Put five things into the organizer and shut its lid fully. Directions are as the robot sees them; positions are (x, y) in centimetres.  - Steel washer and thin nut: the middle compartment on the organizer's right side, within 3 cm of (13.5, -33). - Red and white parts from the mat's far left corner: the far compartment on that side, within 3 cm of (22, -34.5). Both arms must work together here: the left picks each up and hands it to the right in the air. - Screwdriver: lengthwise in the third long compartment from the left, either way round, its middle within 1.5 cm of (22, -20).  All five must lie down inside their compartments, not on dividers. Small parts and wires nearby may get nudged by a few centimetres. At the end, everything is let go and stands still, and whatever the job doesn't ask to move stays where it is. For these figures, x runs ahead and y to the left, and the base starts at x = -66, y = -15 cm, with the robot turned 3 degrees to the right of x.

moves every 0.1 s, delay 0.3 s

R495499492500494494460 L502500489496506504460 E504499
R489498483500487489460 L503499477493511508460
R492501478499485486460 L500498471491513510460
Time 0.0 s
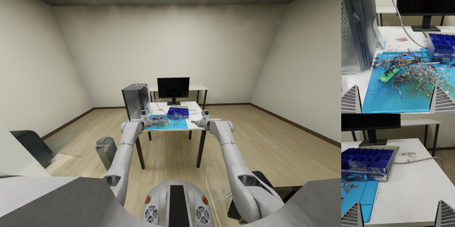C527 R562618440501545589600501498119e551592283 L451615440503543590600500497119e435592285 E500527

R495503477499486486460 L500498471491514510460
R494502478499486486460 L499497472491514509460
R493502478499486485483 L499497472491513510483
R493501478499485485500 L499496472492513510500
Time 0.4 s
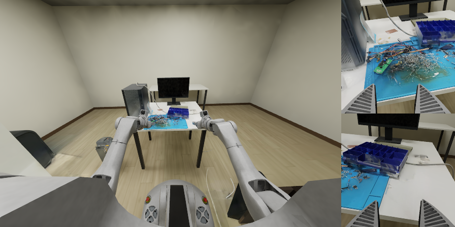C527 R557616434492546589598487515054e561595279 L453616431511553584598509481055e426589285 E500527

R493500478499485486500 L499496472492513510500
R495500479499486486500 L497496472492513510500
R494500479499486485500 L496496473491513511500
R493499480500485485500 L489493473491512513500e454424513
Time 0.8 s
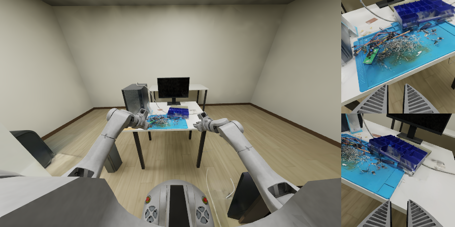C527 R551616426482549585588470536025e575595275 L455615419520564574590517460026e410578288 E500527

R494496481500485486500 L485490473491513513500e466428511
R492495482501485486500 L481486480494512512500
R492494482501485486500 L494488478494512510500
R491494482501485486500 L498489477493513510500
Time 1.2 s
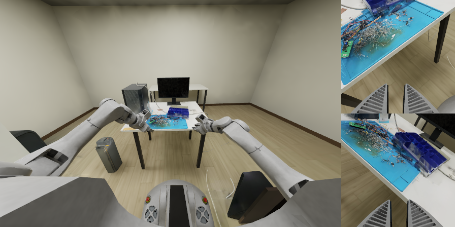C527 R546617415473556578568454556025e591590273 L456617404524578557575522438026e393554293 E500527

R491493483501485486500 L499487478493513509500
R491493483501485486500 L497484482494513509500
R491492483501485486500 L499485480494513509500e502456511
R491492483501485486500 L502483482495513509500
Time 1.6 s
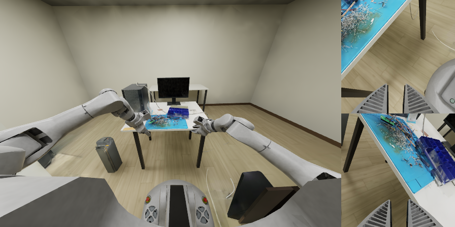C527 R541616408469561573547444568025e602584274 L456617393523587543560522423026e389537297 E500527

R491492484501485486500 L503481484495514509500
R490492484501485487500 L504484482494514508500
R490491484501485487500 L506485481495514508500
R490492483501485486500 L506487480494515509500
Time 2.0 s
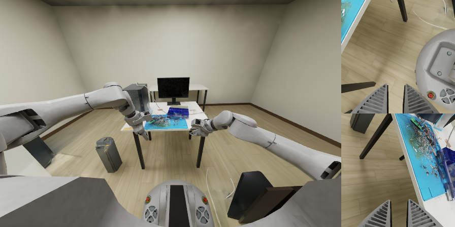C527 R536616399466568565520438576025e610576277 L455616381517595528542518411026e391521301 E500527

R489491483501485487500 L507489478493515509500
R488491484501484487500 L507488480494515508500
R488492484501484487500 L506490479494515508500e519466510
R488491484501485487500 L505492489497509505500e514472506
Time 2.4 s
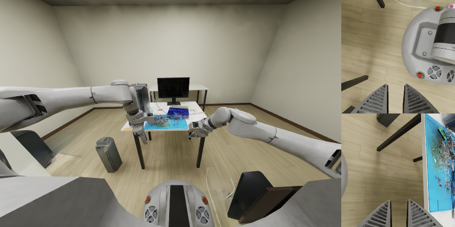C527 R530615390467576555488438578025e613568282 L456614369507599511518510402026e396509307 E500527

R487492483501485487500e500480519 L505489505501503501500
R485492482501484487500e500478521 L501495504
R488487487502484487500
R488488486502484487500 Le503489499
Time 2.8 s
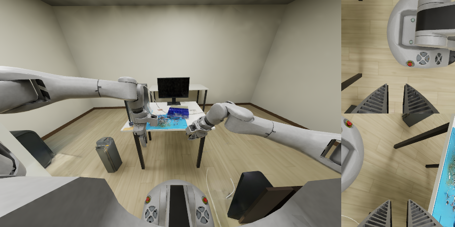C527 R525616380471583547459445573025e613563288 L457612363501600506505506400026e401500310 E500527

R486492483501484487500 L501501498e504487499
R485493482500484487500e494467527 L502495506
R485489485501484488500e494455531
R486482490503484488500
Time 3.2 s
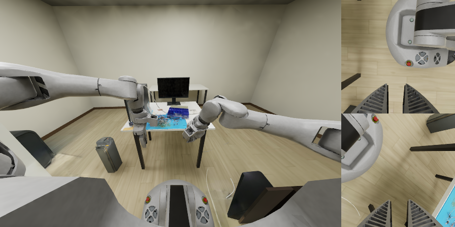C527 R522614374477588542437454563025e612556296 L457612362501600505505504400026e401499310 E500527

R485484489503484488500
R485488485502484487500 Le504490499
R485489485502484487500e476450528 Le504489499
R490489494502490493500 L501497504
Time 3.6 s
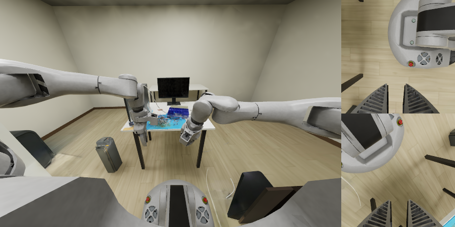C527 R517614365485592536418468547025e609543306 L457611363501600505505505400026e402497310 E500527

R490488497502491494500
R492496489500490491500e480474514 L499501498
R491498487500490491500e478470514 L499501499
R493494496501494496500
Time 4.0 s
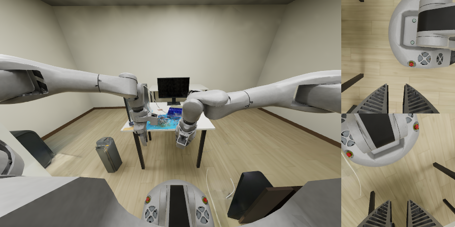C527 R512611359492594534407481530025e601527315 L457611364501600506505506400026e403495310 E500527

R495496497501495497500
R496499494500495495500e486477506 Le504491499
R496499493500495495500e484471506 Le504490499
R494494498501495496500 L501496504
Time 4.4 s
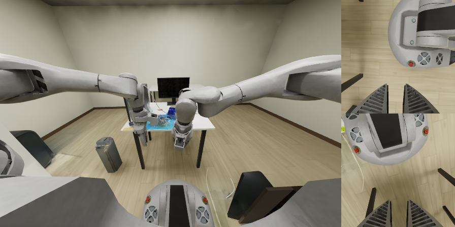C527 R510611356497594534403489522025e596520319 L457611363501600505505505400026e403494309 E500527

R496496496501495496500
R497499494500495496500e486477503 L499501498
R498499495500496497500e486473501 L499501498
R497495501501498498500
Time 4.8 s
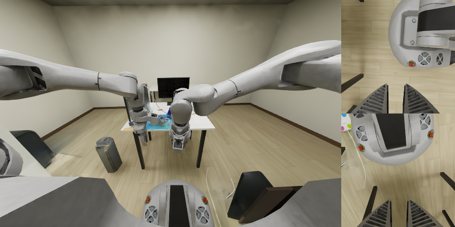C527 R508610353501594533401496515025e590511321 L457611364501600506505506400026e404492309 E500527

R499497501 Le503494500
Le503495500
L501498503
hold
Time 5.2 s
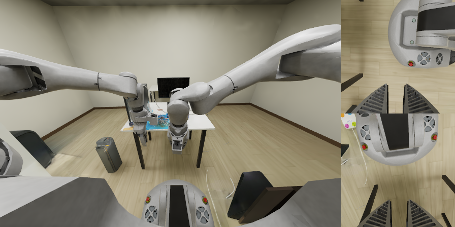C527 R507610352502594533401498512025e587506322 L457612363501600505505505400026e404492309 E500527

hold
hold
hold
hold
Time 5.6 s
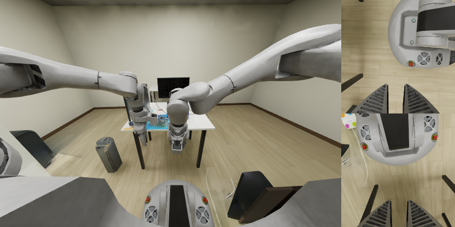C527 R507610352503594533401499511025e587506322 L457611363501600505505505400026e404491309 E500527

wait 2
B505500501
B510501501
B515501501
B519501500
B521502500
B521502500
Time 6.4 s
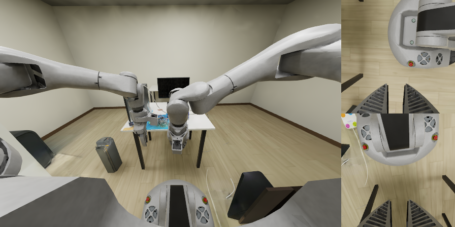C527 R507610352503594533401499511025e587506323 L457611364501600505505505400026e405491310 E500527

B522502500
B522502500
B522503500
B522503500
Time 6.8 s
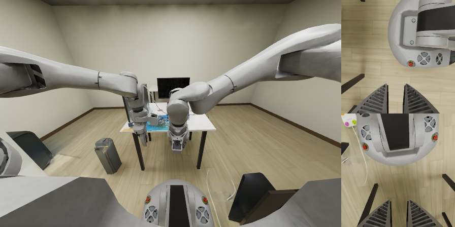C527 R508609356502594533401499510025e588504327 L458610366501600505506505400026e406489312 E500527

B522503500
B521503500
B521502500
B521502500
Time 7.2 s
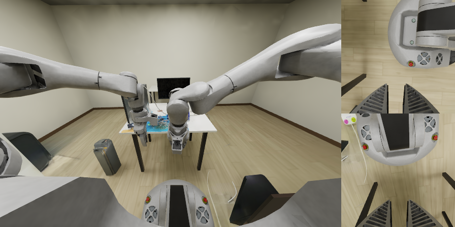C527 R507608353502594533401499510025e587504324 L456610364501600505506505400026e405489309 E500527

B522502500
B522503500
B522503500
B522503500
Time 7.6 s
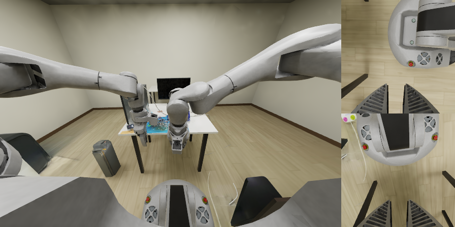C527 R508610352503594533401499511025e587506323 L457611363501600505505505400026e405491309 E500527

B522503500
B522503500
B522503500
B522502500
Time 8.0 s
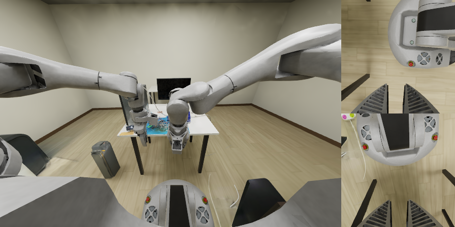C527 R505614354503594533401499511025e585510325 L455616366501600505505505400026e403495312 E500527

B522502500
B522502500
B522503500
B521503500
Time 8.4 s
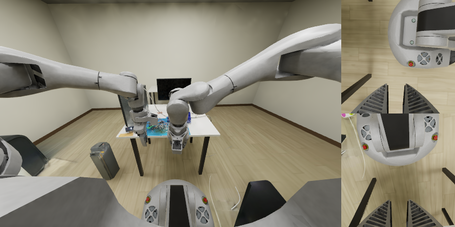C527 R508609355503594533401499511025e587505326 L457611366501600505505505400026e405490312 E500527

B521503500
B521503500
B522503500
B522502500
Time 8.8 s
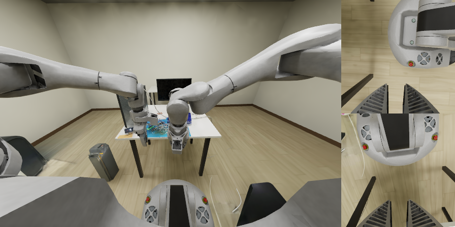C527 R508607350503594533401499511025e587502321 L458608361501600505505505400026e405487307 E500527

B522502500
B522502500
B522503500
B522503500
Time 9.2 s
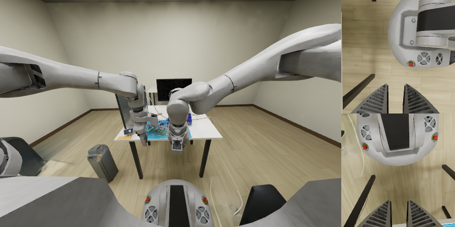C527 R508610352503594533401499512025e587505322 L458611364501600505505505400026e405490310 E500527

B522503500
B522503500
B522503500
B521502500
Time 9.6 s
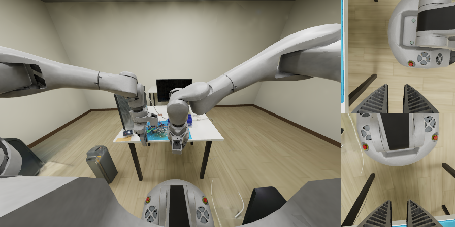C527 R507609354502594533401499511025e587505324 L457611365501600505505505400026e405490310 E500527

B521502500
B521502500
B522503500
B522503500
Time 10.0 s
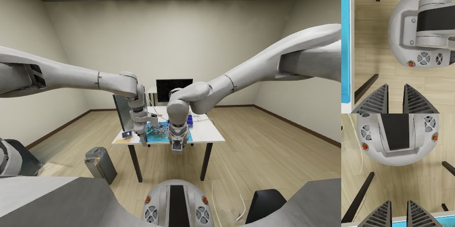C527 R508610353503594533401499512025e588506323 L458611365501600505504505400026e405491311 E500527

B522503500
B522503500
B522503500
B522503500
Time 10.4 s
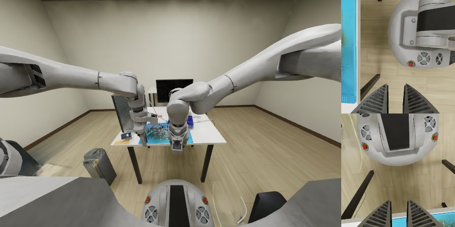C526 R507609354503594533401499511025e587505325 L457610366501600505505505400026e405490312 E500527

B522502500
B522502500
B522502500
B521503500
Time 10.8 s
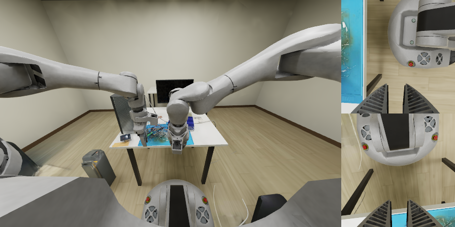C527 R507611354502594533401499510025e587506325 L457612365501600505506505400026e405491311 E500527

B521503500
B521503500
B522503500
B522502500
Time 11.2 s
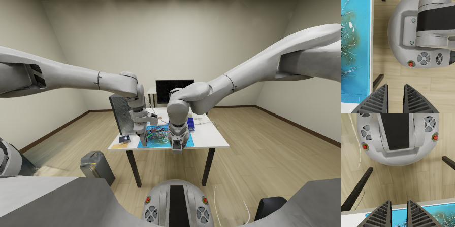C526 R506613357502594533401499511025e586508328 L456614369501600505505505400026e403493314 E500527

B522502500
B522502500
B522503500
B522503500
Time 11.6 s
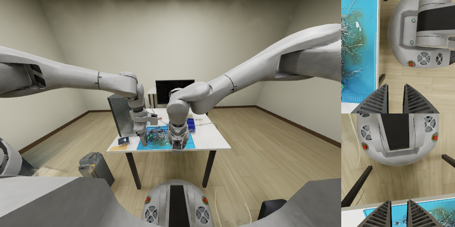C527 R507611350503594533401499512025e586507320 L457613362501600505504505400026e404492308 E500527

B522503500
B522503500
B521503500
B521503500
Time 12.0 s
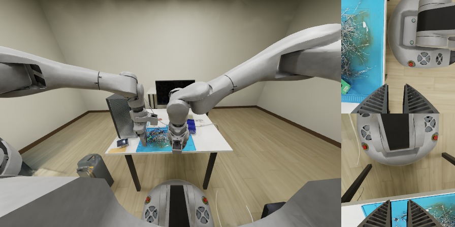C526 R509608353503594533401499511025e589503324 L459609365501600505505505400026e407488311 E500527

B521502500
B522502500
B522502500
B522503500
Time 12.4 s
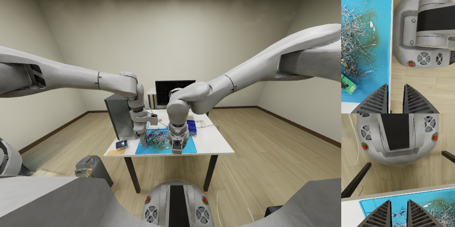C526 R505608352503594533401499511025e584504322 L455609363501600505505505400026e402489309 E500527

B522503500
B522503500
B522503500
B522502500
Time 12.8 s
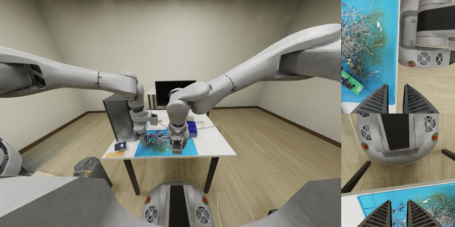C526 R509609350503594533401499511025e589504321 L459610362501600505505505400026e406489308 E500527

B522502500
B522502500
B522503500
B521503500
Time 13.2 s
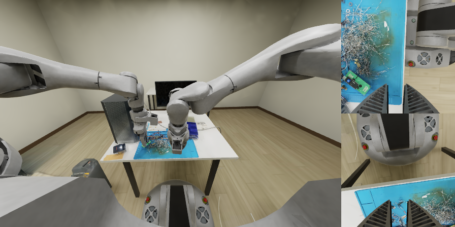C527 R504609348503594533401499512025e583505318 L453611360501600505504505400026e401490306 E500527

B521503500
B521503500
B522503500
B522503500
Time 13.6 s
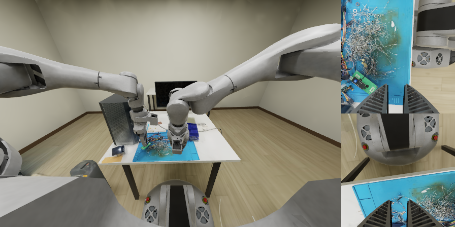C527 R511610351503594533401499512025e591505321 L461611363501600505504505400026e408490309 E500527

B522502500
B522502500
B522502500
B522503500
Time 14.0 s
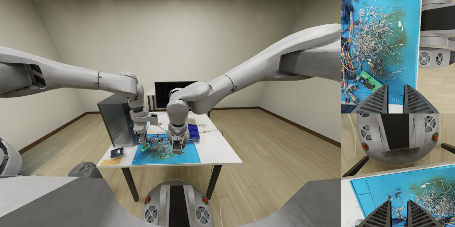C526 R509606354503594533401499512025e588502324 L459608366501600505504505400026e406487312 E500527

B522503500
B522503500
B522503500
B522503500
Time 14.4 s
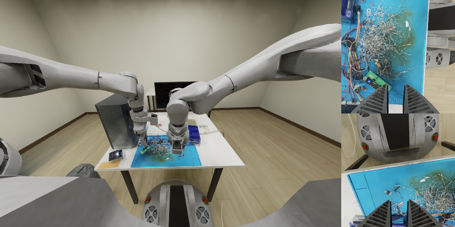C526 R509609355503594533401499511025e588505325 L459611366501600505505505400026e406490312 E500527

B521502500
B521502500
B521502500
B522503500
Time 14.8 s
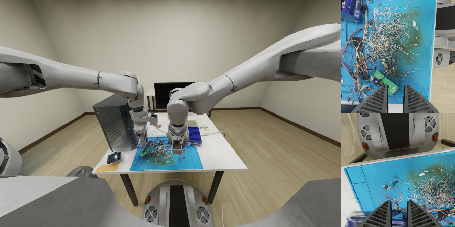C527 R510612348503594533401499511025e590508319 L460614360501600505505505400026e408493306 E500527

B522503500
B522503500
B522503500
B522503500
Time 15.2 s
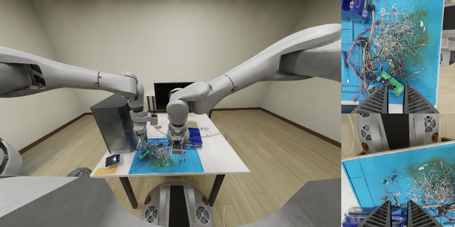C526 R508609353503594533401499512025e587505323 L458610365501600505504505400026e405490312 E500527

B522503500
B522502500
B522502500
B521502500
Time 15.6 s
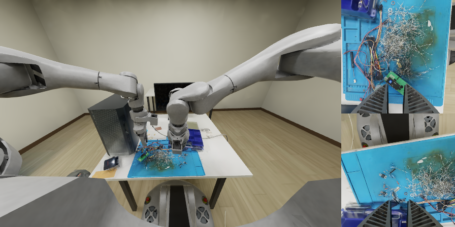C527 R507611352502594533401499510025e586507323 L456613363501600505506505400026e404492309 E500527

B521503500
B521503500
B522503500
B522503500
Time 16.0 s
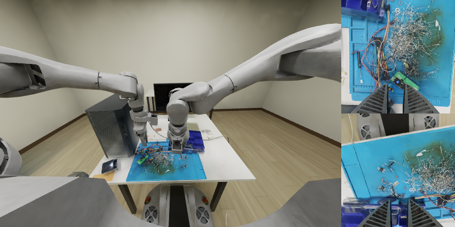C527 R508610352502594533401499511025e588506323 L458611363501600505506505400026e406491309 E500527

B522502500
B522502500
B522502500
B522503500
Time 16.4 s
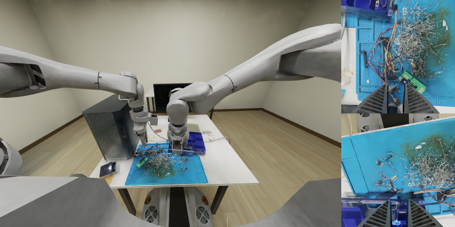C526 R508609352503594533401499511025e588505322 L458611363501600505505505400026e406490309 E500527

B522503500
B522503500
B522503500
B522503500
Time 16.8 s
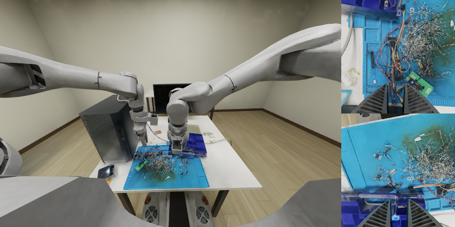C527 R507610354503594533401499511025e587505324 L457611365501600505505505400026e405490311 E500527

B517502500
B512502500
B507501500
hold
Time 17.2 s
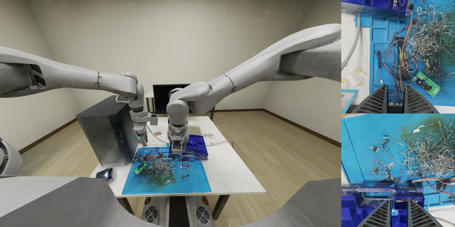C527 R508611353503594533401499511025e587506323 L457612365501600505505505400026e405491310 E500527

hold
hold
hold
R496515499494503502488
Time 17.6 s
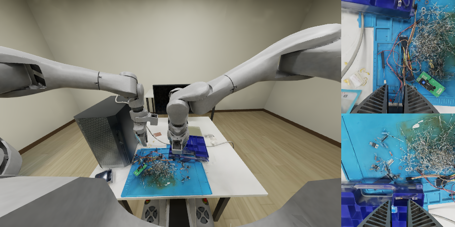C526 R508608354503594533401499513025e587505323 L458610366501600505503505400026e405489313 E500527

R492530499487506503488
R492526498489505502495e490506504
R491527497489505502500e487503504
R490530500487506503500
R493525500489505502500
R495529496490504501500e489513504 Le504492499
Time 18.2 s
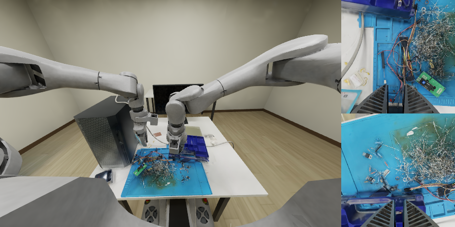C528 R503621350501598519402498519012e583512322 L456613362501600505505505400026e403492308 E500527

R493534496490504502500e487515504 Le504491499
R494528498493503502500 L501497504
R497524497497502501500 L491510505500501503500
R500524497 L480521510500503507500
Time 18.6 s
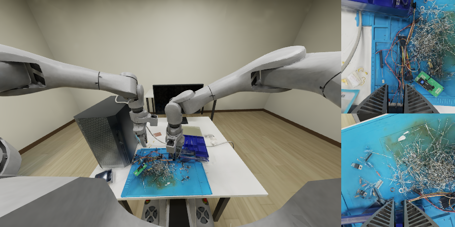C528 R500633350499600503404498527012e579518323 L455613362501600505504505400026e404491308 E500527

R501521498 L481521509500503507500
R500514499e494501501 L482521510500503507500
R500509500e494498501 L479522511500503507500
R499505502 L481520509499503506500
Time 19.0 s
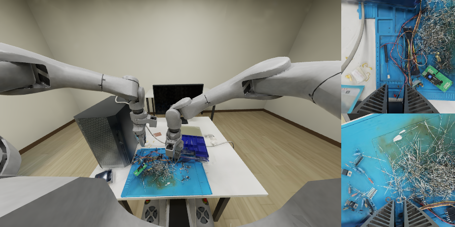C528 R500641349498600500404498529012e576522324 L450618365495600506502506400026e407492311 E500527

R500503501 L489512505499502504500
R500503500 L491510504500502503500
R501504499 L489511505500502504500
R501505499 L489510505500501504500
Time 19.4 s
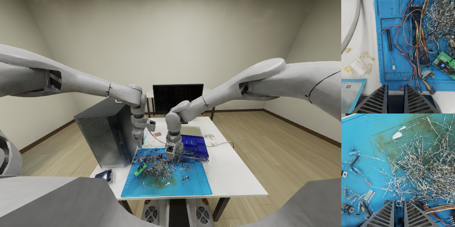C528 R499644349498600500404498529012e575523324 L444625369488599506498506400026e411494314 E500527

R500504499 L491508504500501503500
R500504499e496497501 L491507503
R501503499e496497501 L492506503500501502500
R500501501 L493506503e508499504
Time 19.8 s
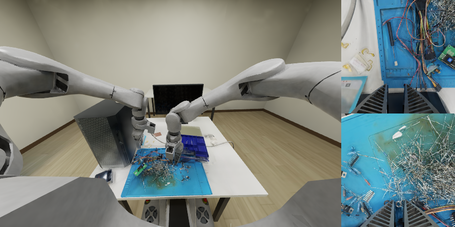C528 R499644349498600500404498529012e575523324 L441628371484598507496506400026e413496316 E500527

L494506503500501502500
L494504504
R500502499 L495503503500500502500
R500502499 L496502502
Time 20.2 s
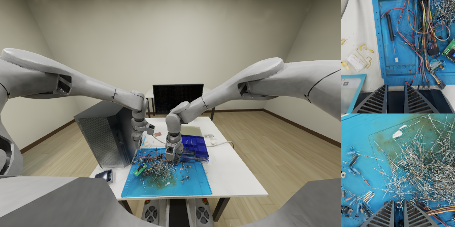C528 R500645349498600500404498529012e574522325 L439631372481598507494506400026e414497317 E500527

L497501500
L495500500
L495500500
L498499501
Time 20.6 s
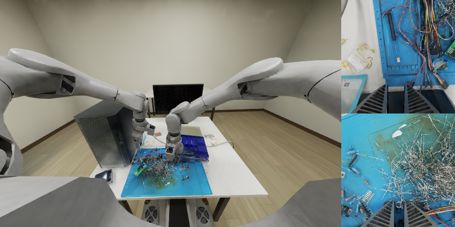C528 R500646349498600500404498529012e574522325 L439632373480598507493506400026e416497318 E500527

hold
hold
hold
hold
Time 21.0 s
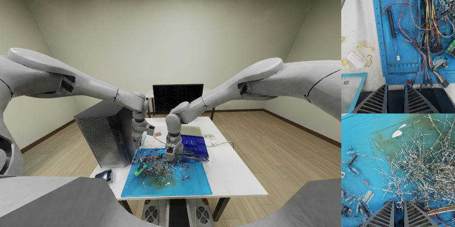C528 R500646349498600500404498529012e574522325 L437632373479598507494506400026e416496318 E500527

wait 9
R500501500
hold
R500501500500500500495
R500501500500500500495
R500501500500500500495
R499500500500500500495
R500500500500500500495
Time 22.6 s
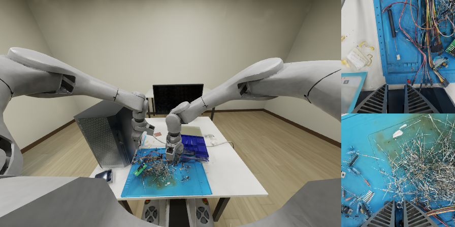C528 R500646349498600500404498529009e574522325 L437632373479598507494506400026e416496318 E500527

R500500500500500500495
R500500499500500500495
R500500499500500500509
hold
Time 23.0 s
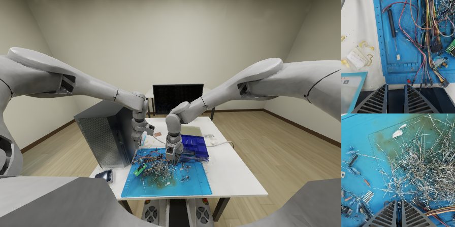C528 R500646349498600500404498529005e574522325 L437632373479598507494506400026e416496318 E500527

hold
R501491500
R502481500
R504469502
R506462503
R507461504
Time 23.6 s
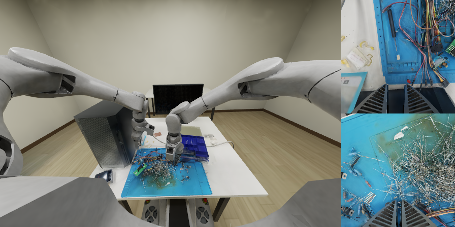C528 R500643348498600499404499529005e575520324 L437632373479598507494506400026e416496318 E500527

R511463506
R515464507501499500500
R512472507e510475493
R518484511501498501500e514481492
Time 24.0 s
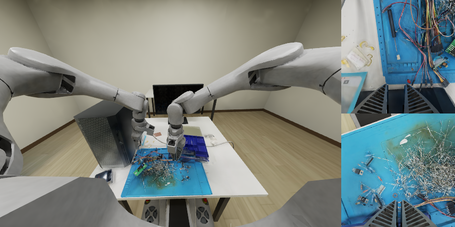C528 R503632348498600499404499529005e579513323 L437632373479598507494506400026e416496318 E500527

R528493517501497501500
R530496518501497501500
R531497518501497502500
R532497518501497502500
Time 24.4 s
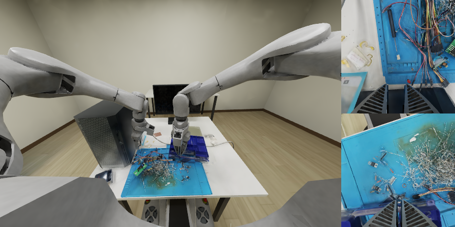C528 R512624351498600499403498525005e586507320 L437632373479598507494506400026e416496318 E500527

R532497518501497501500
R532498517501497501500
R533498518500497501500
R533498518500497501500
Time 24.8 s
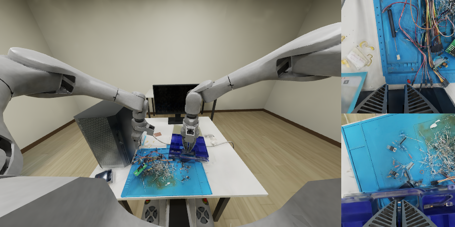C528 R523624356497600499402497521005e594507316 L437632373479598507494506400026e416496318 E500527

R533499517501497501500
R533500515501497501500
R532500515500497501500
R526508512
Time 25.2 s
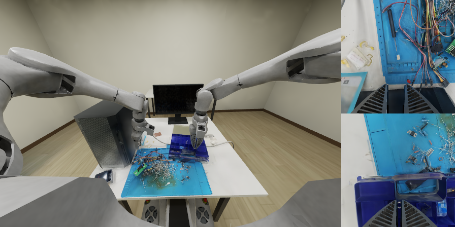C528 R538623363495600500401496515005e600509313 L437632373479598507494506400026e416496318 E500527

R522516510500499501500
R512523505
R504528501
R500522499
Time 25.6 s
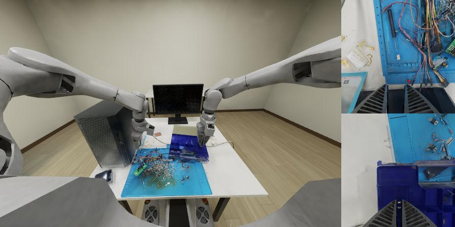C528 R547625368494600500401494512005e603511311 L437632373479598507494506400026e416496318 E500527

R501514500
R501506502
R501502503
R501500503501500500514
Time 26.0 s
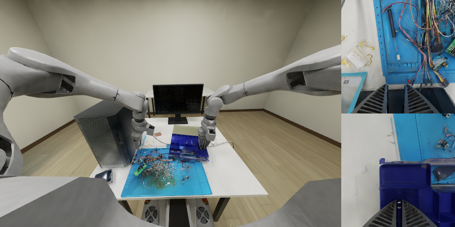C528 R549634368493600499401494511005e603516311 L437632373479598507494506400026e416496318 E500527

R501500503501500500510
R501499502501500500505
R501499502
R501499502
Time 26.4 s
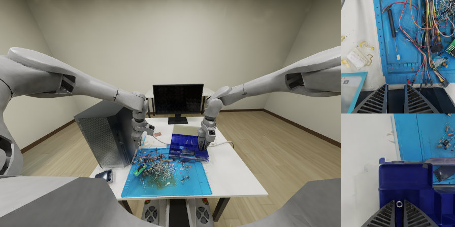C528 R549635368493600499401494511015e603517312 L437632373479598507494506400026e416496318 E500527

R501499502
hold
hold
R500485501
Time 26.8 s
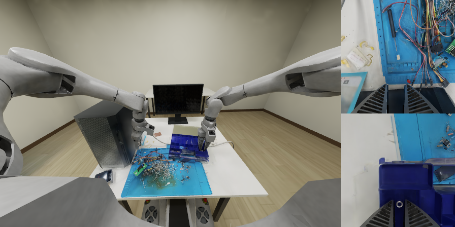C528 R549635368493600500401494511015e604516311 L437632373479598507494506400026e416496318 E500527

R501470500
R500470499
R488477493500502500500
R475482485499505499500
R481489490500503499500
R480495490500503499500
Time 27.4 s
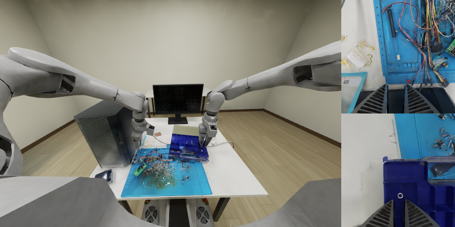C528 R549626368494600500401494512015e604512310 L437632373479598507494506400026e416496318 E500527

R472497484500505499500
R466498481500506499500
R467498482500506499500
R467498482500505499500
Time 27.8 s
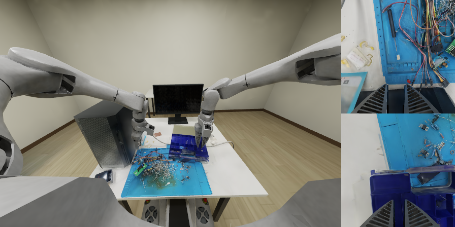C528 R541623363495600500402495519015e603508311 L437632373479598507494506400026e416496318 E500527

R467498481499505499500
R467501481499506499500
R467504481500506499500
R467506480499505499500
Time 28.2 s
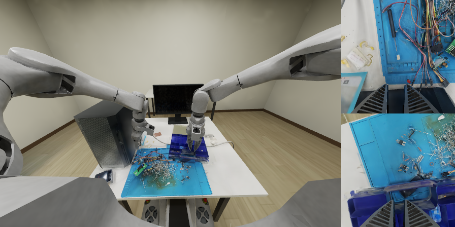C528 R526622356496600500404497529015e597506314 L437632373479598507494506400026e416496318 E500527

R477504486499503499500
R480513490e479502509 L494507493498496501490
R476522491499501500500e475508511 L488513486495492502490
R481520493 L489512487495493502500
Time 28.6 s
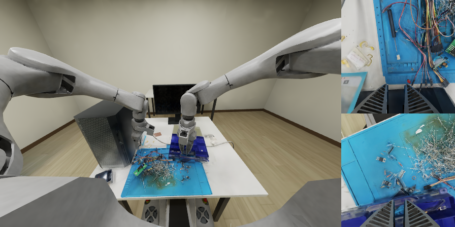C528 R515623351498600500407498535015e590505318 L437632373479598507494506400026e417497318 E500527

R487523494 L493510491497495502500
R490526496 L495510492498496501500
R492526496 L496509493498497501500
R495521497 L497507496
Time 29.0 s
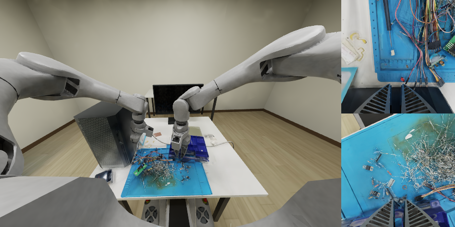C528 R508630349498600500407498537015e582508321 L434635370477597501501501400015e418499319 E500527

R497517497 L498507497
R499515498 L499507498
R499513498 L500507499
R499511498 L500506500
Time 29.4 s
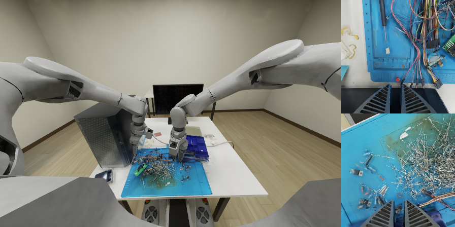C528 R505638349498600500407498537015e579513323 L432638368476597498504499400015e419501321 E500527

R499507498 L500504499
R500506498 L500504499
R500507498 L501505500
R499506498 L501504500
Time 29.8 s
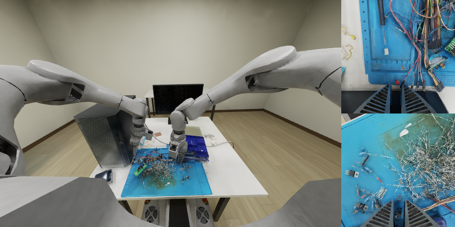C528 R505642349498600500407498537015e578516324 L432641368476597498505499400015e419503321 E500527

R499506498 L501504500
R499507498 L501505500
R500506498 L501504499
R500503498 L501502499
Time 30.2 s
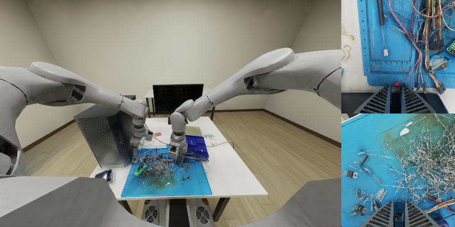C528 R505644349498600500407498537015e578517324 L432642368475597498505499400015e419504321 E500527

R499502498
R499502498
R499502498
R499501499
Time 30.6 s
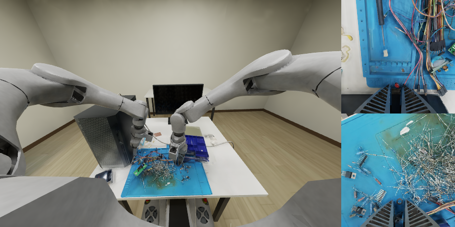C528 R505646349498600500407498537015e577517324 L432643368475597498505499400015e419505322 E500527

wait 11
L501499500
R500501499500500500495
R500501499500500500495 L501500500
R500501500500500500495
R500501499500500500495 L501501500
R500501499500500500495
R500501499500500500495 L500501500
R500500499500500500495
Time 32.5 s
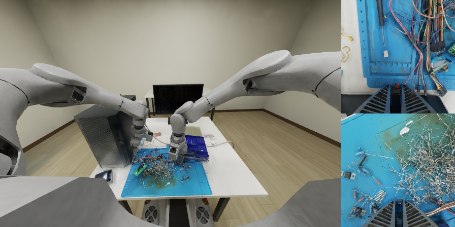C528 R505646349498600500407498537008e577518324 L432643368476597498505499400015e419505322 E500527

R500500499500500500495
R500500499500500500495 L500501500500499500495
R500500499500500500509 L500501500500499500495
L500501500500500500495
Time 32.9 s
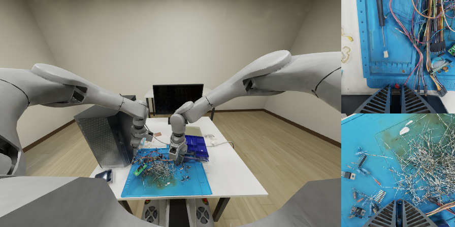C527 R505646349498600500407498537007e577518324 L432643368476597498505499400015e419505322 E500527

L500501501500500500495
L500501501500500500495
L500501501500500500495
L500501501500501500495
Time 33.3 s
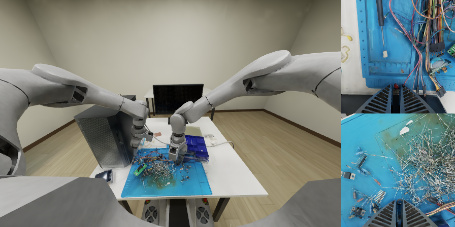C526 R507643352498600500408498538007e579514327 L435640372476597498505499400009e422502326 E500527

L500501501500501500495
L501501501500500500509
hold
hold
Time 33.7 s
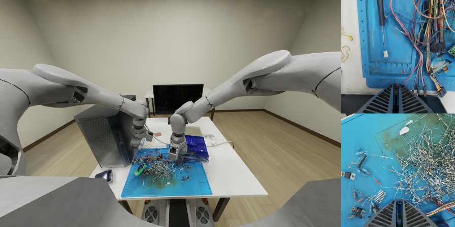C526 R507643352498600500408498538007e579514327 L435640372476597498505499400006e422502326 E500527

hold
hold
R501489499
R503477499
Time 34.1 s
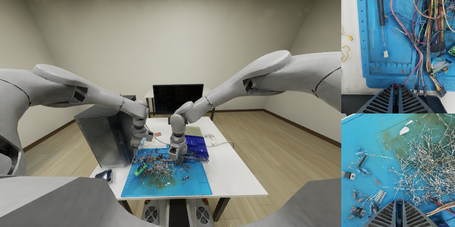C526 R507643352498600500408498538007e580514327 L435640372475597498505499400006e422502327 E500527

R505466501
R505461502
R505460502
R503472501
R510477506500498501500
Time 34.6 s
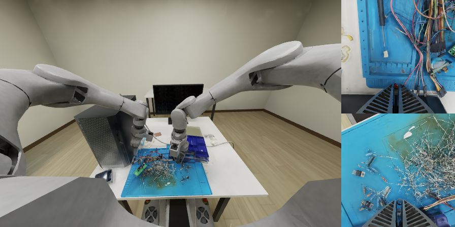C526 R510632352498600500407499538007e583508325 L435640372475597498505499400006e422502327 E500527

R519475510500497501500
R518479511
R521489514500497500500
R528496518500494501500
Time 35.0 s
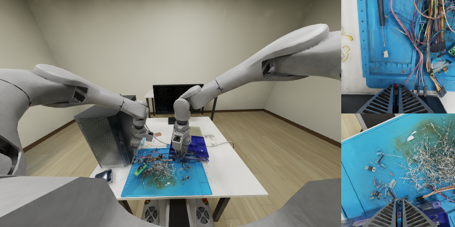C526 R513624353498600500407498536007e587503323 L435640372475597498505499400006e422502327 E500527

R531498521500494501500
R520498514500497501500
R520498513500497501500
R526499517500495501500
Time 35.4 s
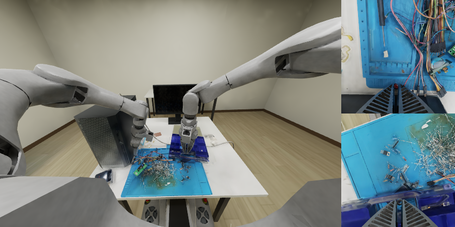C526 R523620359497600500405498531007e593502320 L435640372475597498505499400006e422502327 E500527

R530499520500495502500
R519500512500497501500
R520501512500497501500
R526501516500495501500 Le503496500
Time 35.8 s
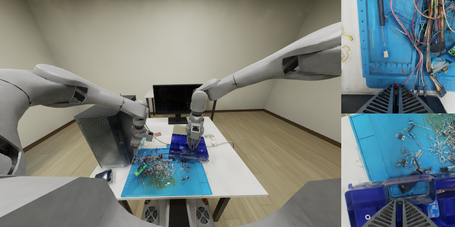C526 R533620365496600500403496525007e598503317 L435640372475597498505499400006e422502327 E500527

R532501518499494501500 Le503495500
R520500511499496501500
R519506510500497501500 L502492501
R524511514500495501500 L504484501
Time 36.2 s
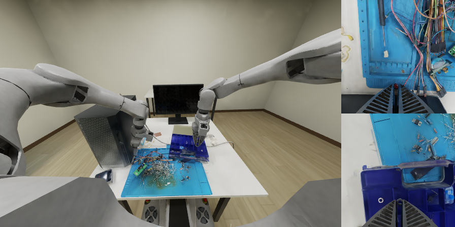C526 R545620373495600501402495517007e602506316 L435640372475597498505499400006e423501327 E500527

R517522509499497501500 L510482499501499497500
R504531501 L514484497501497496500
R497524497 L514487497502495495500
R497514499 L514489497503494494500
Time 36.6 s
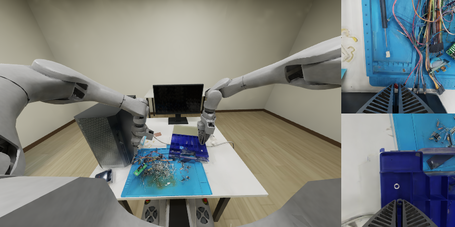C526 R554625378494600501401494513007e603510316 L438636372477597498505499400006e422498326 E500527

R498506501 L513490496503494494500
R499501501 L513491496502495495500e491495494
R499499502501500500514 L514492496502495495500e493495494
R499499502 L514490498503495495500
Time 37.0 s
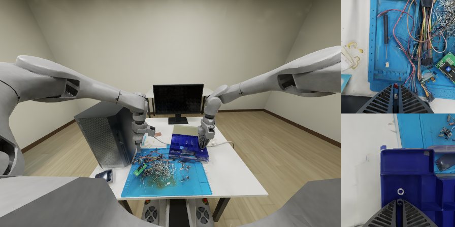C526 R553632376494600499401494513007e602514316 L445631371486599500512502401006e418496323 E500527

R498498502500500501496 L514490497502494495500
R499498502500500501495 L513492496502494494500
R499484500 L511494495502495495500
R499470499 L510495495501495496500e494495494
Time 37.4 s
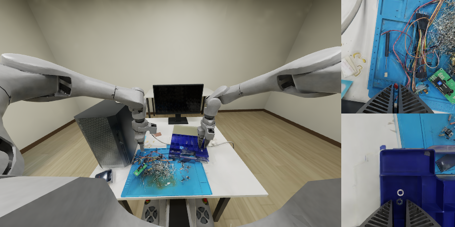C526 R553632377494600500401494513014e602514316 L452627370494600503520504402006e413495321 E500527

R500469501 L507496496501496497500e499491496
R490473501502498505500 L510492500503497496500
R480475500503496510500 L515491500503496494500
R473480499505494514500 L515492497502495494500
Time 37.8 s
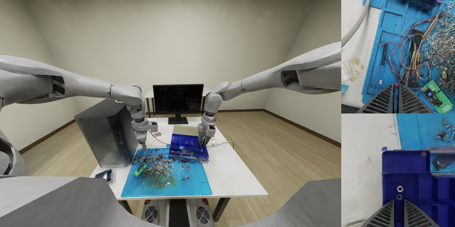C526 R553626377494600500401494512012e603511315 L456626368500600504526504404006e410495319 E500527

R469485497505493516500e520511486 L512494495502495495500e493495493
R466488495505493517500e519516486 L512494495502494494500e491494491
R468493493504493517500 L516489501504493491500
R467493493504493517500 L515490500504492491500
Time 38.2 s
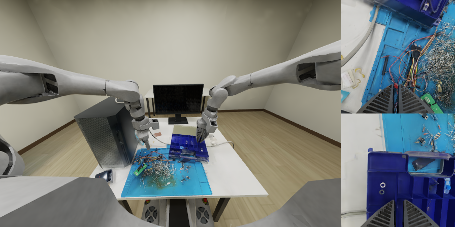C526 R541615378476597506403476503012e609510311 L462623366508599507533504406006e406494315 E500527

R467492493504493517500 L514493498504492491500
R467492492503493517500 L515494497504493491500
R467492492503493516500 L515494497503493491500e485501484
R467493493504493516500 L515493497503492490500e486501484
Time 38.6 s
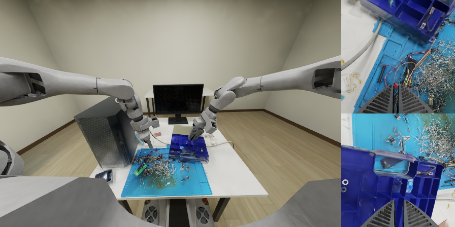C526 R528611377455589510411456492012e614515307 L468619366518598513542505410006e401494312 E500527

R467493494504493517500 L515490500505492490500
R467493495504493517500 L514491500505492491500
R467493495504493517500 L514493498503492491500
R468493496504494516500e497525499 L514494497503492491500
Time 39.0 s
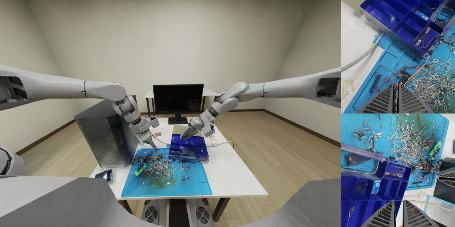C526 R512606374432572509428435476012e616523304 L475616365530593522554502416006e394497305 E500527

R471495497504495514500e496524500 L513495497503493492500
R481501496502496510500 L509497497502496494500
R484503496501497507500 L509497497502496494500
R484502496501498506500 L509497498502495494500
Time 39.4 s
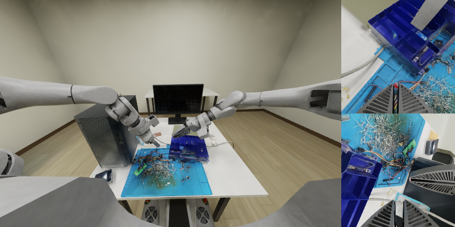C526 R500601373418556507445424466012e615530304 L480613364537588529562500421006e389499300 E500527

R486503495502498505500 L509497497502495494500
R492502497501499503500 L506498497501497496500
R494504497 L505499498500497497500
R495505497 L505498499501497497500
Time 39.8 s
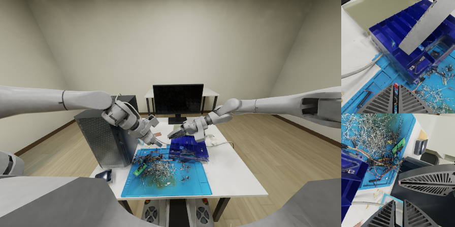C526 R493602372412547505455420461012e614535304 L483611364542584534566497425006e386502296 E500527

R495505496 L505498498501498497500
R496506496 L505499498501498497500
R496506496 L504499499501498497500
R497506497 L504499499501498497500
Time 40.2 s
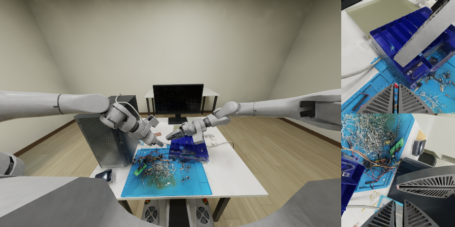C526 R491603370411546504457419460012e614536304 L486610363545581537569495428006e384504293 E500527

R498505498 L503499500
R499504498 Le501496500
R500503499
R501503500 L501494505
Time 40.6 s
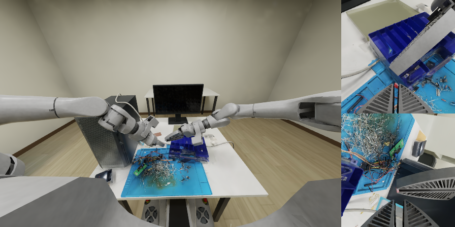C526 R489604369411545505457419460012e613537304 L487610363547579539571493430006e383505292 E500527

R501503500 L501497503
R501503500 L500499502
hold
hold
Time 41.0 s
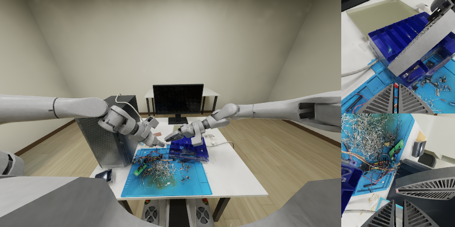C526 R489604369411545504457419460012e613537304 L487610362547579539571492430006e384504292 E500527

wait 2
R498502499
R497503498
R496504496
R496505495
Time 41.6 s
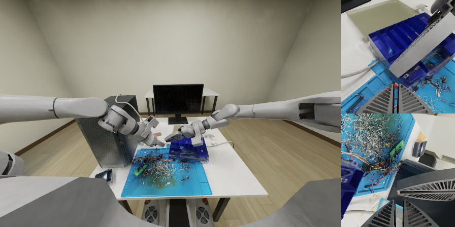C526 R489605369411545505457419461012e613538304 L487610362547579539571493430006e384504292 E500527

R496505496
R496504496
R496504496
R496504496
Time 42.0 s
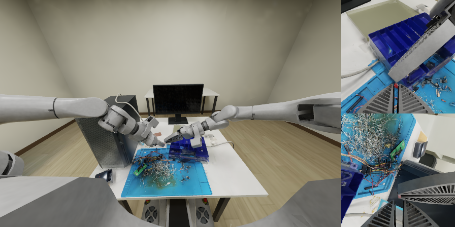C526 R488607368411546505456419461012e613538304 L487610362547579539571493430006e384504292 E500527

R497503497
R499501498
R499501498500500500495
R499501498500500500495
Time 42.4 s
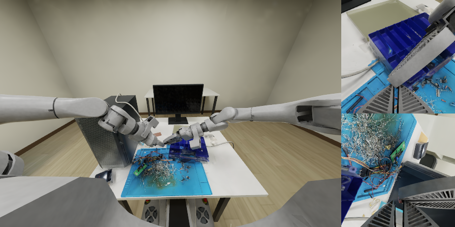C526 R487608367411545505456419461012e613539304 L487610362547579539571493430006e384504292 E500527

R500501499500500500495
R501501499500500500495
hold
hold
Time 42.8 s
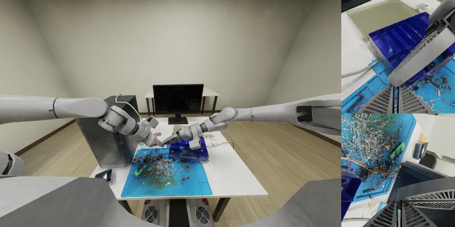C526 R486608367411545505457419460003e613539304 L487610362547579539571493430006e384504292 E500527

hold
R500500499500499500509
hold
hold
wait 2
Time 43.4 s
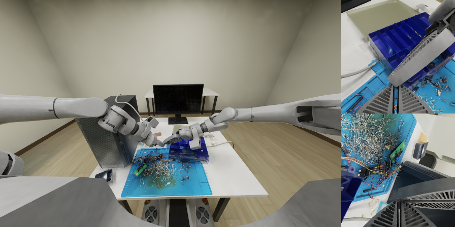C526 R486608367411545505457419460003e613539303 L487610362547579539571493430006e384504292 E500527

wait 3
L500500500500499500520
L500500500500499500520
L500501499500500500512
hold
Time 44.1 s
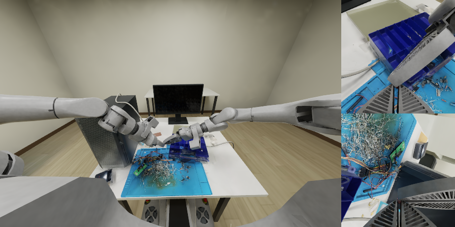C526 R486608367411545505457419460003e613539304 L487610363547579539571493430010e384504292 E500527

hold
hold
hold
hold
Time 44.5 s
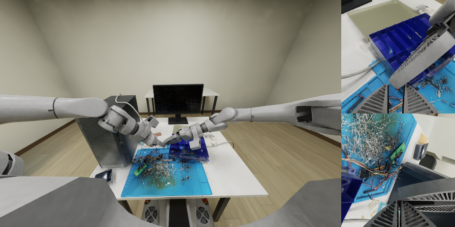C526 R486608366411545504457419460003e613539303 L487610363547579540571493430024e384504292 E500527

hold
R507497506498503499500 L495504497499502502500
R513494511497505498500 L490509494498505504500
R519495513494510497500 L485509498497509508500
R522499512492515496500 L484506503496513512500
R524502510491516495500 L484503507497515513500
R524501512491517495500 L484503507497515513500
R524500513491517495500 L483505507496514513500
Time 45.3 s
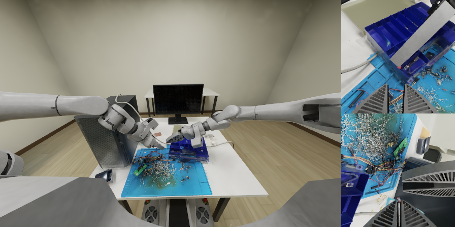C526 R491608370414549510450418470003e616538301 L484613361544583532565495424024e385502294 E500527

R524500513491516495500 L481505508496515513500
R524500513492516495500 L479506509496515513500
R524501513492517495500 L478508510496514513500
R524501513491517495500 L476511509495514513500
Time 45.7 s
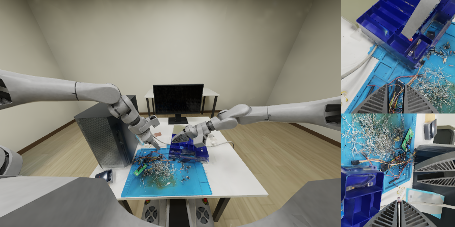C526 R502610373422559522439421498003e621535294 L477615364533593518544502410024e394495304 E500527

R524501513491516495500 L476512510495514513500
R524500512491516495500 L476513512496514513500
R524501512491517495500 L477513513497514512500
R521501511493515495500 L476515513497512510500
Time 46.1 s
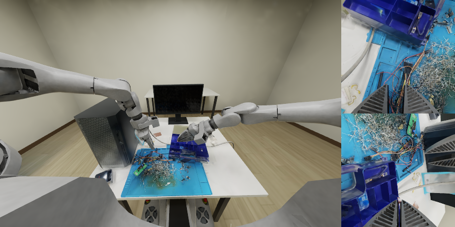C526 R511612377432567529436426520003e624533290 L468619367520598508527503404024e403491312 E500527

R518501509494513496500 L475517514498511508500
R516500508494511497500 L475517514498510507500
R519501509492513496500 L479521511498507506500
R522501511491516495500 L483525509498506505500
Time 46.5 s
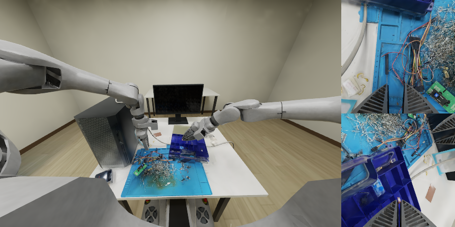C526 R520613381445576534438435544003e625531290 L456626373503600501506501400024e415490319 E500527

R522500512492516495500 L491517503499503503500e504513507
R522500512492516495500 L498506501e498507502
R522500511491516495500
R522500512491516494500 L498500499
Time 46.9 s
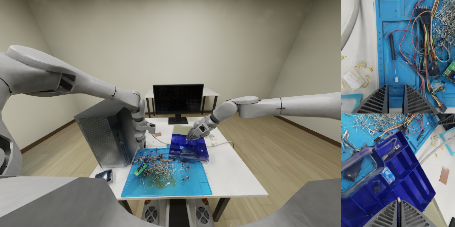C526 R528615383455583534444444561003e624529291 L449633377497600500497500400024e419493323 E500527

R522500512491516494500
R521500511491517495500e487500518
R522500511491517495500e486501518
R522507506490516495500
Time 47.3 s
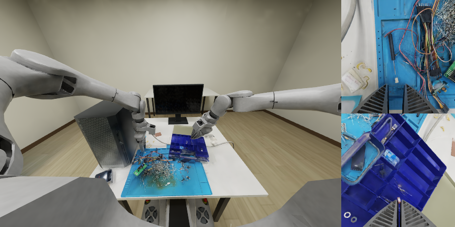C526 R539617387471591530458460581003e620527298 L449634377496600499497499400024e419494323 E500527

R521505507490516495500
R521503508490516495500
R519505509492515495500
R515507510493514495500
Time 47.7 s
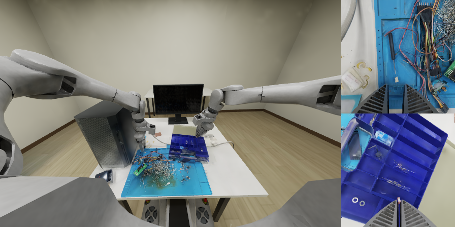C526 R548618390482596524473472592003e615526304 L449634377496600499497499400024e419494323 E500527

R507516506495508497500
R500526503498502500500
R498529500e495507503
R497527499e494506503
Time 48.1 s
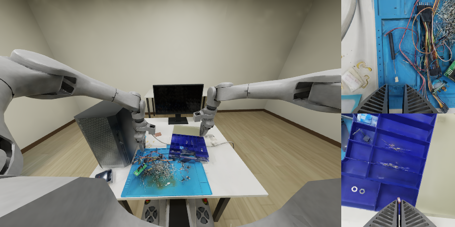C526 R556620394492598516491484598003e608526312 L449634377496600499497499400024e419494323 E500527

R496515502
R497510500
R498506499
R499503499
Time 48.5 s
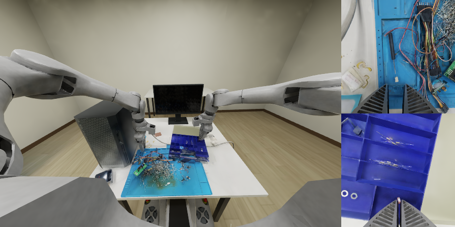C526 R556630395493599515492485598003e606529313 L449634377496600499497499400024e419494323 E500527

R499502499500500500514
R499501499500500500508
R499501498
R499501499
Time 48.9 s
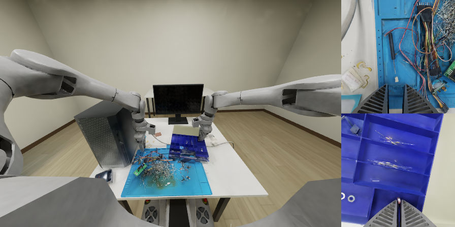C526 R556632395492599515492485598008e605530314 L449634377496600499497499400024e419494323 E500527

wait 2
R501495499
R501490498
R502479498
R503472498
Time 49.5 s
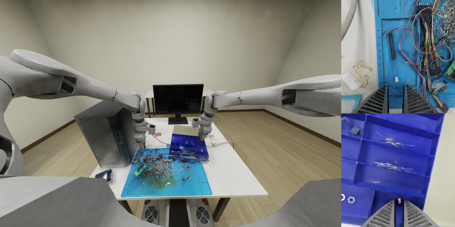C526 R555632395492599514491485598011e605529313 L449634377496600499497499400024e419494323 E500527

R503473499
R502478499
R501481500
R501483500e501484500
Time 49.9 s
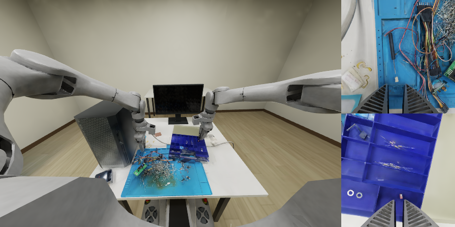C526 R556625393493599514491485599011e606526313 L449634377496600499497499400024e419494323 E500527

R501486500e501484500
R500486503
R498488502
R499491500
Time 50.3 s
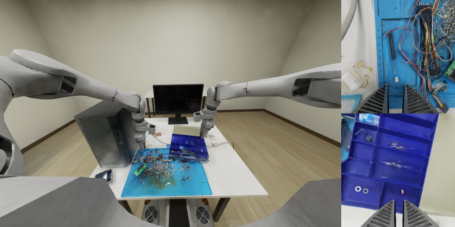C526 R557619392493599513492486599011e608522312 L449634377496600499497499400024e419494323 E500527

R500492499
R500491499
R501494499e500489500
R500497500e499490500
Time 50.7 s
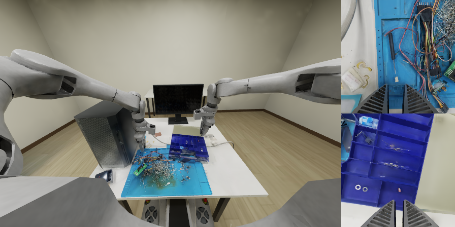C526 R556616393493599515491485598011e608519312 L449634377496600499497499400024e419494323 E500527

R498494503
R498496502
R499498501
hold
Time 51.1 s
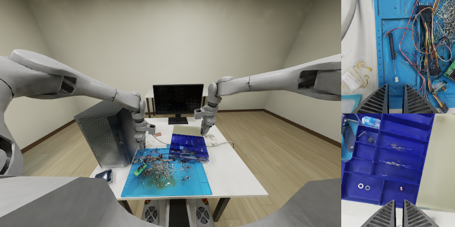C526 R557614392493599514492485599011e608517312 L449634377496600499497499400024e419494323 E500527

hold
hold
hold
hold
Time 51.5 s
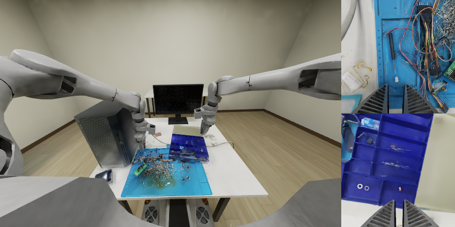C526 R557614393492599514492485599011e608516312 L449634377496600499497499400024e419495323 E500527

L500506500499500500495
L500511500499500500495
L501512500500501500495
L502510501
L502506502
L501506502
L501507503
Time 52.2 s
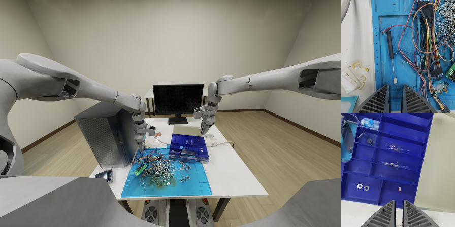C526 R557614393492599514492485599011e608516312 L448638376496600498497498400019e419496324 E500527

L502505502
L502505502
L502506503
L501505502
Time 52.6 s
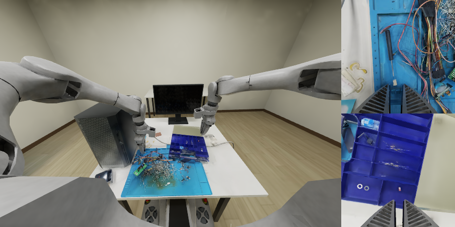C526 R557614393492599514492485599011e608516312 L448640376496600498497498400019e420498325 E500527

L502502502
L502501502
L502501502
L502502502
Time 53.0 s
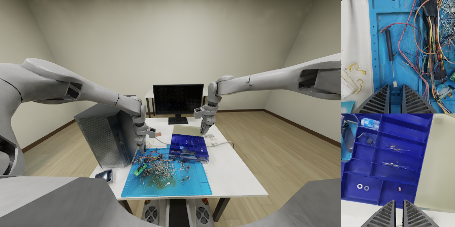C526 R557614393492599514492485599011e608516312 L448641376496600499497498400018e420499325 E500527

L502502502
L502501502
L502501502
L502502502
L502501501
L502499501
L502500501
L502500500
L502501500
L502501501
L502502501
L501502501
L501501501
L501501502
L501502502500500499495
L501502501500500499495
L502502500500500499495
L502502500500500500495
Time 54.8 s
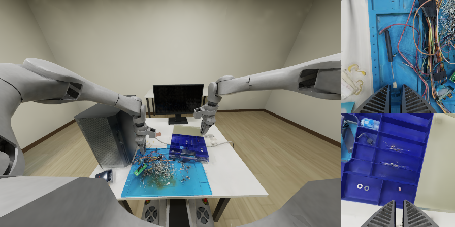C526 R557614393492599514492485599011e608516312 L448641376496600499497499400016e420499325 E500527

L501501499500500500495
L501501499500500500495
L500501499500500500495
L501501499500500500495
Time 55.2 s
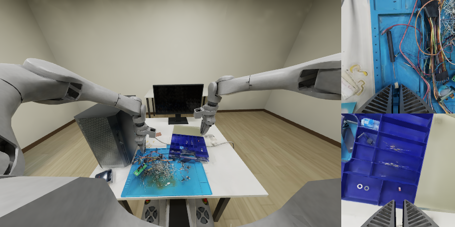C526 R557614393492599514492485599011e608516312 L449641377496600499497499400008e420499325 E500527

L501501499500500500495
L500501499500500500495
L501492499500500499509
L502483499
R491498497504494502500 L507480498500497499500
R482497494508487505500 L511482496501495499500
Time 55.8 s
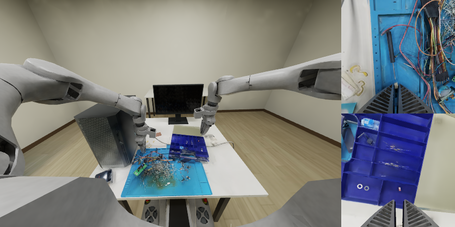C526 R557614393492599514492485599011e609516311 L449640377496600499497499400005e420498325 E500527

R480496493510484506500 L513486495502494498500
R480495493510484506500 L513488496502493498500
R480495493510484505500 L513489495501493498500
R480495493510484505500 L513490495501494498500
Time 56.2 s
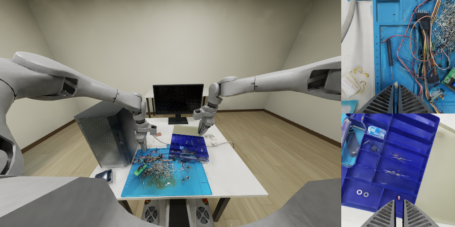C526 R550613391485596522478475594011e613517307 L453634375499600500502500400005e418495323 E500527

R479495493510483506500 L513490495502494498500
R479496493510483506500 L513490495502494498500
R480497492509484506500 L512491494501494498500
R480498491509484506500 L512492493501494498500
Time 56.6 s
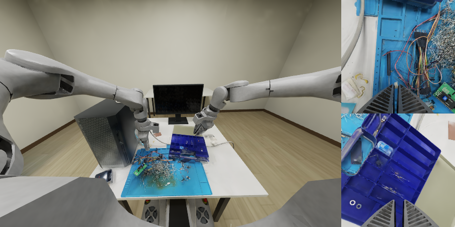C526 R540610389471591530459460582011e620519299 L459629373502600503511502401005e417493322 E500527

R479498491509484506500 L512492493501494499500
R479498490509484506500 L511492493501493499500
R479499490509484505500 L510492494501494498500
R480499490509484505500 L510493494501494498500
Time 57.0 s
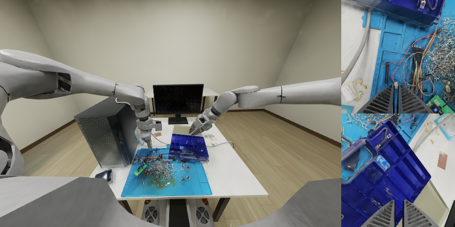C526 R532608387458584534446447566011e623522293 L465626371505600505518504402005e415493321 E500527

R480499490509484506500 L510493494501493497500
R481500490509484506500 L510494493502493496500e494494494
R481500490509484505500 L509494494503492493500e487492489
R480500490509484505500 L513488500505491490500
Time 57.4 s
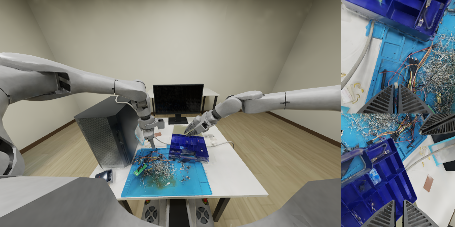C526 R521605383442574534438433540011e625525290 L471621369509599508529505404005e412494319 E500527

R478499490509483506500 L511489499504491490500
R478498491510483506500 L511490498504491490500
R478499490509484505500 L512492497504491489500
R478499490509484505500 L511492497504491489500
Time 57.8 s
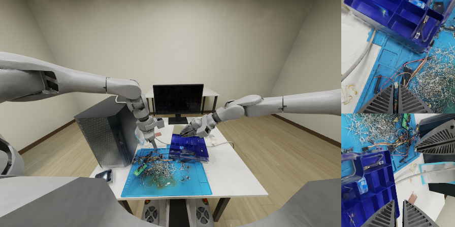C526 R512604380429564529437424514011e624527292 L475619367519597513541505409005e405494315 E500527

R477498490509483505500 L511492497504490490500e479506480
R477499490509483505500 L511492497504490490500e481506480
R477499490509483505500 L511491497504491489500
R478500490509484505500 L510491498504491490500
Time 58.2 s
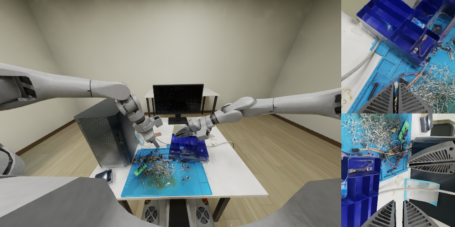C526 R503602377419555520442419488011e620529297 L479616365530593522553502415005e396497307 E500527

R485501493505491503500e491510509 L506495498502494494500
R488504493503494502500 L506496497502495494500
R489507491504493502500 L507495497502494493500
R489505492504494502500 L507496497502494493500
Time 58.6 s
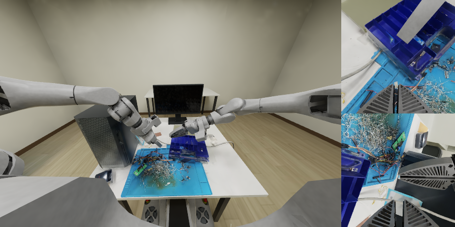C526 R495600374413548509452419467011e616532303 L483613364539587530562499421005e389500300 E500527

R492504496502497501500 L505497498502495495500
R495505497 L504498498501496496500
R496506498 L504497498501497496500
R496506497 L504498498501497496500
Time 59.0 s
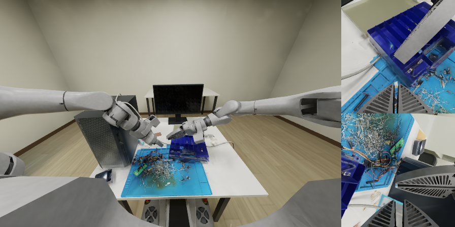C526 R492602371411546504456419461011e614534305 L485611364543583535567497426005e386502296 E500527

R496506497 L503498499501497497500
R496506497 L503498500501497497500
R497506498 L502498500501498498500
R499504499
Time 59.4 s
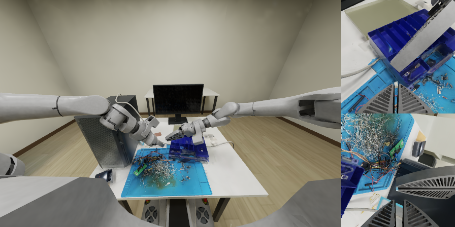C526 R490604369411546504457419461011e613535305 L487610363546580538570494429005e384504293 E500527

R500503500
R500503500
R500502500
R500502500
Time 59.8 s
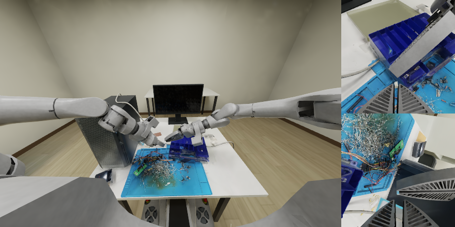C527 R486608365411546503457419460011e611539302 L485613359546579540572493431005e381508286 E500527

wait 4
R499502499
R497504497
R496506496
R496506496
R497504497
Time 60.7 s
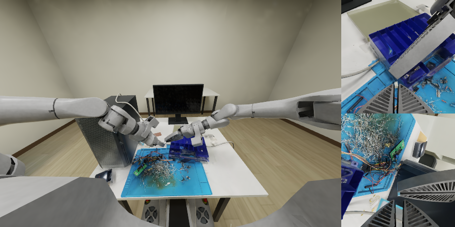C527 R486609365411546503457419460011e611539302 L485613359546579540572493431005e381508286 E500527

R497503497
R497504496
R497503497
R499502498
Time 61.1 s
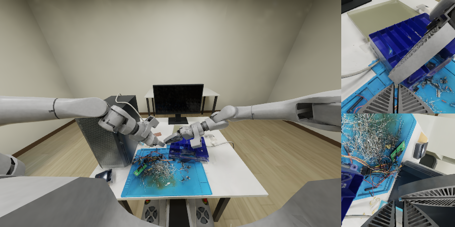C527 R485610364411546503457419460011e611540302 L485613359546579540572493431005e381508286 E500527

hold
R500500499500500500495
R500500499500500500495
R500501500500500500495
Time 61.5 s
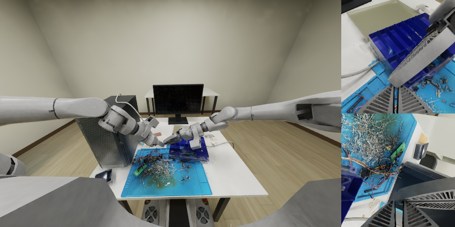C527 R484611363411546503457419460011e611541302 L485613359546579540572493431005e381508286 E500527

hold
hold
hold
R500501500500500500509
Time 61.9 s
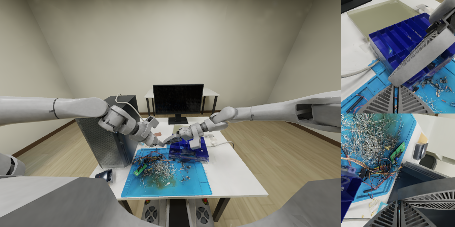C527 R484611363411546503457419460002e611541302 L485613359546579540572493431005e381508286 E500527

hold
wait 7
L500500500500500500521
L500500500500500500521
L500500500500500500512
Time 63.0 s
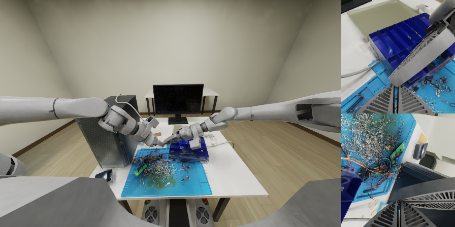C527 R484611363411546503457419460002e611541302 L485613359546579540572493431005e381508286 E500527

hold
hold
hold
hold
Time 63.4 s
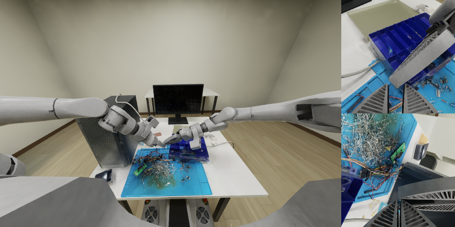C527 R484612362411546503457419460002e611541302 L485613359546579540572493431024e381508286 E500527

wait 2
R507496505498503500500 L496504497499502502500
R514493511497505499500 L492508495499504504500
R520496511494510497500 L490509498497509509500
R523500510491515495500 L490508503496512513500
R524501508490516495500 L490505507497514515500
R524500511491516495500 L491505505496514515500
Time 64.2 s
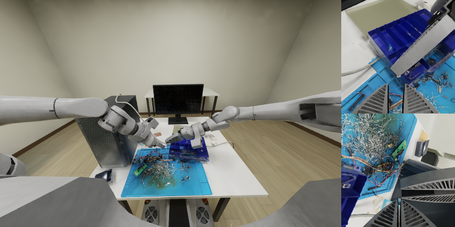C527 R487611365412547507454419465002e613540300 L483615358545581537569495428024e383507288 E500527

R524500511491517495500 L489506508496514515500
R524500511491517496500 L488507510497514515500
R524500511491517496500 L486510510496513515500
R524500511491517495500 L486512510496513515500
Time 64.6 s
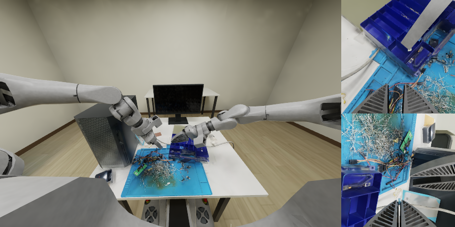C527 R497613369419556519442419489002e619537293 L479617360534591526555503416024e392501299 E500527

R523500511491516495500 L485515511496514515500
R523500511491516495500 L484518511496514515500
R522500510492515496500 L482521513496512514500
R520499509493514496500 L481523515496511512500e540496519
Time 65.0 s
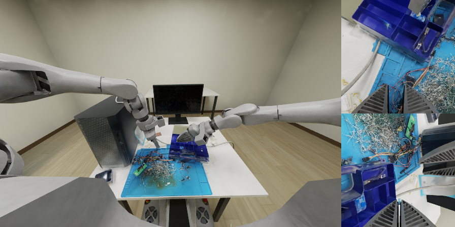C527 R507614372429565528437424516002e623535288 L474621365519597517536509407024e405496310 E500527

R515500507495511497500 L487518513497508509500e531497514
R516500508494512497500 L493517513499506506500
R521501508491515496500 L491525510499505505500
R523500510491516495500 L494518503499503503500
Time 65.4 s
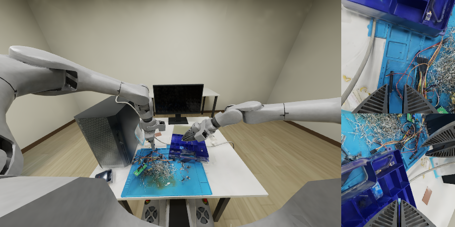C527 R516616376440572534438431537002e624534285 L466630371502599510518509402024e419495318 E500527

R523499511491516495500 L500506499
R521499512491516495500 L500502499
R521499511492516495500
R521499511492516495500
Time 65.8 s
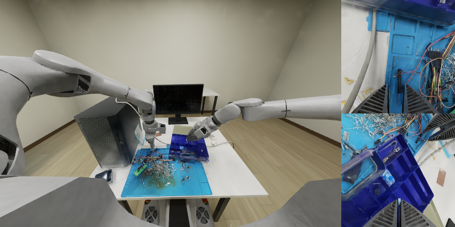C527 R525618378452580535444441559002e624532286 L463636375497599510512510401024e425497322 E500527

R522500511491517495500
R522500512491517495500
R521500511491516495500
R521500511491516495500e486499519
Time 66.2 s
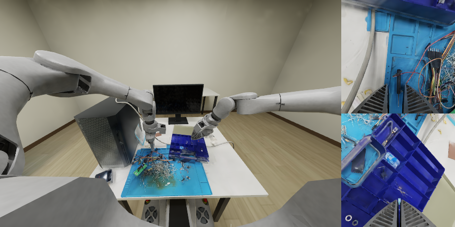C527 R535619382466588533457454578002e621530291 L463637374497600510512510401024e425497322 E500527

R521500511491516495500e484500520
R522505506490516495500
R521504507490516495500
R518505509491516495500
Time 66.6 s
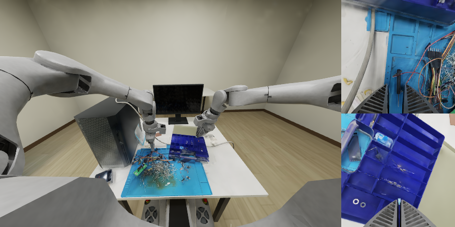C527 R547620386481595526477470593002e615527300 L463637374497600510512510401024e425497322 E500527

R516506509492515495500
R507516506495508498500
R500524505
R496527502
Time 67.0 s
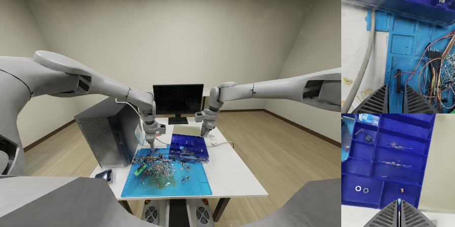C527 R555622389492598517495483598002e609527307 L463637374497600510512510401024e425497322 E500527

R495526502
R495519501
R496512500
R496505500
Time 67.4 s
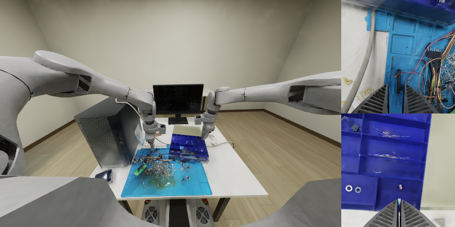C527 R557631391494599514500486599002e605531310 L463637374497600510512510401024e425497322 E500527

R497501501
R497500501500499500514
R497500501500499500508
R497500500
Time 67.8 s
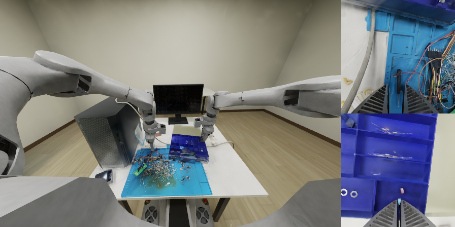C527 R557636391494599514500486599002e604533310 L463637374497600510512510401024e425497322 E500527

R498500500
hold
hold
R500495499
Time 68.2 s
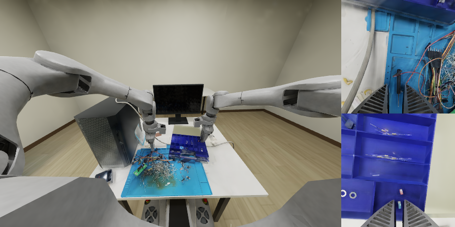C527 R556636391494599514500486599011e604533310 L463637374497600510512510401024e425497322 E500527

R500490498
R502478498
R504472499
R504474501
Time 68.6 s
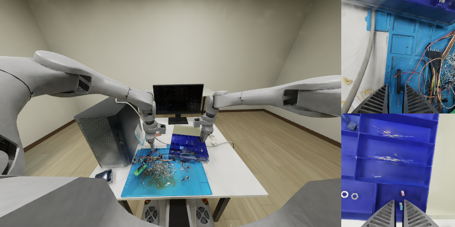C527 R555635390494599513499487599011e604533310 L463637374497600510512510401024e425497322 E500527

R503478501
R503481500
R503484500e504485498
R503487500e503485498
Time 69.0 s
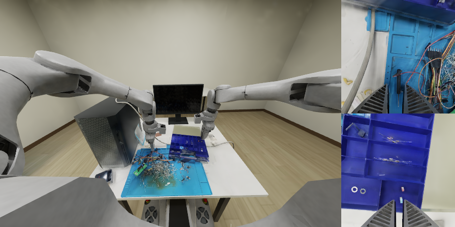C527 R556626389494599513498487599011e606528310 L463637374497600510512510401024e425497322 E500527

R501487503
R500489502
R501492500
R501492499
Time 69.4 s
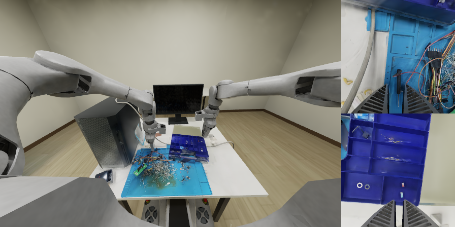C527 R557621388494599513499487599011e606524309 L463637374497600510512510401024e425497322 E500527

R501492499
R502494499
R502497500e501491499
R502499500e501492499
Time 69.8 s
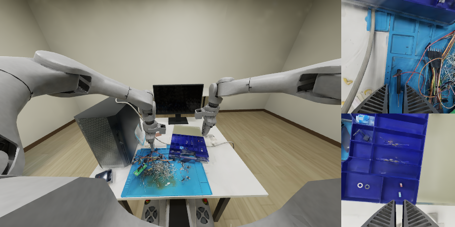C527 R556618389494599514498486599011e607522309 L463637374497600510512510401024e425497322 E500527

R500495504
R499497502
R500498501
hold
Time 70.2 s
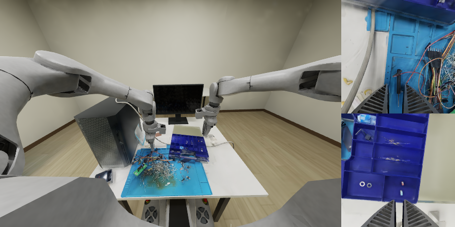C527 R557618388494599513499487599011e607521309 L463637374497600510512510401024e425497322 E500527

hold
hold
hold
hold
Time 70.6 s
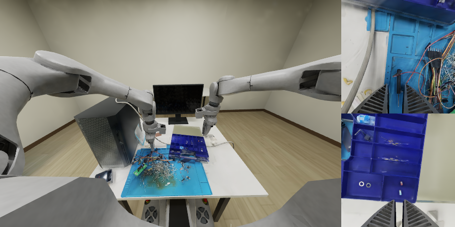C527 R557617388494599514499486599011e607520309 L463637374497600510512510401024e425497322 E500527

hold
L500505499500500500495
L500510499500500500495
L500511500500500500495
L500509500500500500495
L500505500500500500495
L500505500
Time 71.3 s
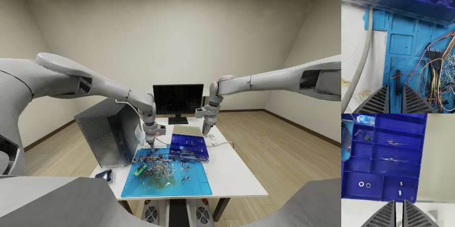C527 R557617388494599514499486599011e607520309 L463639374497600509512510401019e425499322 E500527

L499506501
L499507501
L500507501
L500504501
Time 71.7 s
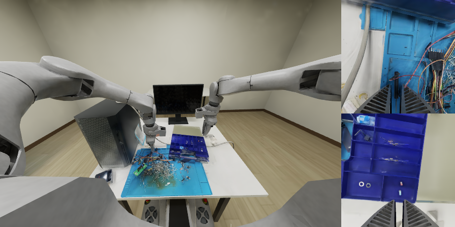C527 R557617388494599514499486599011e607520309 L463642374497600509512509401015e426500323 E500527

hold
hold
hold
hold
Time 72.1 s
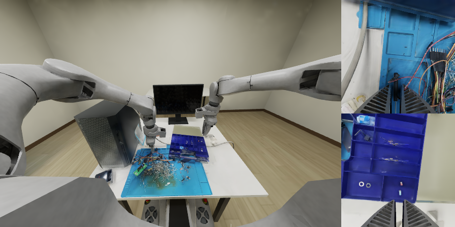C527 R557617388494599514499486599011e607520309 L463644374497600509512509401015e426502323 E500527

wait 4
L500500500500500500495
L500500500500500500495
L500500500500500500495
L500500500500500500495
L500500500500500500495
L500500500500500500495
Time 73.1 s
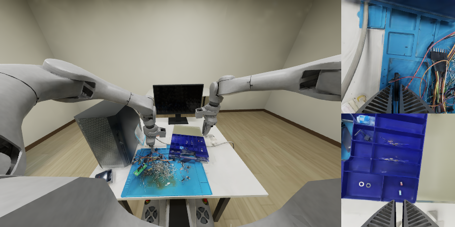C527 R557617388494599514499486599011e607520309 L463644374497600509512510401008e426502323 E500527

L500500500500500500495
L500500500500500500507
hold
hold
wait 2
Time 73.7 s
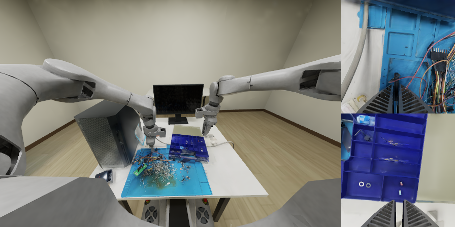C527 R557617388494599514499486599011e607520309 L463644374497600509512510401006e426502323 E500527

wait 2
L497493499
L494486499
L492476497
L491471495
L495457491
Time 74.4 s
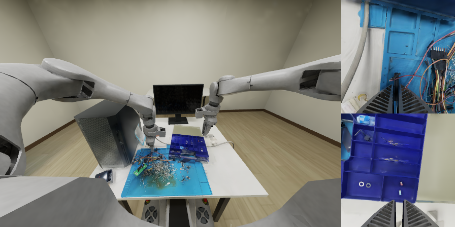C527 R557617388494599514499486599011e607520309 L462642374497600510512510401007e425499322 E500527

L500446487
L502463491
L500486497
L499498496
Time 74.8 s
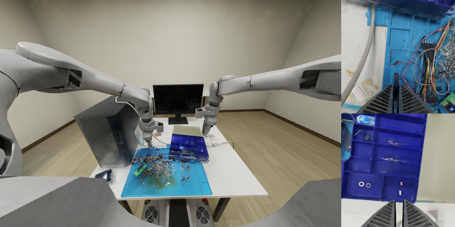C527 R557617388494599514499486599011e607520309 L460626371497600510511510401007e421492318 E500527

L500500495
L500500495
L500500497
hold
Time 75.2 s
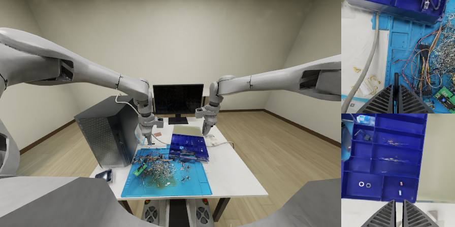C527 R557617388494599514499486599011e607520309 L460623371497599510512511401007e420488316 E500527

hold
hold
hold
R502502509503494497508 L506498498499508501500
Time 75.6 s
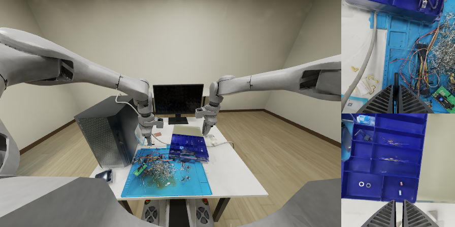C527 R557617388494599514499486599011e607520309 L460623370497600510512510401007e421487316 E500527

R503504517505487494508 L512496497499517502500
R503503520506484492506 L517494499500521502500
R503502520506483492500 L518494499501521502500
R502502520506483492500 L518495499501521502500
R502503521507484492500 L517495498500520502500
R502503521507484492500 L518495498499520502500
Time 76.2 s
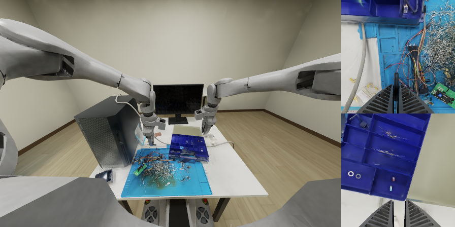C527 R559619394499598519481481596018e606520310 L464621369496600509491508401007e423484315 E500527

R503503520506483492500e495494503 L519495498500521502500
R503502521506483492500e495494503 L520496500500521502500e507497501
R502499523507483491500 L520496500499521502500e507500502
R502501521506484491500 L521498501499520501500
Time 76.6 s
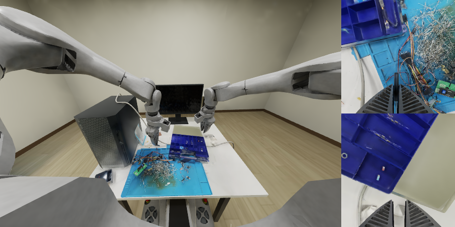C527 R561621403506595529454476585018e604519311 L472619367496599510460507409007e428481315 E500527

R502503520506484492500 L521499504500520501500
R502502521506484492500 L522500506500521502500
R503503520506484492500 L522501507499521503500
R502502521506483492500 L523502509499521502500
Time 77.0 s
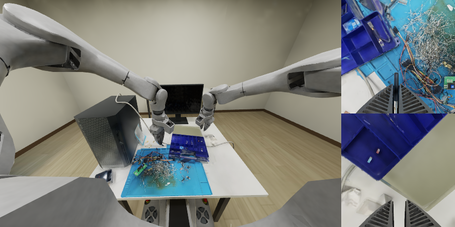C527 R562621411509592538435476572018e603518312 L478617368496599510438506421007e431480315 E500527

R503503520506483492500 L523503510500521502500
R503502520506484492500 L524504512500520502500
R503503520506484492500 L526504513499520502500
R503503522506484492500 L527505515499521502500
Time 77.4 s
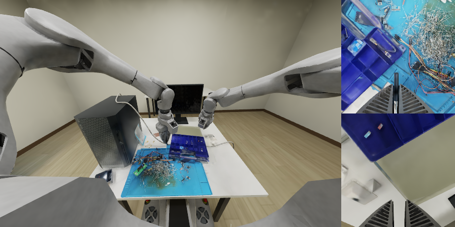C527 R564623420509586550415480549018e603518312 L488617372496599511416503445007e439482318 E500527

R503505523506484491500 L528507515499521503500
R502510522506484491500 L528507515499520503500
R502515520505484492500e497513503 L528507515499521503500
R502519517503490495500e493518505 L528507515499521502500
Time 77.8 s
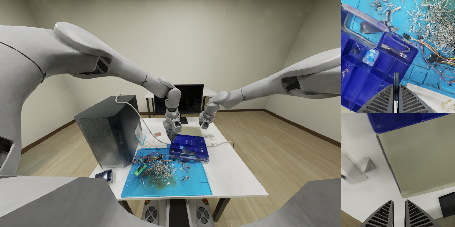C527 R565623429506581559405487527018e602519312 L499618378497599511404500471007e448487321 E500527

R501524514501497498500 L528508514499521502500
R497527515 L524510512500518502500
R497530514 L522513509499515502500
R497527507 L512518504499508501500
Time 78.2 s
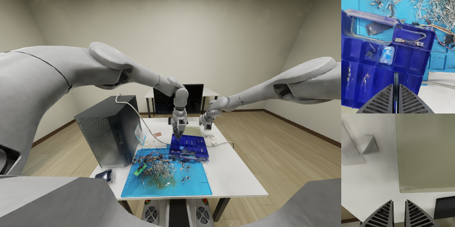C527 R567629436503577564401494513018e600523314 L509619385497599511400497496007e460495323 E500527

R496523501 L504524498499503501500
R496517499 L499520498
R496512500 L499514499
R497505501 L499508500
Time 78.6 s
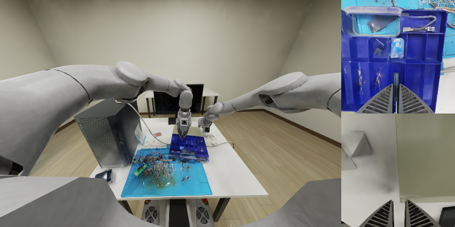C527 R567639441504577564401494513018e595530317 L516624388497599512401496511007e471505322 E500527

R497502502 L498504500
R497500502500499500495 L498502500500501500514e496499501
R497500502500499500495 L498502500501501500505
R497500501500499500495 L498502500
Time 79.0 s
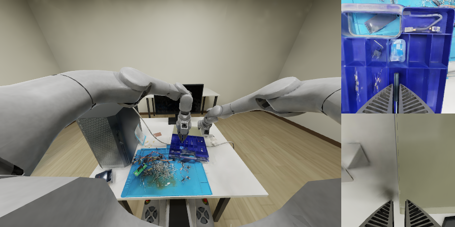C527 R567643440504577563401494513018e593533317 L517628388497599511401495511007e472508323 E500527

R497500501501500500495 L499502499
R498500500500500500495
R500500500500500500495
R500500501500500500495
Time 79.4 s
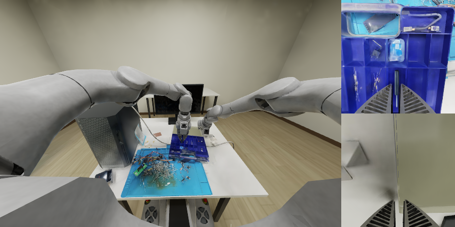C527 R566643440503577563401494512009e593533317 L516628388497599512401496512011e471508323 E500527

hold
hold
hold
hold
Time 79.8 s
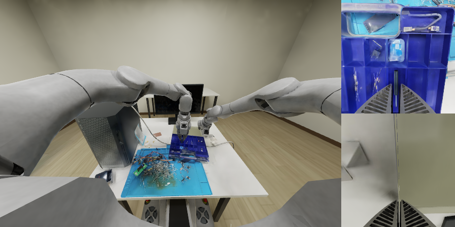C527 R567643441504577563401495512002e593534317 L516628388497599512401496512011e470507323 E500527

R498500500500500500509
hold
L499489499
L499480499
L500481500
L499484498
L499485495
L499486496
L499489498
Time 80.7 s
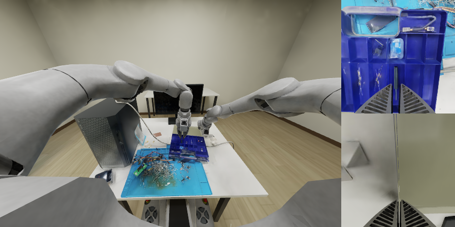C527 R567643441504577563401495512002e593534317 L516622388497599512401495512011e469504323 E500527

L499491499
L499493499
L500493499e504494497
L500493499e505494496
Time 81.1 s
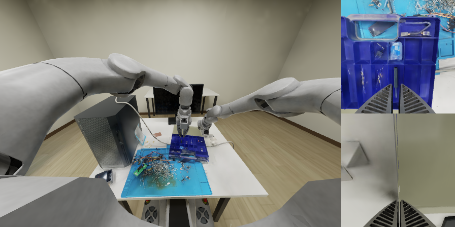C527 R567643441504577563401495512002e593534317 L516618386497599512401495512011e467500322 E500527

L501492499
L501495499
hold
hold
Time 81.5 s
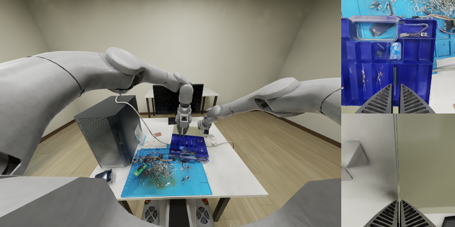C527 R567643441504577563401495512002e593534317 L516615386497599512401495512011e468497321 E500527

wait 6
R500492501 L488501491500498500500
R500485502501500500500 L476501482500495500500
R500480502 L470498480500493499500
R501476501 L470497480501493498500
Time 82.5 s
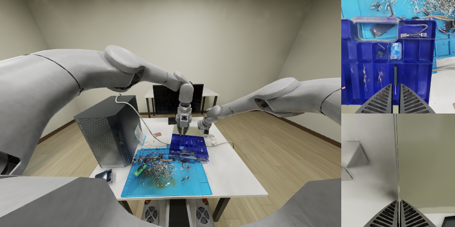C527 R567642441504577563401495512002e593533317 L514614384496599512401495512011e464494321 E500527

R501473500501500500500 L470497480501493499500
R501472500 L470497480501493499500
R501472498502500500500 L471497480501493499500
R501472496 L471497480501493499500
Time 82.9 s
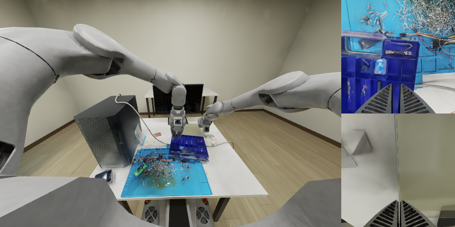C527 R567635441504577564401495512002e595529317 L503615376496599511400496503011e453485320 E500527

R501473494 L472497480501493498500e465489489
R501483497 L484498488501496499500e476495494
R500482494501499500500 L482494490501495499500
R500476489502500500500 L475490485501494500500
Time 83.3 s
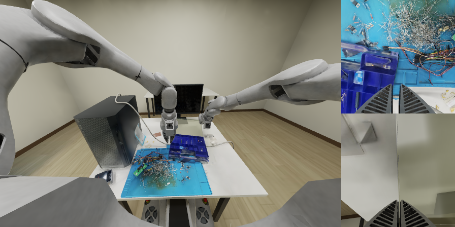C527 R567625439504576565401495512002e599522315 L491614367496599512400497494011e441478316 E500527

R500475489 L475489485501494500500
R500474485 L478477485501491499500
R499471479502500500500 L477466484500489500500
R499474478e521490481 L482461489501490500500
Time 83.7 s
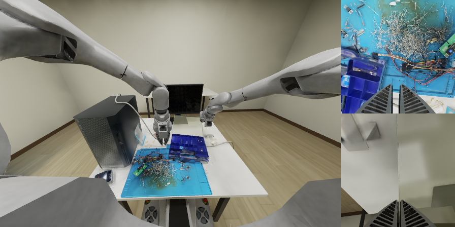C527 R567617435504575566401495512002e604516311 L481612361497599512401498485011e430474310 E500527

R498479480e518494483 L486463493501491500500
R499482480501500501500 L487464494501492500500
R499482475 L492478497501496500500
R498481470502500501500 L497492500
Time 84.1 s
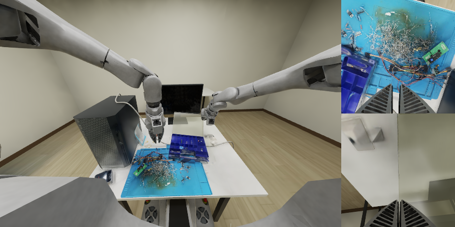C527 R566608428505574568401495512002e609512306 L475600355495599511404499473011e422468303 E500527

R498487480
R498489479 Le509493497
R498488471501500500500 Le510492497
R498491479 L502498501
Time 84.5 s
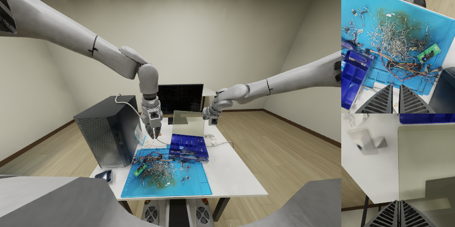C527 R565601418504572569401494512002e616509298 L472593354495599512405499468011e420464298 E500527

R498493478
R498492470501500500500
R498494478
R498496478502500501500
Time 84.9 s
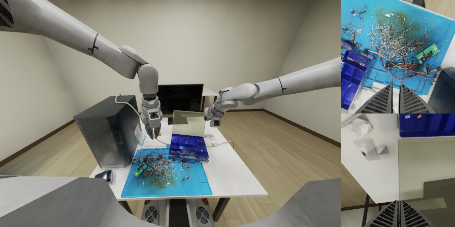C527 R564598409504572569401495512002e619509293 L472593354495599512405499468011e421463297 E500527

R497498470 Le508494497
R498498479 Le508494497
R498500479
R497503471502501500500
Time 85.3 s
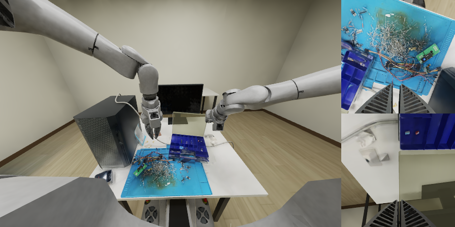C527 R563597399504571570401495511002e623510287 L472593354495599511405499468011e422462297 E500527

R498502479
R497505479
R497509473
R498506480
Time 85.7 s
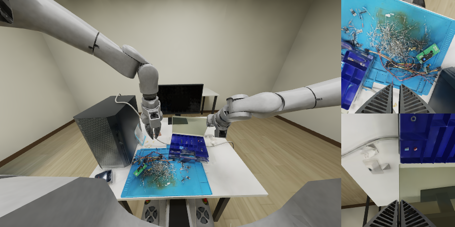C527 R561599387504570571401495511002e626513280 L472593354495599512405499468011e423461296 E500527

R499502493501500501514
R501499500501500500509e500496500
Re499495502
R501498501
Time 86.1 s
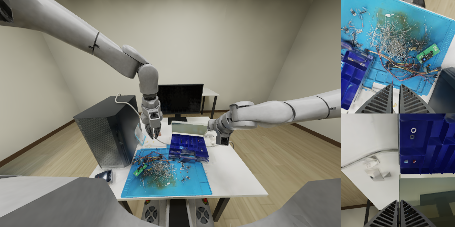C527 R560601381504569572401495511004e628516277 L472593354495599512405499468011e423461296 E500527

hold
hold
hold
hold
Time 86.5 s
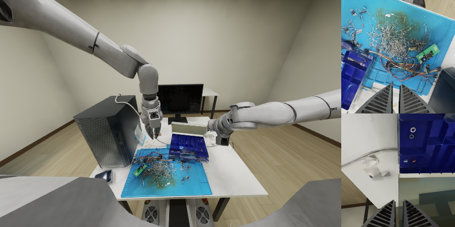C527 R560601381504569572401494511011e628515277 L472593354495599511405499468011e423461296 E500527

R498504489496500500500
R495508478492500501500
R494509475490499501500
R495509476490499501500 Le505497499
R495510476490498501500 Le505497498
R494511476490498501500e498487502
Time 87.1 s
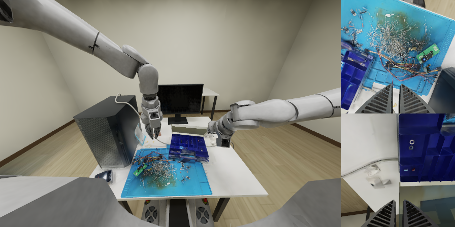C527 R559604375504575566401494512011e628514277 L472593354495599511405499468011e424461296 E500527

R495512478489499501500e497485505
R497512480490499500500
R496515480489498501500
R496518480488498501500
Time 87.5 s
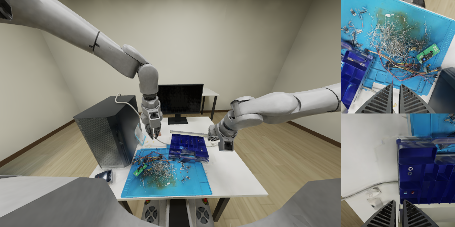C527 R557609364501585553401493513011e628512277 L472593354495599512405499468011e424460296 E500527

R497521482491498500500
R497524482493498500500
R497522485495499500500
R497519488497499500500
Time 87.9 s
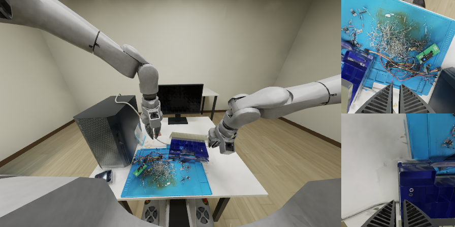C527 R556616356499592540401494513011e626509279 L472593354495599512405499468011e425460296 E500527

R497516492
R498515493498500500500
R498515493
R498515495498499500500
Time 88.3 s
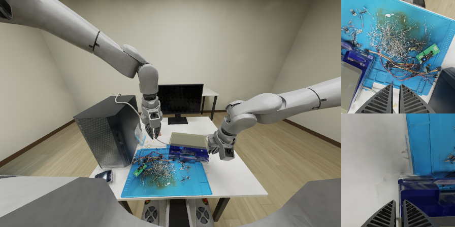C527 R555623351499594535401494512011e625510282 L472593354495599511405499468011e425460296 E500527

R498513495
R498512494
R498507491
R498504488
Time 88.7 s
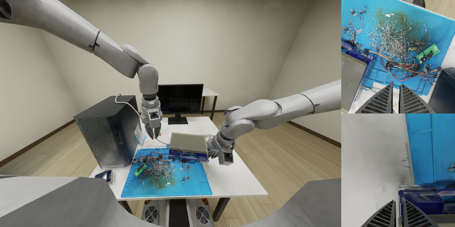C527 R555629349499595532401494512011e625512284 L472593354495599511405499468011e425460296 E500527

R498493486
R499485484e508504483
R499473489499500501500e507499482
R499467492497500501500
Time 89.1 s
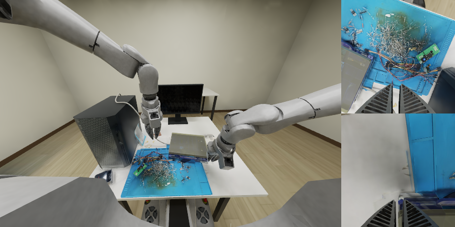C527 R554630344499595532401495512011e626513282 L472593354495599511405499468011e425460296 E500527

R499466497497499501500
R499470500
R501476501499499500500
R500480500e498481499
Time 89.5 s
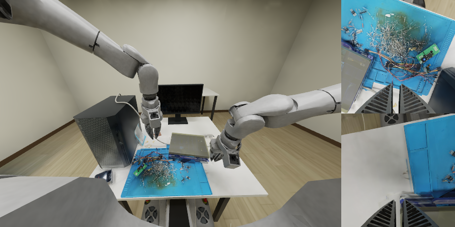C527 R554621339498596528401494513011e627511277 L472593354495599511405499468011e425460296 E500527

R500484501499499500500e497480500
R501486503
R501490501
R500491499499499500500
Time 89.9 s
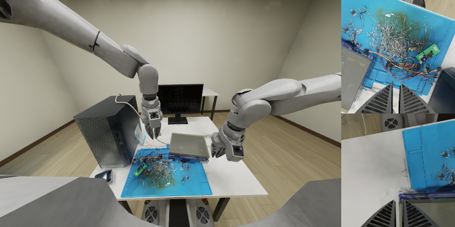C527 R554613338497597526401494513011e628507275 L472593354495599511405499468011e425460296 E500527

R500492499e497488501
R500492500e497487501
R500492500499499500500
R500494499
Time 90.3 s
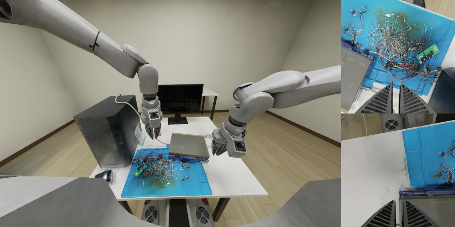C527 R554609338497597525401494513011e627504274 L472593354495599511405499468011e425460296 E500527

R500497500
hold
hold
hold
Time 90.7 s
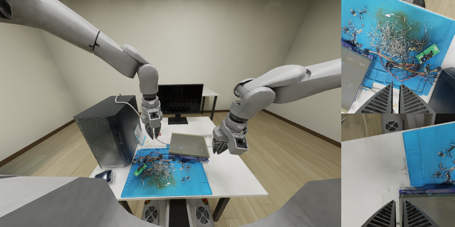C527 R554606338497597523401494512011e627501274 L472593354495599511405499468011e425460296 E500527

hold
hold
hold
hold
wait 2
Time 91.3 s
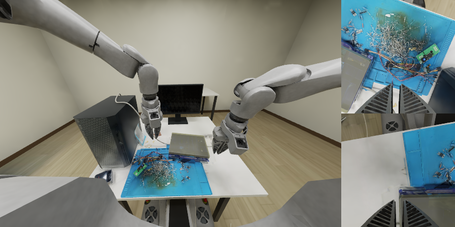C527 R554606338497597523401494512011e627501274 L472593354495599511405499468011e425460296 E500527

hold
hold
hold
hold
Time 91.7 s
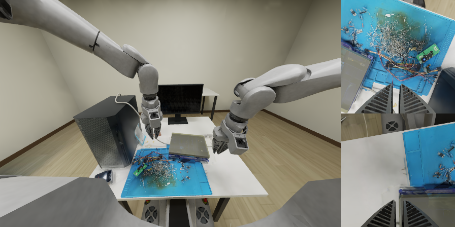C527 R554606338497597523401494512011e627501274 L472593354495599511405499468011e425460296 E500527

done
